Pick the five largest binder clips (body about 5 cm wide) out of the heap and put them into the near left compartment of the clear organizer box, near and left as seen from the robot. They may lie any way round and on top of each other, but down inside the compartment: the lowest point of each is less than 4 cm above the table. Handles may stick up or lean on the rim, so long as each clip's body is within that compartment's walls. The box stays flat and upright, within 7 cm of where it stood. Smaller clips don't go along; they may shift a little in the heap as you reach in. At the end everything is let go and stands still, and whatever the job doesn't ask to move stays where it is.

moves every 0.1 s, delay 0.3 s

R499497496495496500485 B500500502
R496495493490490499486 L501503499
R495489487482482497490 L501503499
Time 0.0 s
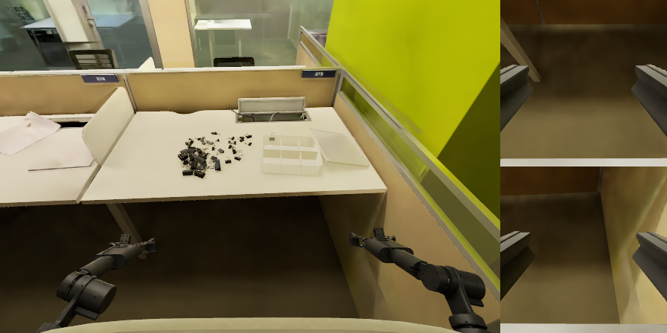C541 R605694378500567574600500499079e609638246 L400697374501568574600497501079e395639239 E500541

R493484481475476496500 L500502499
R494480478472473492500 L500502499
R495479477471471489500 L500502499
R497478479474473486500
R497478481477474485500
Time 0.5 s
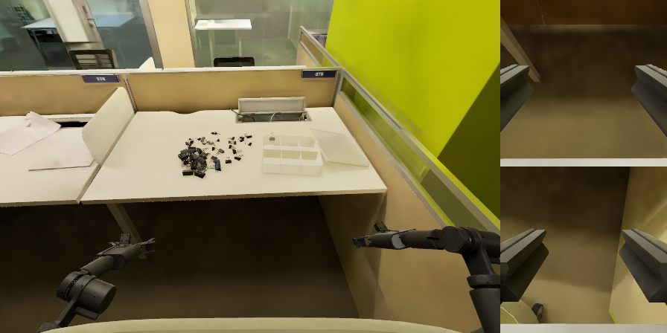C541 R601689368485590541594500534062e620630265 L400697374501568574600497501079e394639239 E500541

R498484487484481488500
R499489493491489491500
R501496495495494495500
hold
hold
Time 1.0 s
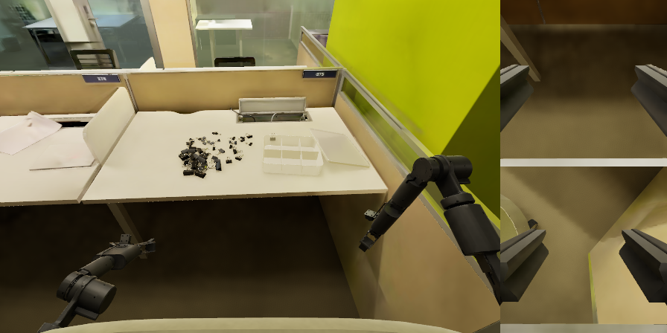C541 R599680360499600501573500568062e621614293 L400697374501568574600497501079e394639239 E500541

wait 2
B504502503
B509504506
B513506509
B517507510
B518508512
B518508513
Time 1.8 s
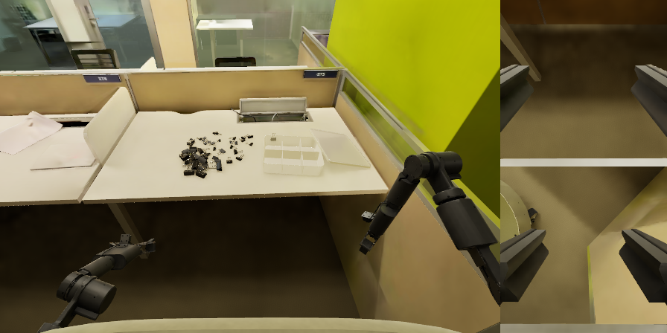C540 R598679360500600500572501570062e619611297 L399696373501568574600497502079e394638238 E500541

B518508513
B517508513
B517508513
B517508513
B517508513
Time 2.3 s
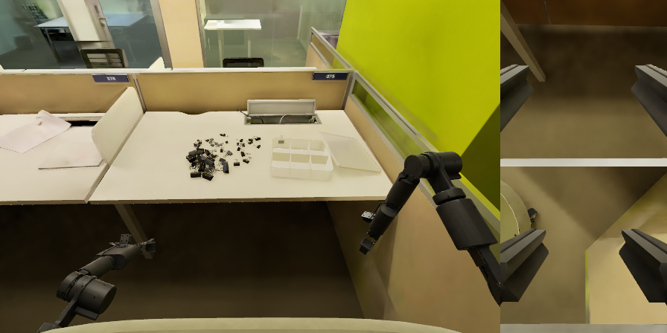C542 R596682355500600500572501570062e617614291 L397699369501568574600497502079e392640234 E500541

B518508513
B518508513
B518508513
B518508512
B517508512
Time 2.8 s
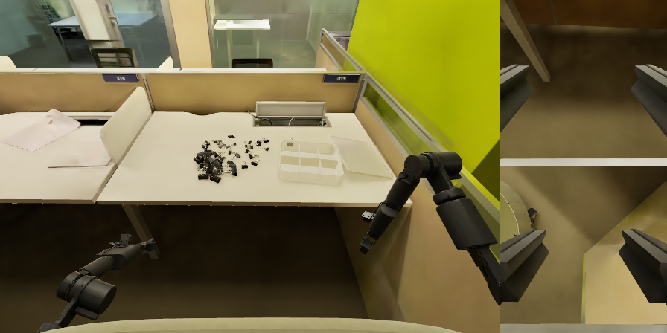C542 R596683357500600500572501570062e617615293 L397700371501568574600497502079e392641236 E500541

B517508513
B517508513
B518508513
B518508513
B518508513
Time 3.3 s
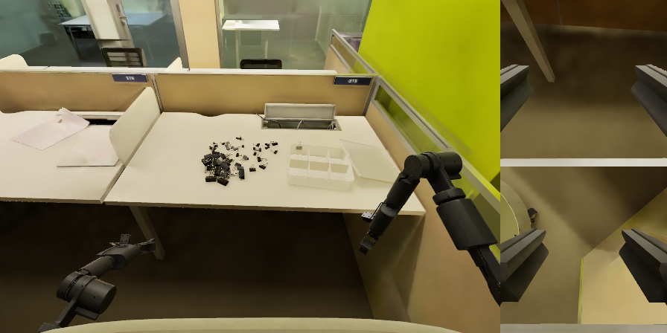C542 R595683356500600500573501569062e616615292 L397700372502568574600497500079e390641238 E500541

B518508512
B517508512
B517508512
B517508513
B518508513
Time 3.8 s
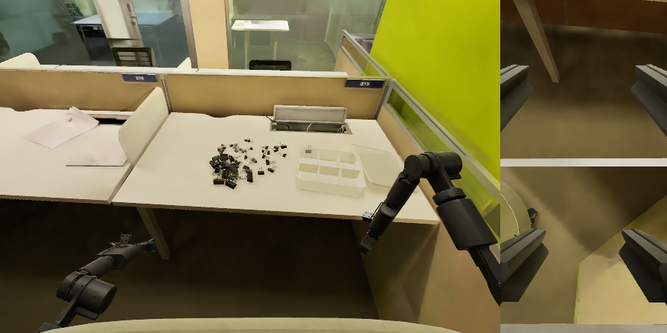C541 R596680358500600500572501570062e618612295 L398697372501568574600497502079e393639237 E500541

B518508513
B518508513
B518508513
B517508513
B517508513
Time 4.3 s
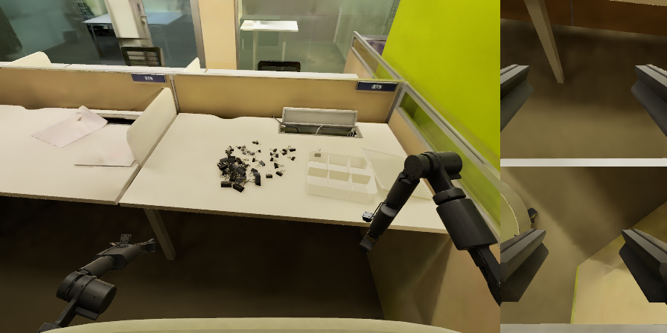C542 R596685356500600500571501570062e618617293 L398702369500568574600497502079e394644234 E500541

B517508513
B518508512
B518508512
B518508512
B518508513
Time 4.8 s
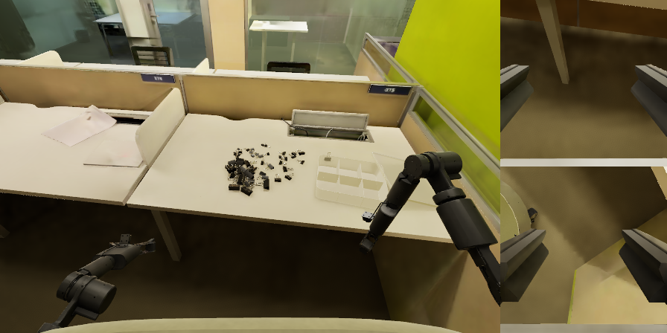C541 R598684359500600500572501569062e619616296 L399701374501568574600497501079e394643239 E500541

B518508513
B518508513
B518508513
B517508513
B517508513
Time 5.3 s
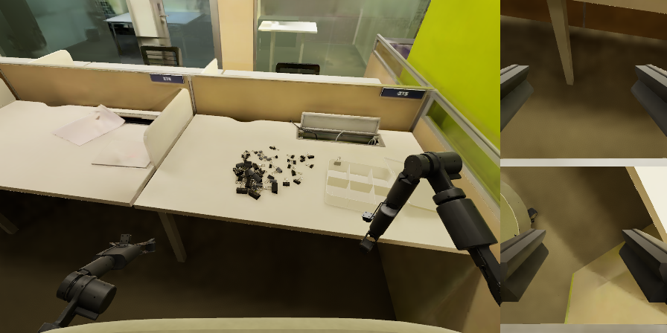C542 R597681356500600500571501570062e619613293 L398698368500568574600497502079e394640233 E500541

B517508513
B518508513
B518507513
B518507513
B518508513
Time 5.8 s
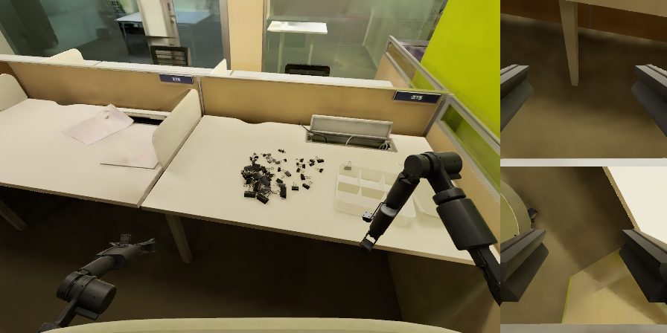C541 R598684354500600500572501569062e619616291 L400701369501568574600497501079e394642235 E500541

B518508512
B518508512
B518508513
B517508513
B517508513
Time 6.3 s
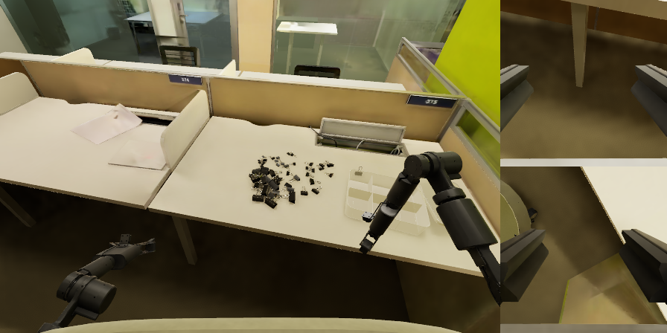C542 R596682359500600500572501570062e618614295 L398699373501568574600497502079e393641238 E500541

B517508513
B518508513
B518507513
B518507513
B518507513
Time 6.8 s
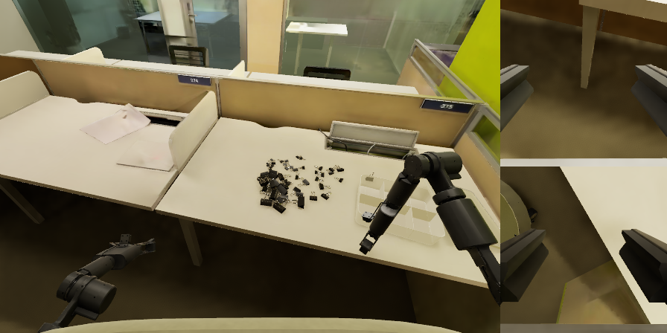C541 R595681359500600500571501570062e617613296 L397698372500568574600497502079e392640238 E500541

B518508512
B518508512
B518508512
B518508513
B517508513
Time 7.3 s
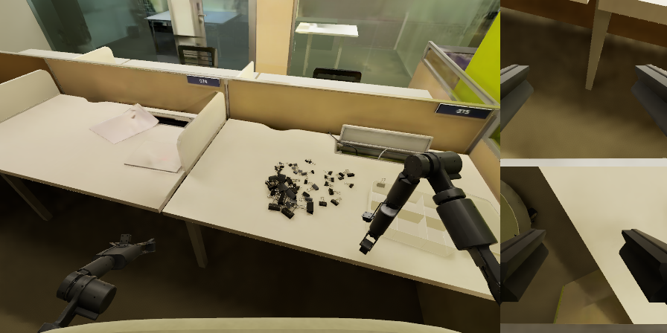C541 R598684357500600500572501569062e618616293 L399701372501568574600497501079e393643237 E500541

B517508513
B517508513
B518508513
B518507513
B518507513
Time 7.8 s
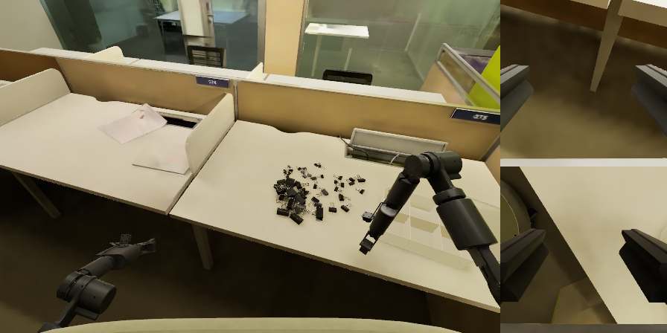C541 R595680360500600500572501570062e617612297 L397697374501568574600497502079e392638239 E500541

B518507512
B518508513
B518508513
B518508513
B518508513
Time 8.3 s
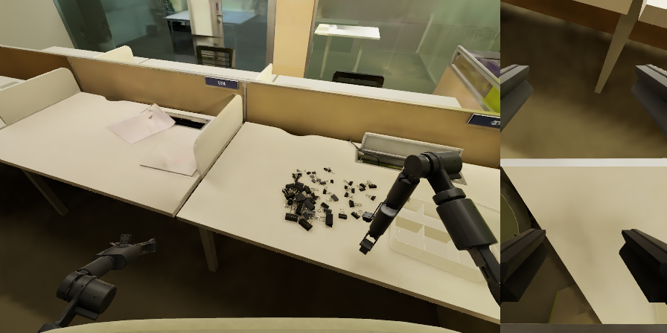C542 R595682361500600500572501570062e616614297 L396699375501568574600497501079e391640240 E500541

B518508513
B518508513
B518508512
B518507512
B517507513
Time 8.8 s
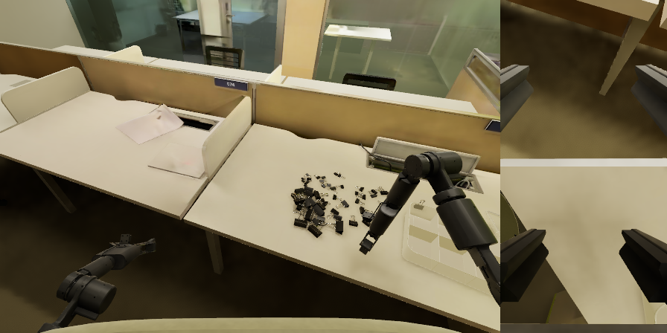C541 R598680357500600500571501570062e620612293 L399697369500568574600497502079e395639235 E500541

B517507513
B517508513
B518508513
B518508513
B518508513
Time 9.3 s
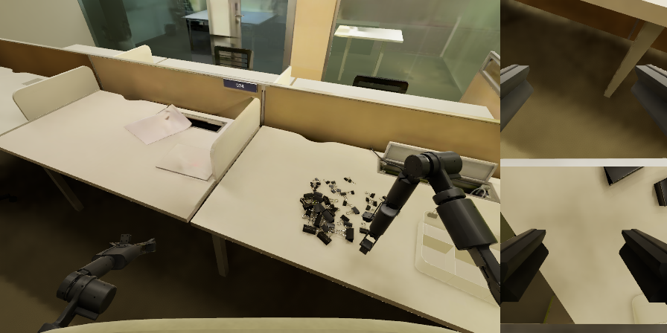C542 R598684356500600500571501570062e619617293 L399701369500568574600497502079e395643234 E500541

B518507513
B518507512
B518507512
B518508512
B518508513
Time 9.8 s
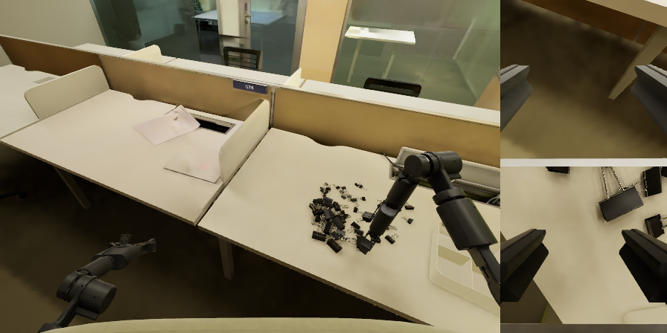C541 R596681352500600500572501569062e617613289 L398698368502568574600497501079e391639234 E500541

B518508513
B518507513
B518507513
B518507513
B518508513
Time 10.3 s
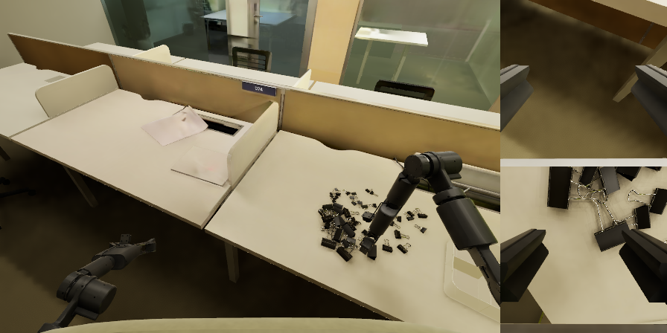C542 R598682357500600500571501570062e619614294 L399699370501568574600497502079e394641235 E500541

B518508513
B518508513
B518507512
B517507513
B517507513
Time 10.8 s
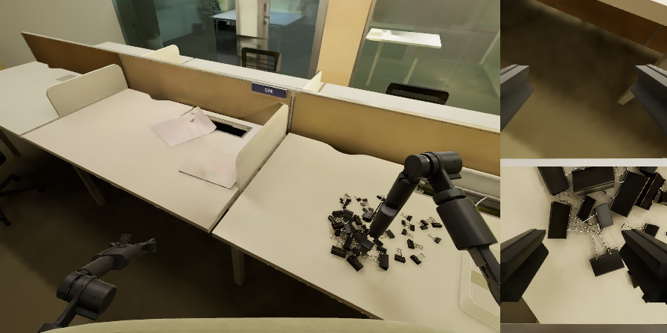C541 R599682357500600500572501570062e620614294 L400699371501568574600497502079e395641237 E500541

B517508513
B513506509
B509504506
B505501503
hold
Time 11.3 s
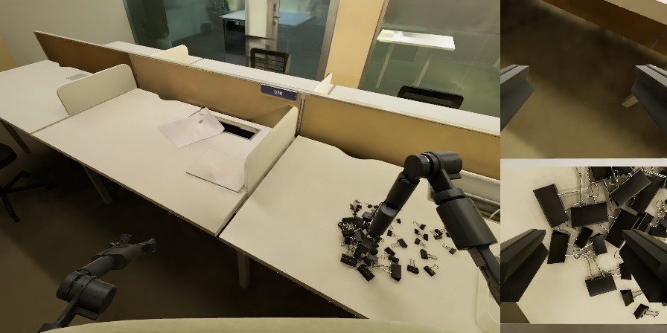C542 R592682355500600500573501568062e613615290 L393699373502568574600497500079e386641238 E500541

hold
hold
hold
E214538
E214538
E260514
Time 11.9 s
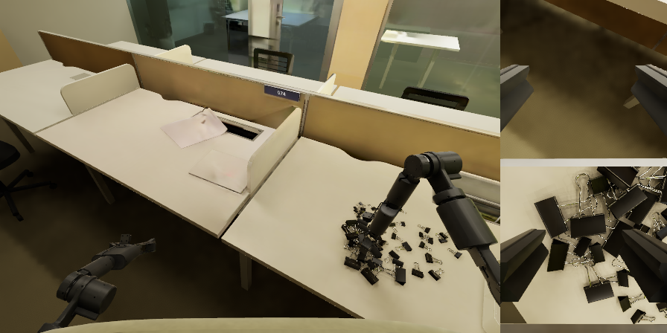C542 R593682353500600500573501568062e613615289 L395699372503568574600497499079e387641238 E490543

E331501
E402500
E473500
hold
hold
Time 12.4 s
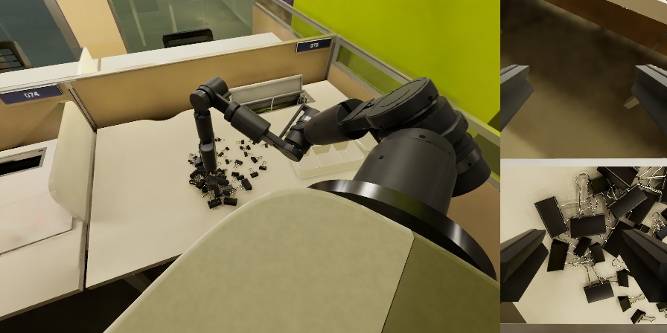C549 R466682389500600499491501600062e529614366 L330699244443568547562497578079e431640155 E447549

R501510502
R503520505500499501500
R503530505
R504538504
R502530501
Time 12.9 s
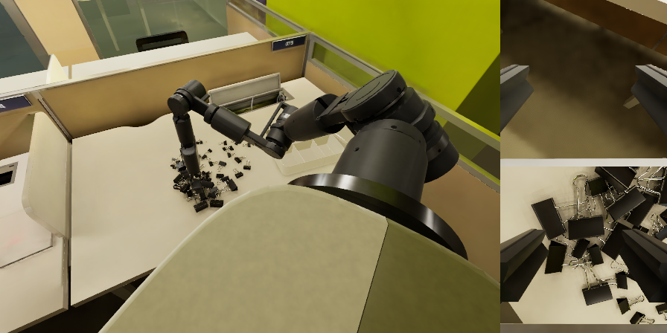C549 R452685387499600500481500598062e517615367 L330699228439568542554497584079e439640149 E443549

R501519500
R500509500500500500467
R500501500500500500467
R500499500500499500475
R500500500500499500483
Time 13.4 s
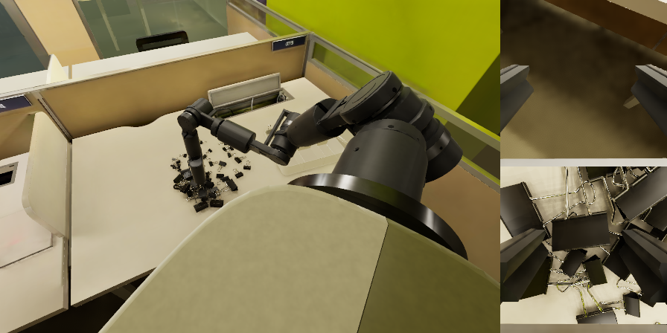C549 R454698388499600500482500598054e520618365 L330699228439568542554497584079e439640149 E443549

R500500500500500500483
R500500500500500500483
R500491500
R500482500
R501465500500501500490
R504452502500502500490
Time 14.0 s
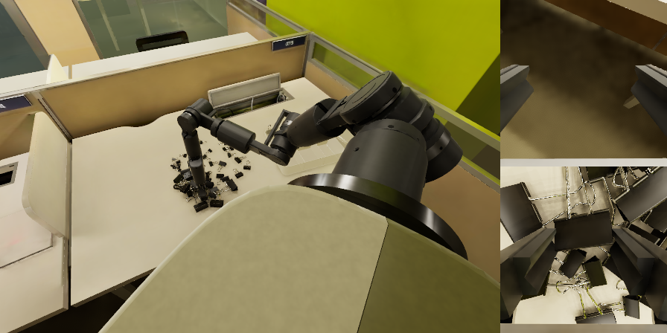C549 R454697388500600500480500598047e520617366 L330699228439568542554497584079e439640149 E443549

R517455508500508500490
R530463512500515500490
R545479518500522500490
R558494522500526500490
R562500524500528500490
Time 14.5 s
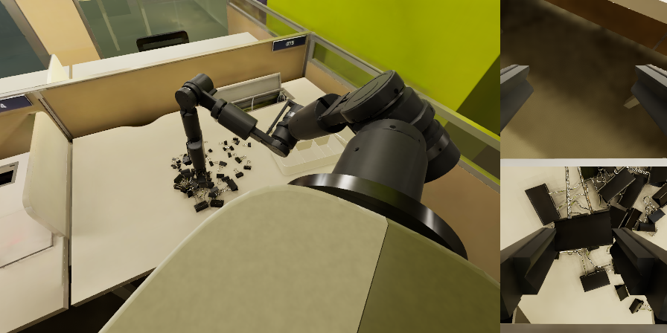C549 R460675391499600500493500600047e525615371 L330699228439568542554497584079e439640149 E443549

R562502524500528500490
R562502523500528499490
R562502523500528499490
R561502523500528500490
R561502523499528500490
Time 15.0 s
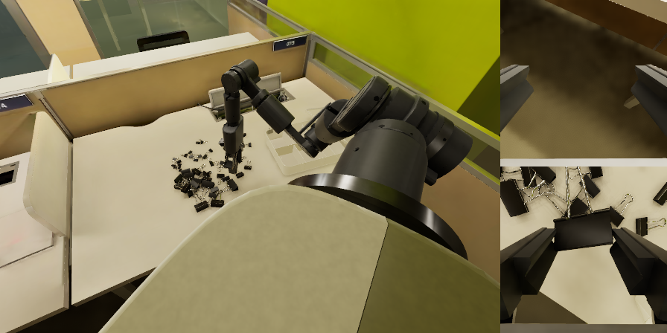C549 R493674403499600500546500589047e547619373 L330699228439568542554497584079e439640149 E443549

R561501523499528499490
R562501523500529499490
R558501521500527500490
R555502519500525500490
R540502514500518500490
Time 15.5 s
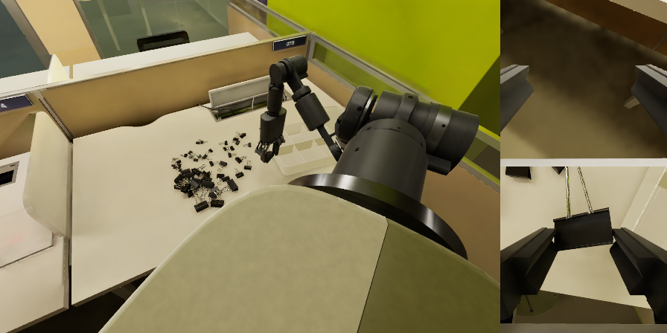C549 R525675416499600500586501552047e566622371 L330699228439568542554497584079e439640149 E443549

R525501509500512500490
R512500504500506500490
R503500501
hold
hold
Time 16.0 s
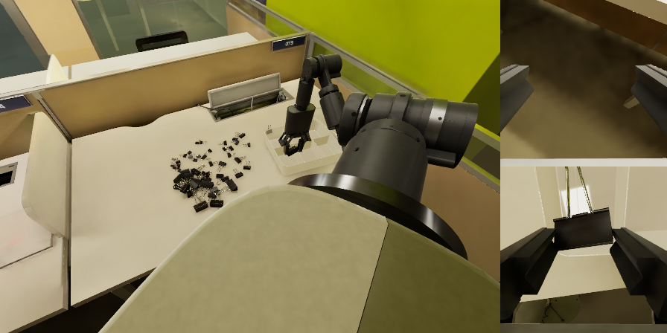C549 R544675422499600500597501523047e573622368 L330699228439568542554497584079e439640149 E443549

R502506496
R503512492
R504526492499499499490
R504538493
R502535495
R500529498
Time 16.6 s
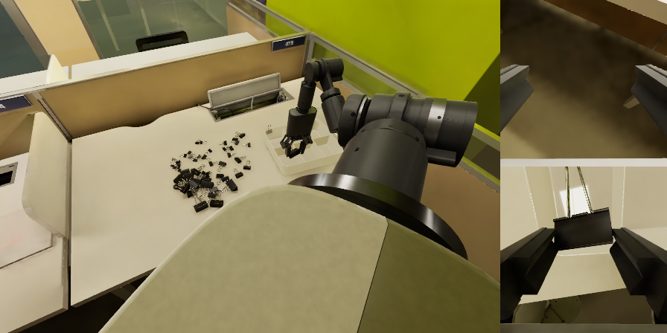C549 R545681420499600500597501524047e574624365 L330699228439568542554497584079e439640149 E443549

R500521499
R500515499e505501496
R500507500500500500515e505499498
R500502500500500500515
R500500500500500500513
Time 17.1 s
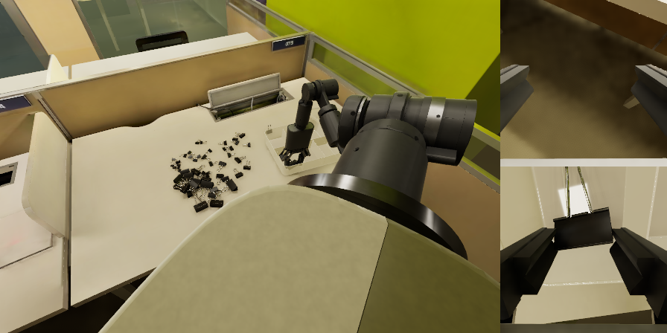C549 R546695419500600499597500524047e574628359 L330699228439568542554497584079e439640149 E443549

R500500500500500500505
hold
hold
R500490500
R500481500
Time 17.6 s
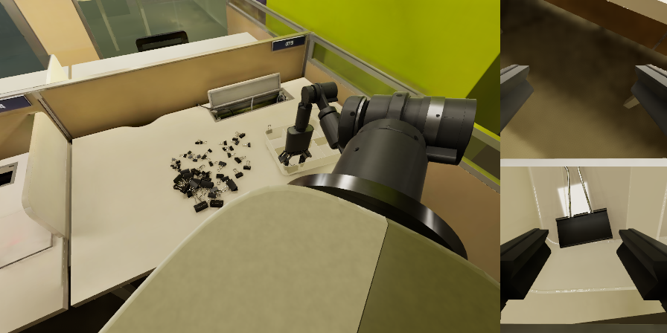C549 R546696418500600499597500524058e575627360 L330699228439568542554497584079e439640149 E443549

R496468499
R492457498500501500500
R474469495501505500508
R457484492501508500508
R445494488500509500507
R438499487500510501500
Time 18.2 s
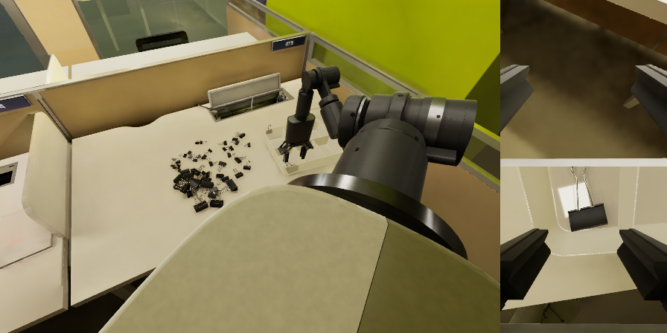C549 R541680418501600500598499520060e571625364 L330699229439568542554497584079e439640149 E443549

R436500486500509501500
R436500487500510500500
R435501487500510500500
R435500487500510501500
R435500486500510501500
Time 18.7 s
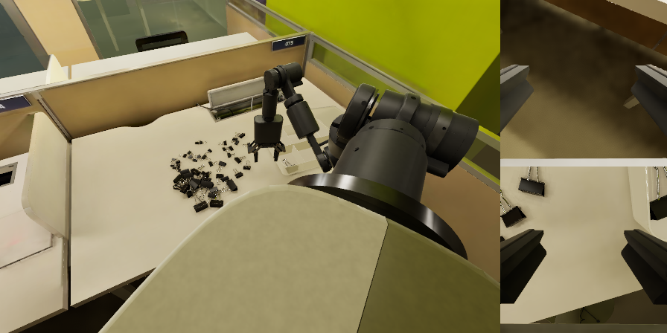C549 R505679410501600500600499498065e546626365 L330699228439568542554497584079e439640149 E443549

R435500486500510500500
R435500486500510500500
R436500486500510500500
R448506489500508501500
R460512492501506501500
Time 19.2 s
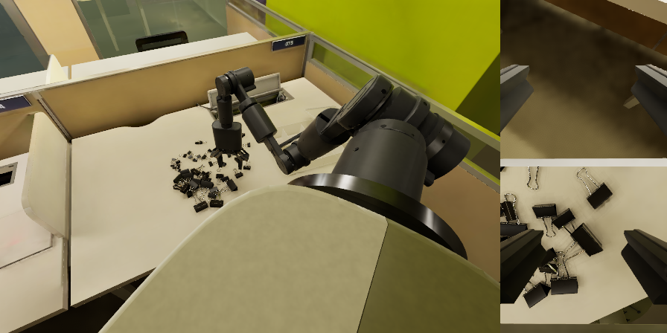C549 R471680403501600499597499477065e520622361 L330699228439568542554497584079e439640149 E443549

R479518495500503500500
R493520498
R499512500
R500503499
hold
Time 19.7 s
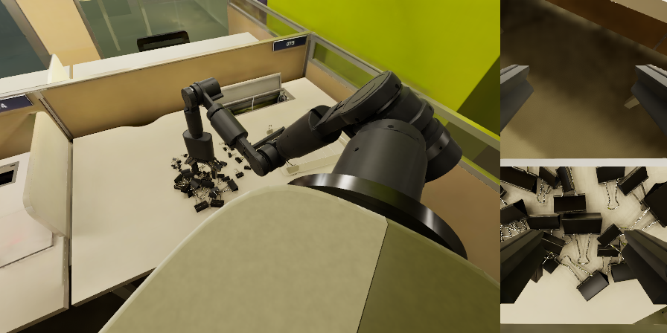C549 R456687400499600499595500470065e508618357 L330699228439568542554497584079e439640149 E443549

hold
R501507499500498500500
R501513497501496500500
R500519497501497500500
R500523497500498500500
R500519498
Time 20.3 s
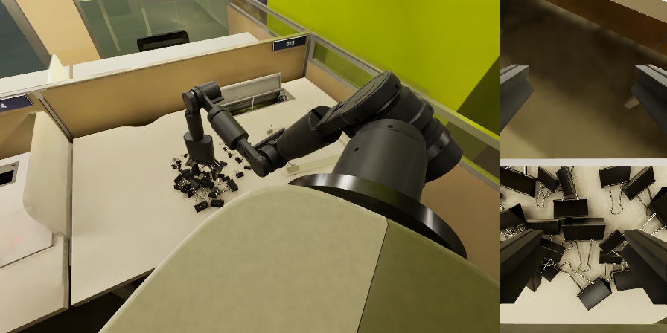C549 R457690400500600500596500472065e509619356 L330699228439568542554497584079e439640149 E443549

R500514499
R500507500500499500464
R500501500500500499464
R500500500500500500473
R500500500500500500481
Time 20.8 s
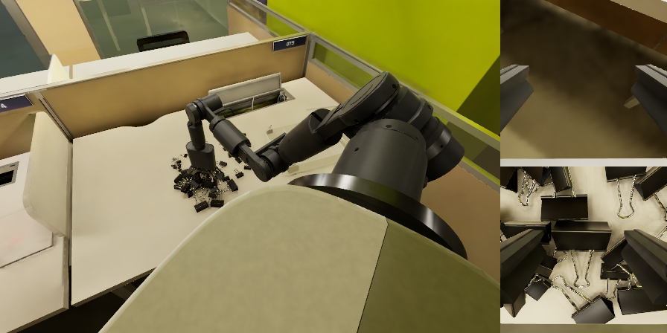C549 R456698399500600500597500474053e510620354 L330699228439568542554497584079e439640149 E443549

R500500500500500500481
R500500500500500500481
R500492500
R500483500
R501467501
R502454501
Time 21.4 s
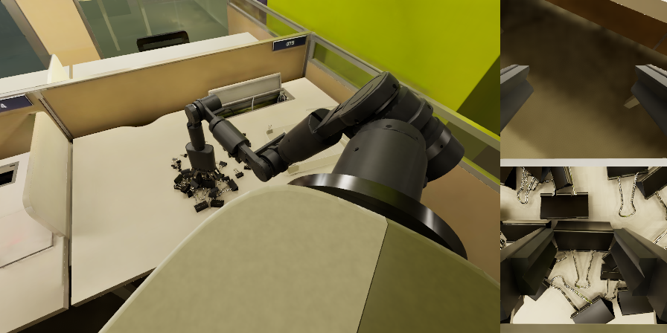C549 R456698399500600500597500475049e510620355 L330699228439568542554497584079e439640149 E443549

R514455507499497500490
R527460513499494500490
R542476519498492501490
R553491523497490501490
R558499525498491499490
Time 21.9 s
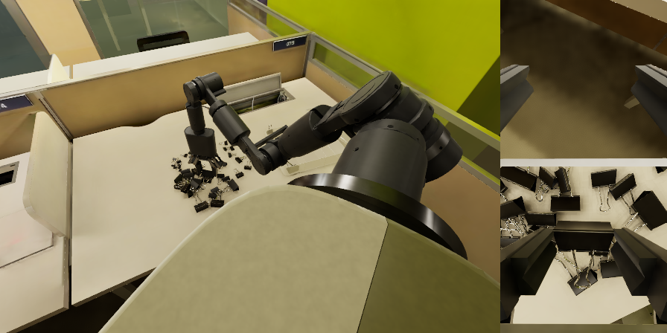C549 R462677401500600499598500479049e513618360 L330699228439568542554497584079e439640149 E443549

R557501526498491499490
R557501526497490500490
R558501526497490500490
R558500525498490500490
R557500525498490499490
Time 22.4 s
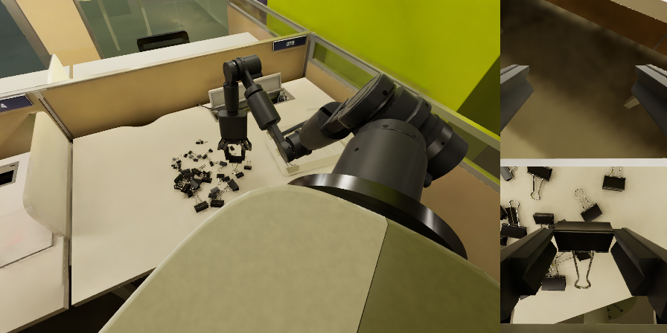C549 R492674414500600494600500500049e532618372 L330699228439568542554497584079e439640149 E443549

R557501526498490499490
R557501526498490499490
R554500524498491499490
R551499523498492499490
R536500516498494499490
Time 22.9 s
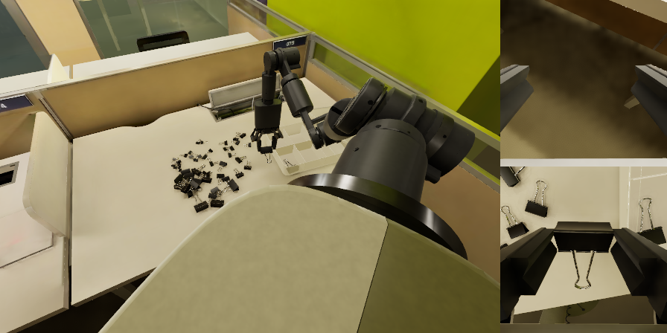C549 R523675428502599490598500521049e552614380 L330699228439568542554497584079e439640149 E443549

R523500510499496500490
R511500505
R503500501
hold
hold
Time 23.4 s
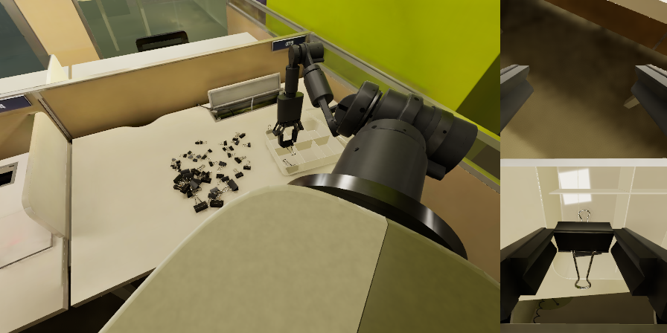C549 R540675435504599487595500531049e562609384 L330699228439568542554497584079e439640149 E443549

R499506503
R499512506
R499524506
R499534506
R500531502
R500525500
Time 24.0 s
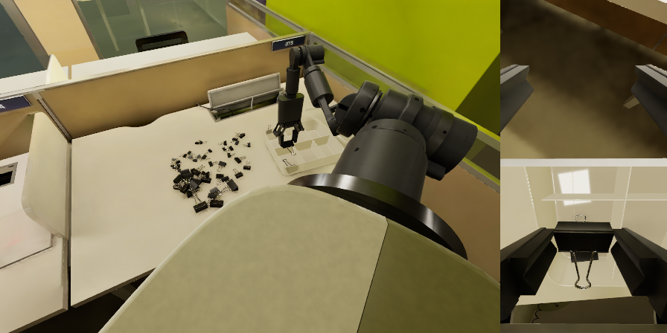C549 R540680437504599488595500531049e561609384 L330699228439568542554497584079e439640149 E443549

R500518500
R500513500
R500507500500500500514
R500502499500500500513
R500500500500500500511
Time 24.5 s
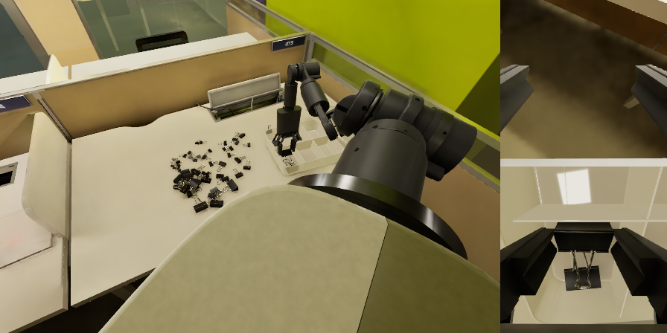C549 R540693438504599487595500531049e559611383 L330699228439568542554497584079e439640149 E443549

hold
hold
hold
R500491500
R500481500
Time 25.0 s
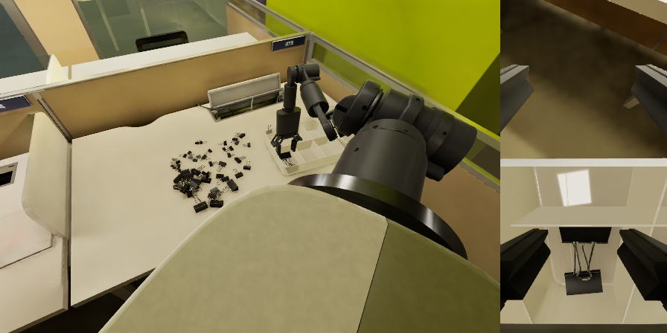C549 R540694438504599487595500531059e559611383 L330699228439568542554497584079e439640149 E443549

R495471496500501500500
R491462492
R476475480501504500508
R462489470503507500508
R455498462502508501506
R452502459502509501500
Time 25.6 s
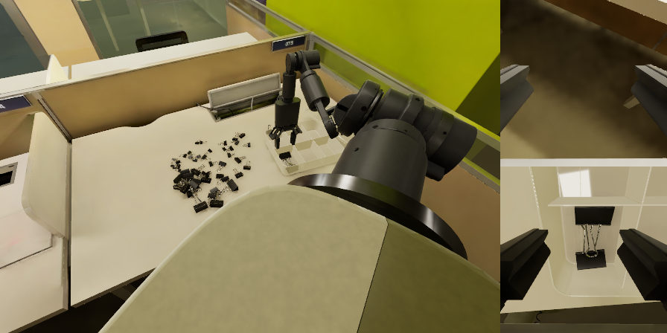C549 R534679435503599489596500527060e558612381 L330699228439568542554497584079e439640149 E443549

R450502458502508501500
R450502459502508501500
R450502459502509500500
R450502458502509500500
R450501459503508501500
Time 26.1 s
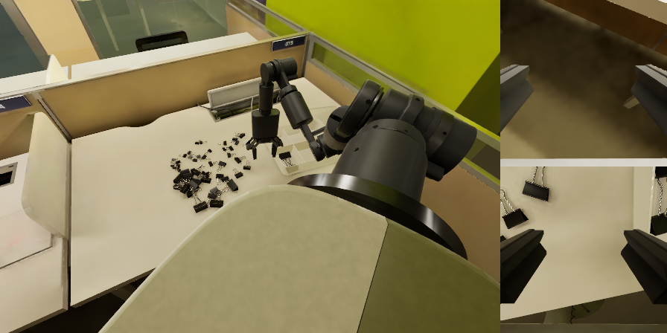C549 R509679413501600493600500510065e546623370 L330699228439568542554497584079e439640149 E443549

R450501459503508501500
R451502459502508500500
R451502459502508500500
R460507468502507500500
R470513476502505500500
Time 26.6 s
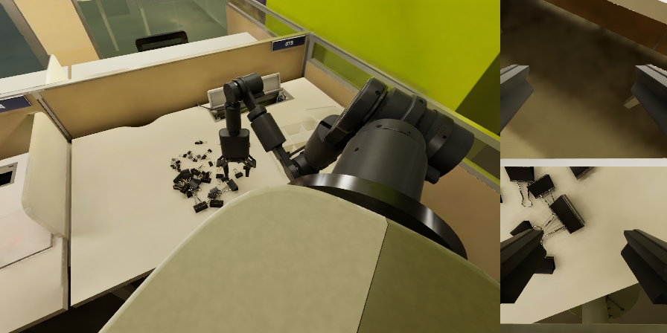C549 R482681390501600497600499492065e529629355 L330699228439568542554497584079e439640149 E443549

R484518487
R495521495
R499512499
R500503500
hold
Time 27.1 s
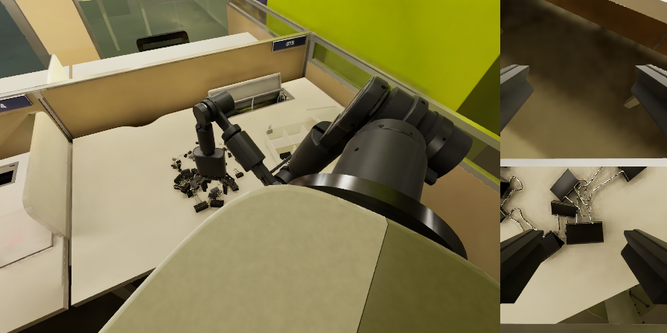C549 R468687380500600500599500484065e519630344 L330699228439568542554497584079e439640149 E443549

hold
R499507499
R498515498
R498521499
R500525499
R500521499
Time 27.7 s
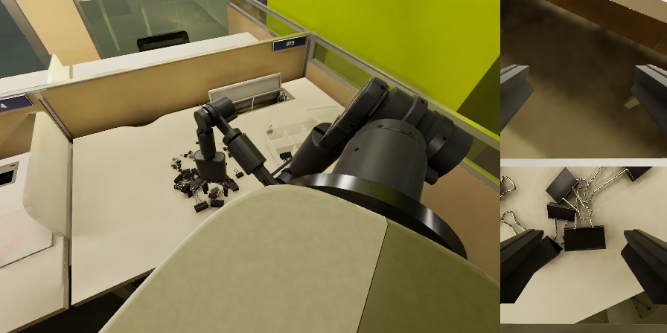C549 R468693380500600500599500484065e521631343 L330699228439568542554497584079e439640149 E443549

R500516499
R500507500499500500464
R500501500499500500464
R500500500500500500473
R500499500500499500482
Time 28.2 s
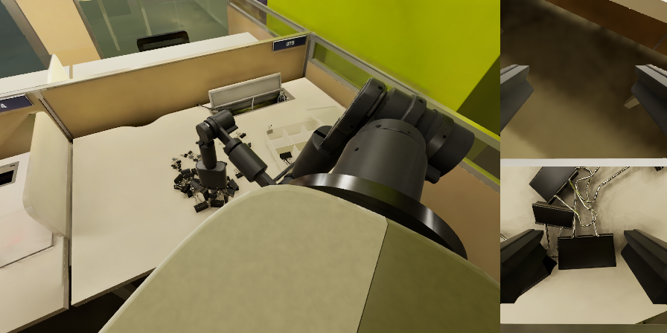C549 R467701380500600500599500484057e522632341 L330699228439568542554497584079e439640149 E443549

R500497500500500500482
R500499500500500500482
hold
hold
R500492500
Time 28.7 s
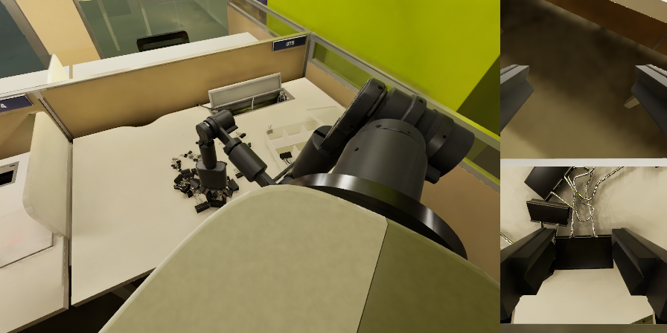C549 R468700379500600500599500484048e522632341 L330699228439568542554497584079e439640149 E443549

R500484500
R501470500
R501457501
R511457508500505500490
R520460515500510500490
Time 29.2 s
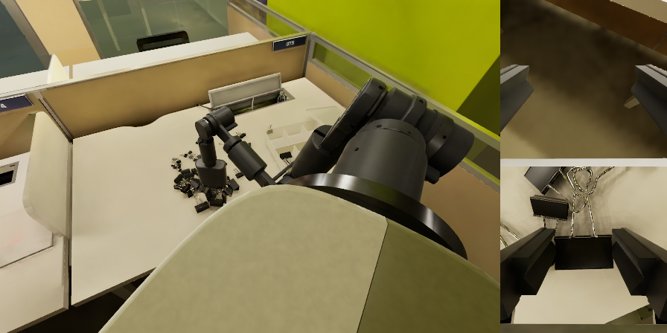C549 R468693378501600499599499484048e521631343 L330699228439568542554497584079e439640149 E443549

R533475524500516500490
R544488531500521500490
R550497533500522500490
R550500533501522500490
R550501533500522500490
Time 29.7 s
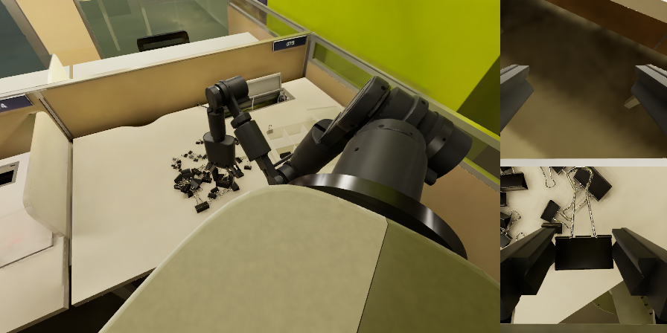C549 R482676389500600499592500462048e522629350 L330699228439568542554497584079e439640149 E443549

R549501534500522500490
R549501534500523500490
R550501534500523500490
R550500534500522500490
R549500534500522500490
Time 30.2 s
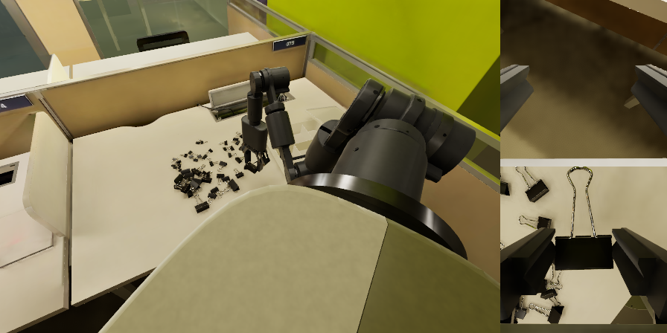C549 R509676407500600499568500427048e533630357 L330699228439568542554497584079e439640149 E443549

R545500532500521500490
R542500529500520500490
R531500521500514500490e518493513
R519500514501508499490e518496509
R509500506500503499490
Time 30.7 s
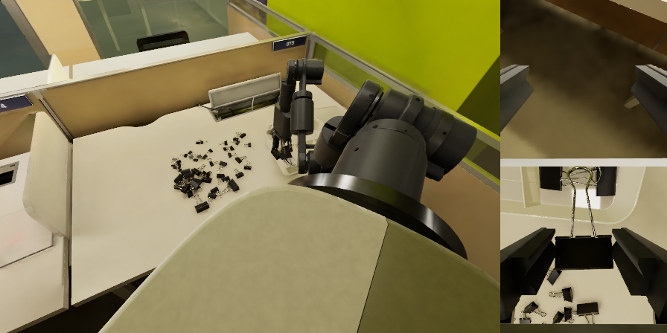C549 R534677424499600499533500406048e541627365 L330699228439568542554497584079e439640149 E443549

R502500501
hold
hold
hold
R499506499501500497490
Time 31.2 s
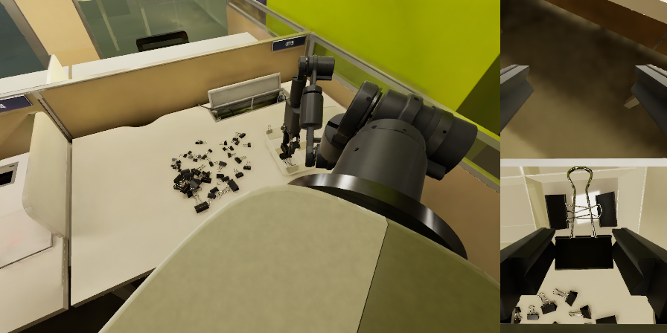C549 R539677428501600500525500403048e545626367 L330699228439568542554497584079e439640149 E443549

R498513498503501493490
R498525498503501492490
R498533498502500492490
R499530498500500496490
R500525499e505505493
R500518499e506504495
R500513499
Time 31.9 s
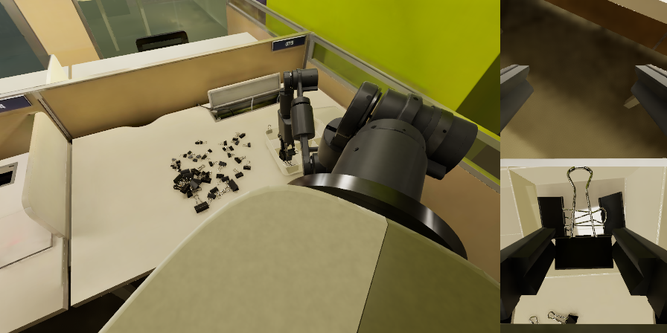C549 R538689427512599503525500403048e544629362 L330699228439568542554497584079e439640149 E443549

R500507500500499500514
R500502500500500500513
R500501500500500500512
R500500500500500500505
hold
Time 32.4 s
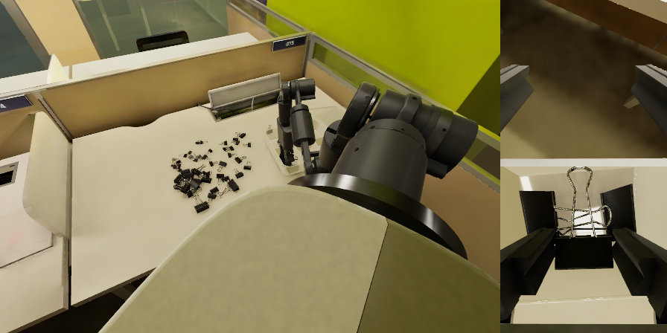C549 R539695427512599503524500403056e545630360 L330699228439568542554497584079e439640149 E443549

hold
R500491500
R500481500
R495469497500499500500
R491459496
R474472487500497502507
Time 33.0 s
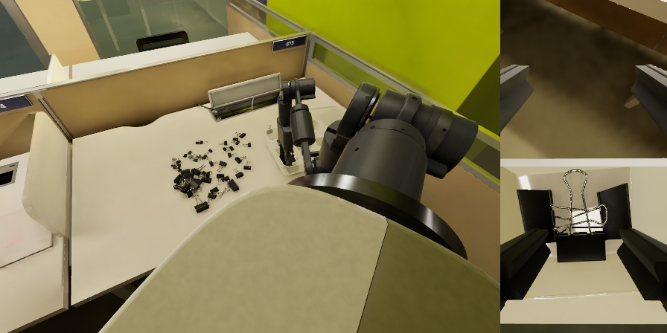C549 R539692426512599502524499403059e544630361 L330699228439568542554497584079e439640149 E443549

R459487479500494503507
R448496473499492503506
R443501470498492503500
R442502469498492504500
R442502469498492504500
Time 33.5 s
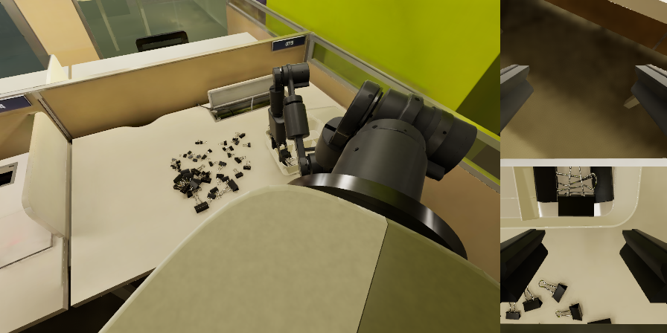C549 R523680419509600503533500405064e538629360 L330699228439568542554497584079e439640149 E443549

R442502469498492503500
R443501470499492503500
R454507476499494503500
R465514482499495502500
R481518490
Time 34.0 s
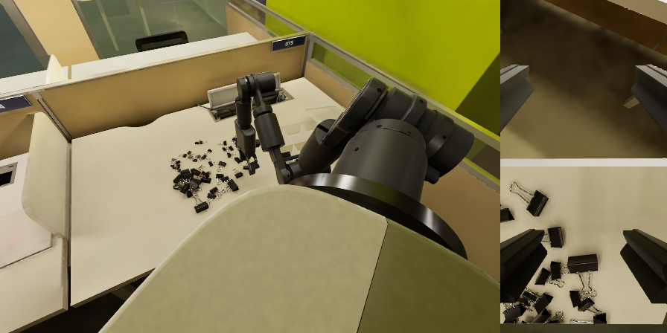C549 R489681401502600501548500412064e524630351 L330699228439568542554497584079e439640149 E443549

R495521496
R500513499
R500503500
hold
hold
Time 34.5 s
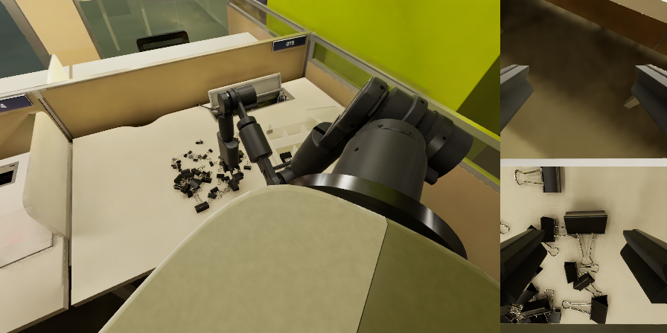C549 R482689397501600500551500414064e519630346 L330699228439568542554497584079e439640149 E443549

R501506501500499500500
R502513502500497500500
R501518502
R501523500
R501519499
R500514499
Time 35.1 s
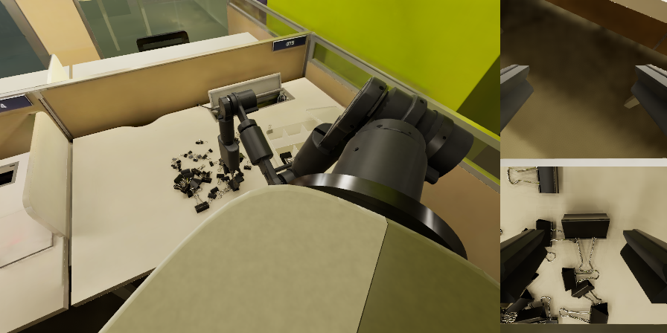C549 R482693398500600501552500415064e521631345 L330699228439568542554497584079e439640149 E443549

R500507500499499500465
R500501500499499500465
R500499500500500500474
R500500500500500500482
R500500500500500500482
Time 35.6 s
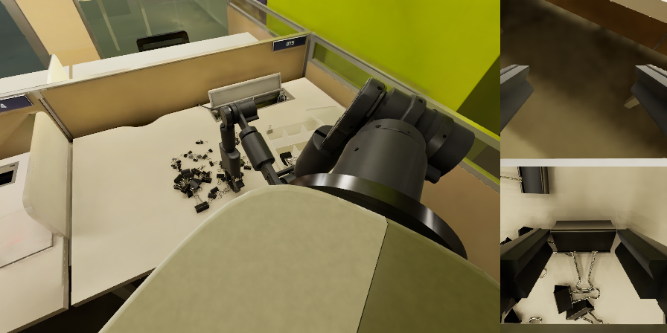C549 R482700397500600499553499415048e522632344 L330699228439568542554497584079e439640149 E443549

R500499500500500500482
R500491500
R500482500
R502466501500499500490
R504453503500497500490
R516458511500489500490
R528466518501481500490
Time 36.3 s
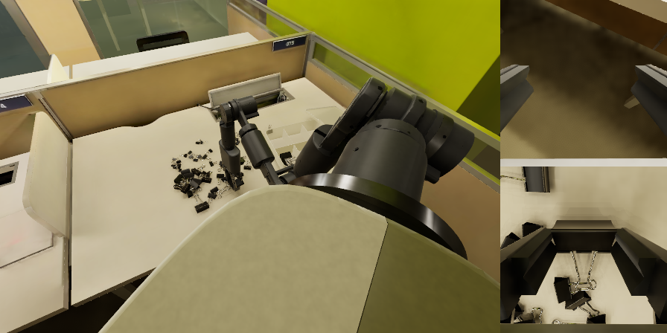C549 R483689397501600499555499416048e524630349 L330699228439568542554497584079e439640149 E443549

R542480526501473500490
R553493531500466500490
R556499532500465500490
R557500533500465500490
R556500533500465500490
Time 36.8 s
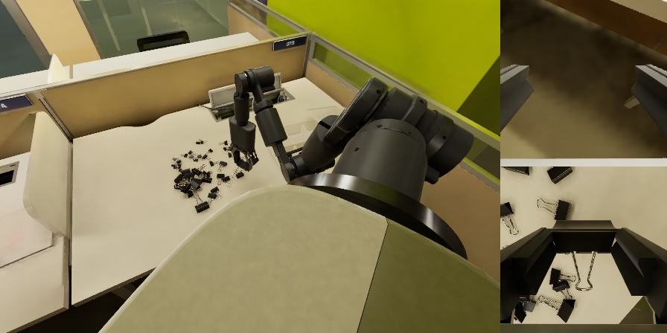C549 R503677410499600500588500453048e538626362 L330699228439568542554497584079e439640149 E443549

R556501533501465500490
R553501531501467499490
R550500529500469499490
R536500521500478500490
R523500514500487500490
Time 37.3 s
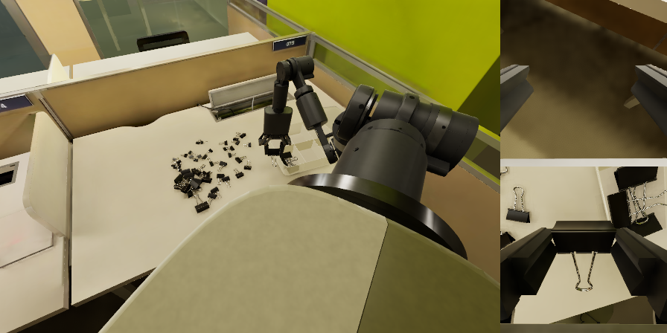C549 R530678425500600500599500513048e562621372 L330699228439568542554497584079e439640149 E443549

R510499507500493500490
R503500501
hold
hold
R499507505500503500490
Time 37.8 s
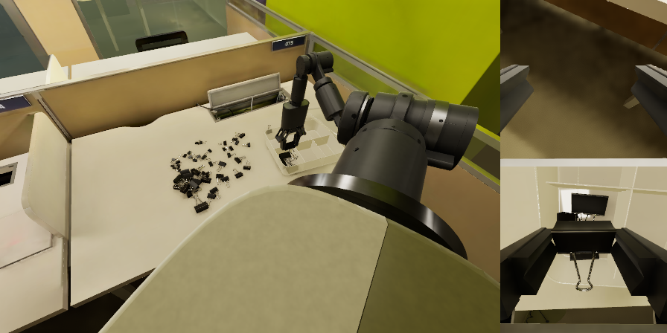C549 R541678432500600499593500538048e573616375 L330699228439568542554497584079e439640149 E443549

R498514509500506500490
R498523507500504500490
R498530505500502500490
R499524502
R499516500
R500508499500500500514
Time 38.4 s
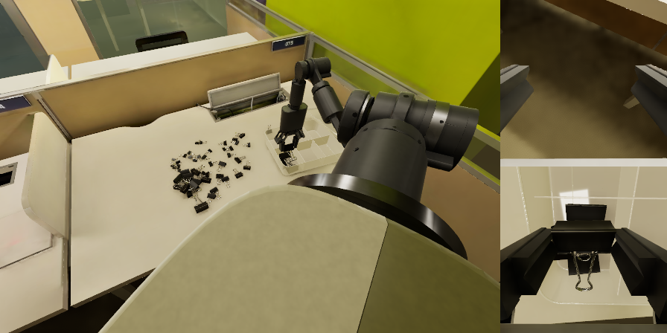C549 R541687435500600500595500531048e571617375 L330699228439568542554497584079e439640149 E443549

R500502500500500500513
R500500500500500500511
R500500500500500500505
hold
hold
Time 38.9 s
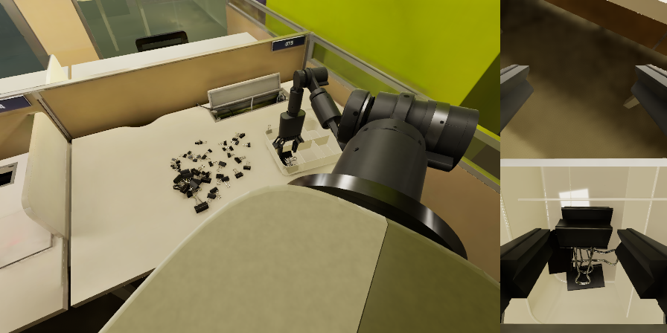C549 R540691435500600500595500531059e570618374 L330699228439568542554497584079e439640149 E443549

R500491500
R500482500
R492474494
R485467489500499500500
R470479479500497500508
R457493470500497500508
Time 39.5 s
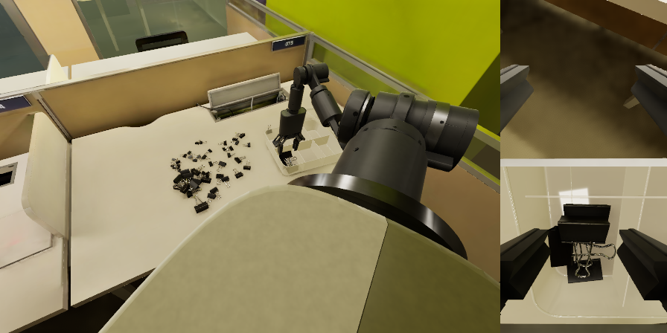C549 R539685433500600499595500531059e569618374 L330699228439568542554497584079e439640149 E443549

R451499465500496500506
R449501464500496500500
R449501464500496500500
R449500464500496500500
R448500464500496500500
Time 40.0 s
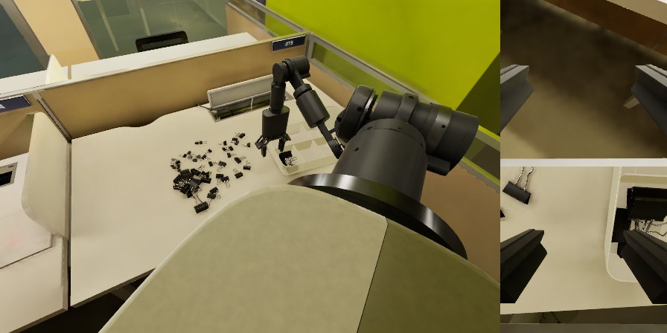C549 R517679419500600500593500537064e560621372 L330699228439568542554497584079e439640149 E443549

R448500464500496501500
R449500463500496501500
R449500463500496500500
R448500464500496500500
R448500464500496500500
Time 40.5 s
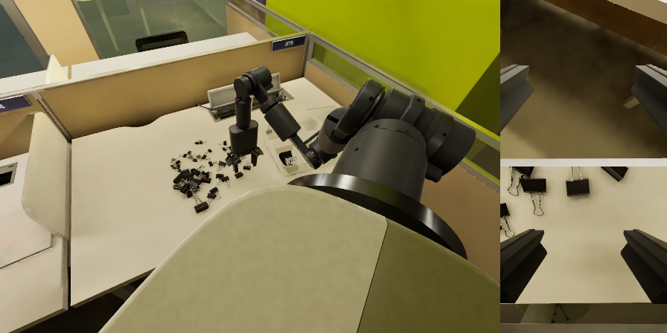C549 R489679399500600500590500543064e541624366 L330699228439568542554497584079e439640149 E443549

R448499464500496500500
R449499464500496500500
R460507472500496501500
R470513479
R485518489
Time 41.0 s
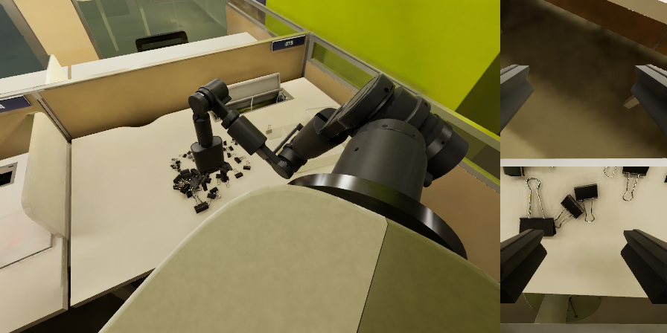C549 R459680378500600500586500551064e521624357 L330699228439568542554497584079e439640149 E443549

R495519496
R499511499
R500503500
hold
hold
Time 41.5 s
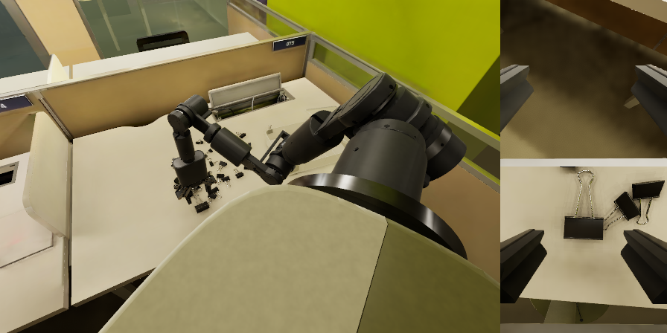C549 R454687374500600499586500551064e515624352 L330699228439568542554497584079e439640149 E443549

R499508498500501499500
R499516497500503499500
R499523497
R500528498
R501522499
R501516499
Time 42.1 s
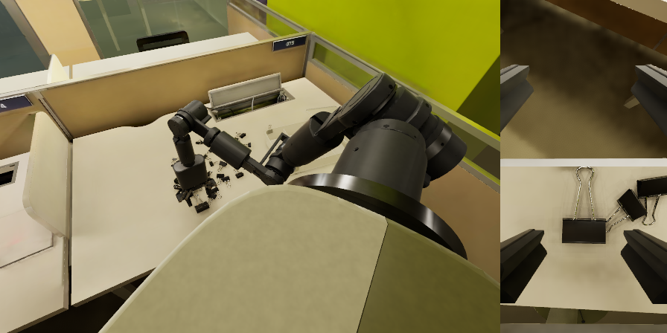C549 R453695373500600500587500549064e516625350 L330699228439568542554497584079e439640149 E443549

R500508500500501500465
R500501500500501500465
R500499500500500500474
R500500500500500500481
R500500500500500500481
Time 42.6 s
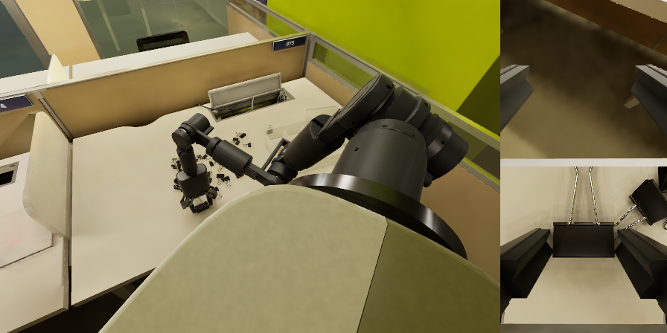C549 R453700373500600500588500548049e517627349 L330699228439568542554497584079e439640149 E443549

R500500500500500500481
R500492500
R500483500
R501468501
R502455502
R514456509501500501490
R525461515502500502490
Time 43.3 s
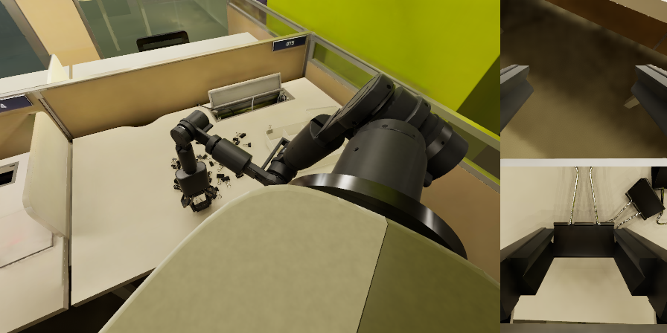C549 R454693372501600500587499549049e518626350 L330699228439568542554497584079e439640149 E443549

R539477524503500502490
R550492530504501501490
R555499531504501501490
R554501531504500502490
R554501531504501502490
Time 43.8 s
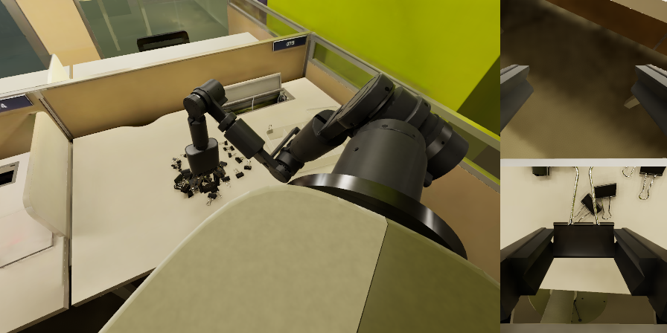C549 R469676382497600504588500547049e527626358 L330699228439568542554497584079e439640149 E443549

R555501531504501502490
R555502531504501501490
R554502530503501501490
R554501530503501502490
R554501531504501502490
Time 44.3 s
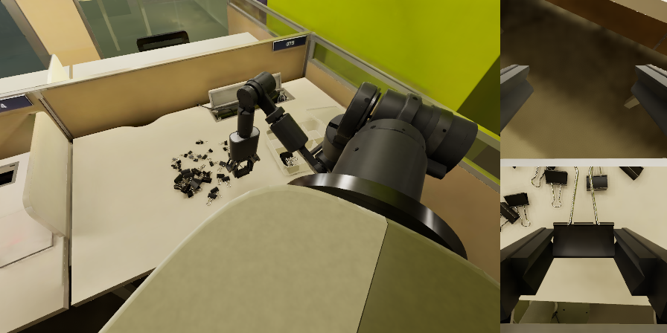C549 R498676399494599512589500546049e555628362 L330699228439568542554497584079e439640149 E443549

R554501530504501502490e549492491
R554501530504501502490e545491489
R551501528503500501490
R547501526503501501490
R534501519503501501490
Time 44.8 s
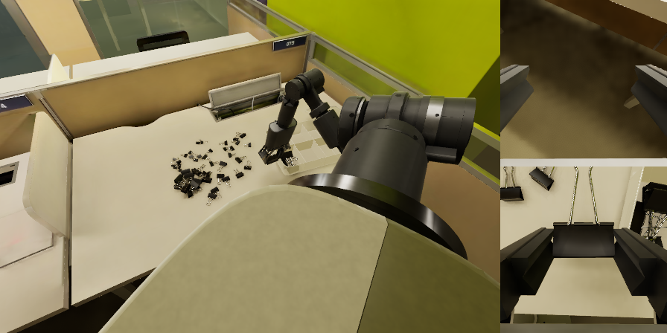C549 R527677416490598519589501546049e580626358 L330699228439568542554497584079e439640149 E443549

R521501511
R510500505
R502500501e506496500
Re505497500
hold
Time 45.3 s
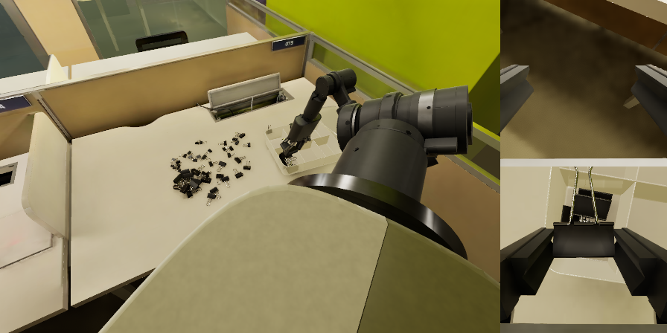C549 R543677425489597523589500545049e590623354 L330699228439568542554497584079e439640149 E443549

hold
hold
R502504498500505501490
R503507495500510501490
R503515492500513500490
R504521491500515500490
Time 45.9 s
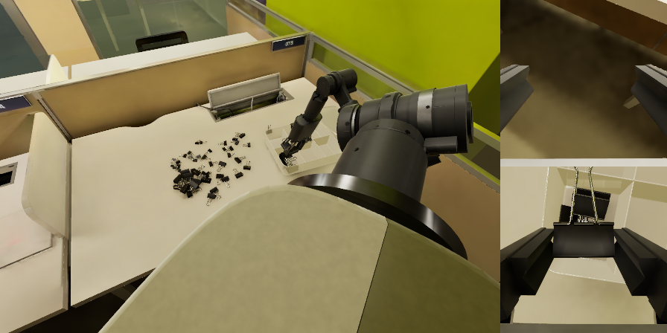C549 R543677425489597523590500543049e591624353 L330699228439568542554497584079e439640149 E443549

R503523494500509500490e504503488
R501524498500503500490e508499492
R500519499
R500514500
R500507500500500500514
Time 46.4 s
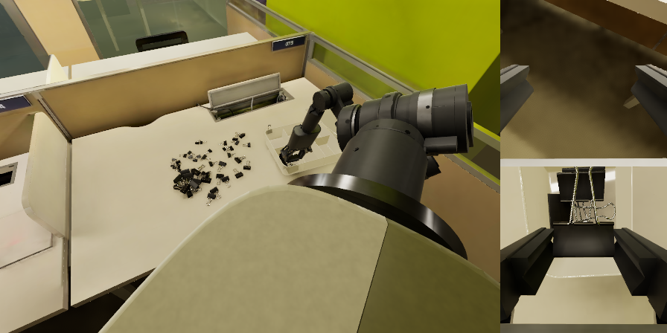C549 R545688422493597525597501525049e590627347 L330699228439568542554497584079e439640149 E443549

R500502500500500500512
R500501500500500500511e506496503
Re506496503
hold
hold
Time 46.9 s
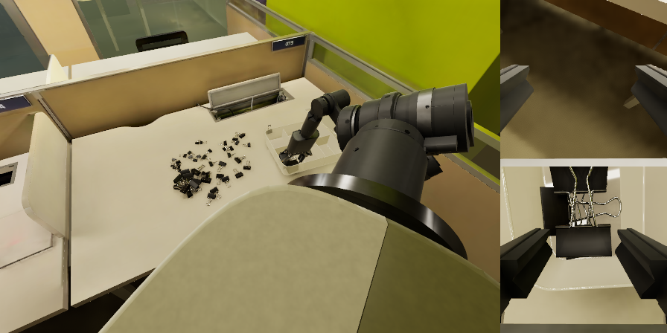C549 R545692421493597525597500525058e591627346 L330699228439568542554497584079e439640149 E443549

hold
R500490500
R500481500
R501469499492500498500
R501460499483500495500
R499464501484500495500e487468558
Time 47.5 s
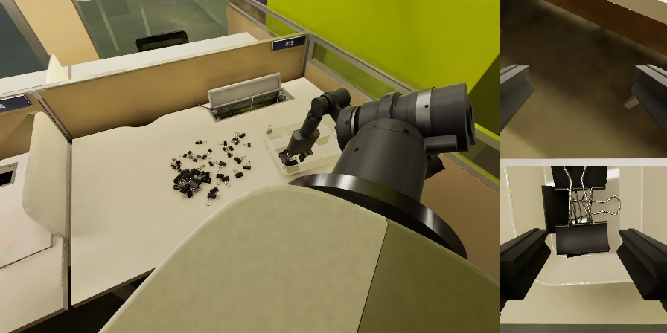C549 R546686420494597522597500525058e590622354 L330699228439568542554497584079e439640149 E443549

R499473501487500496500
R500487501493499498500
R499497500
hold
hold
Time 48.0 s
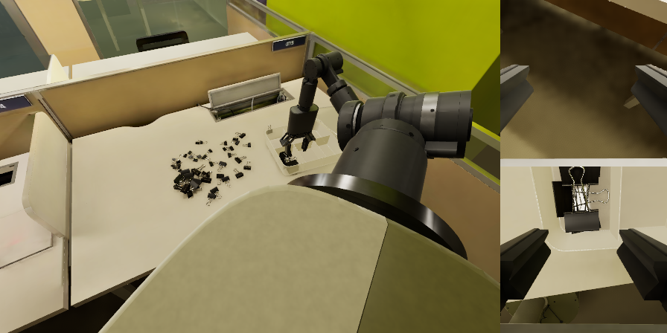C549 R545673421500600501597500525058e587614370 L330699228439568542554497584079e439640149 E443549

hold
hold
hold
hold
hold
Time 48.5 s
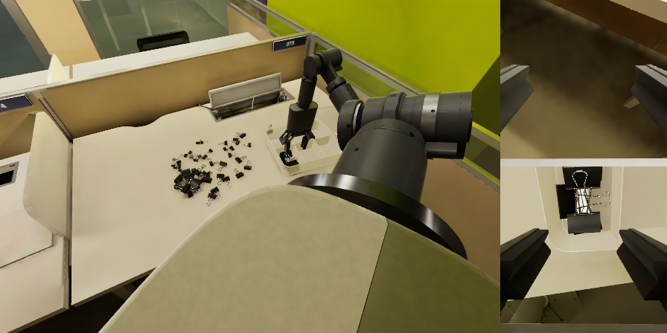C549 R545672421500600501597500525058e586613371 L330699228439568542554497584079e439640149 E443549

hold
hold
hold
hold
hold
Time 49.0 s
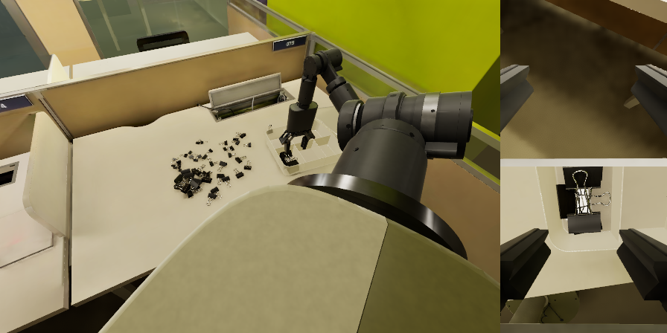C549 R545672421500600501597500525058e586613371 L330699228439568542554497584079e439640149 E443549

hold
hold
hold
hold
hold
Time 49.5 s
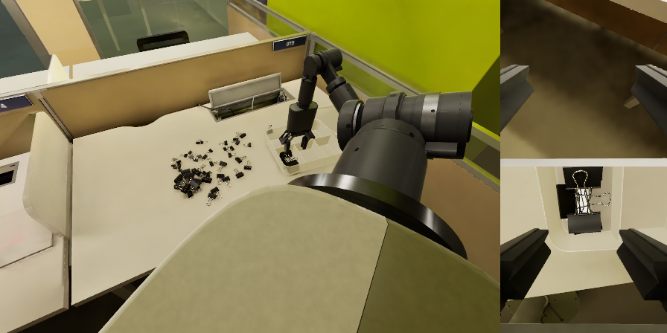C549 R545672421500600501597500525058e586613371 L330699228439568542554497584079e439640149 E443549

done
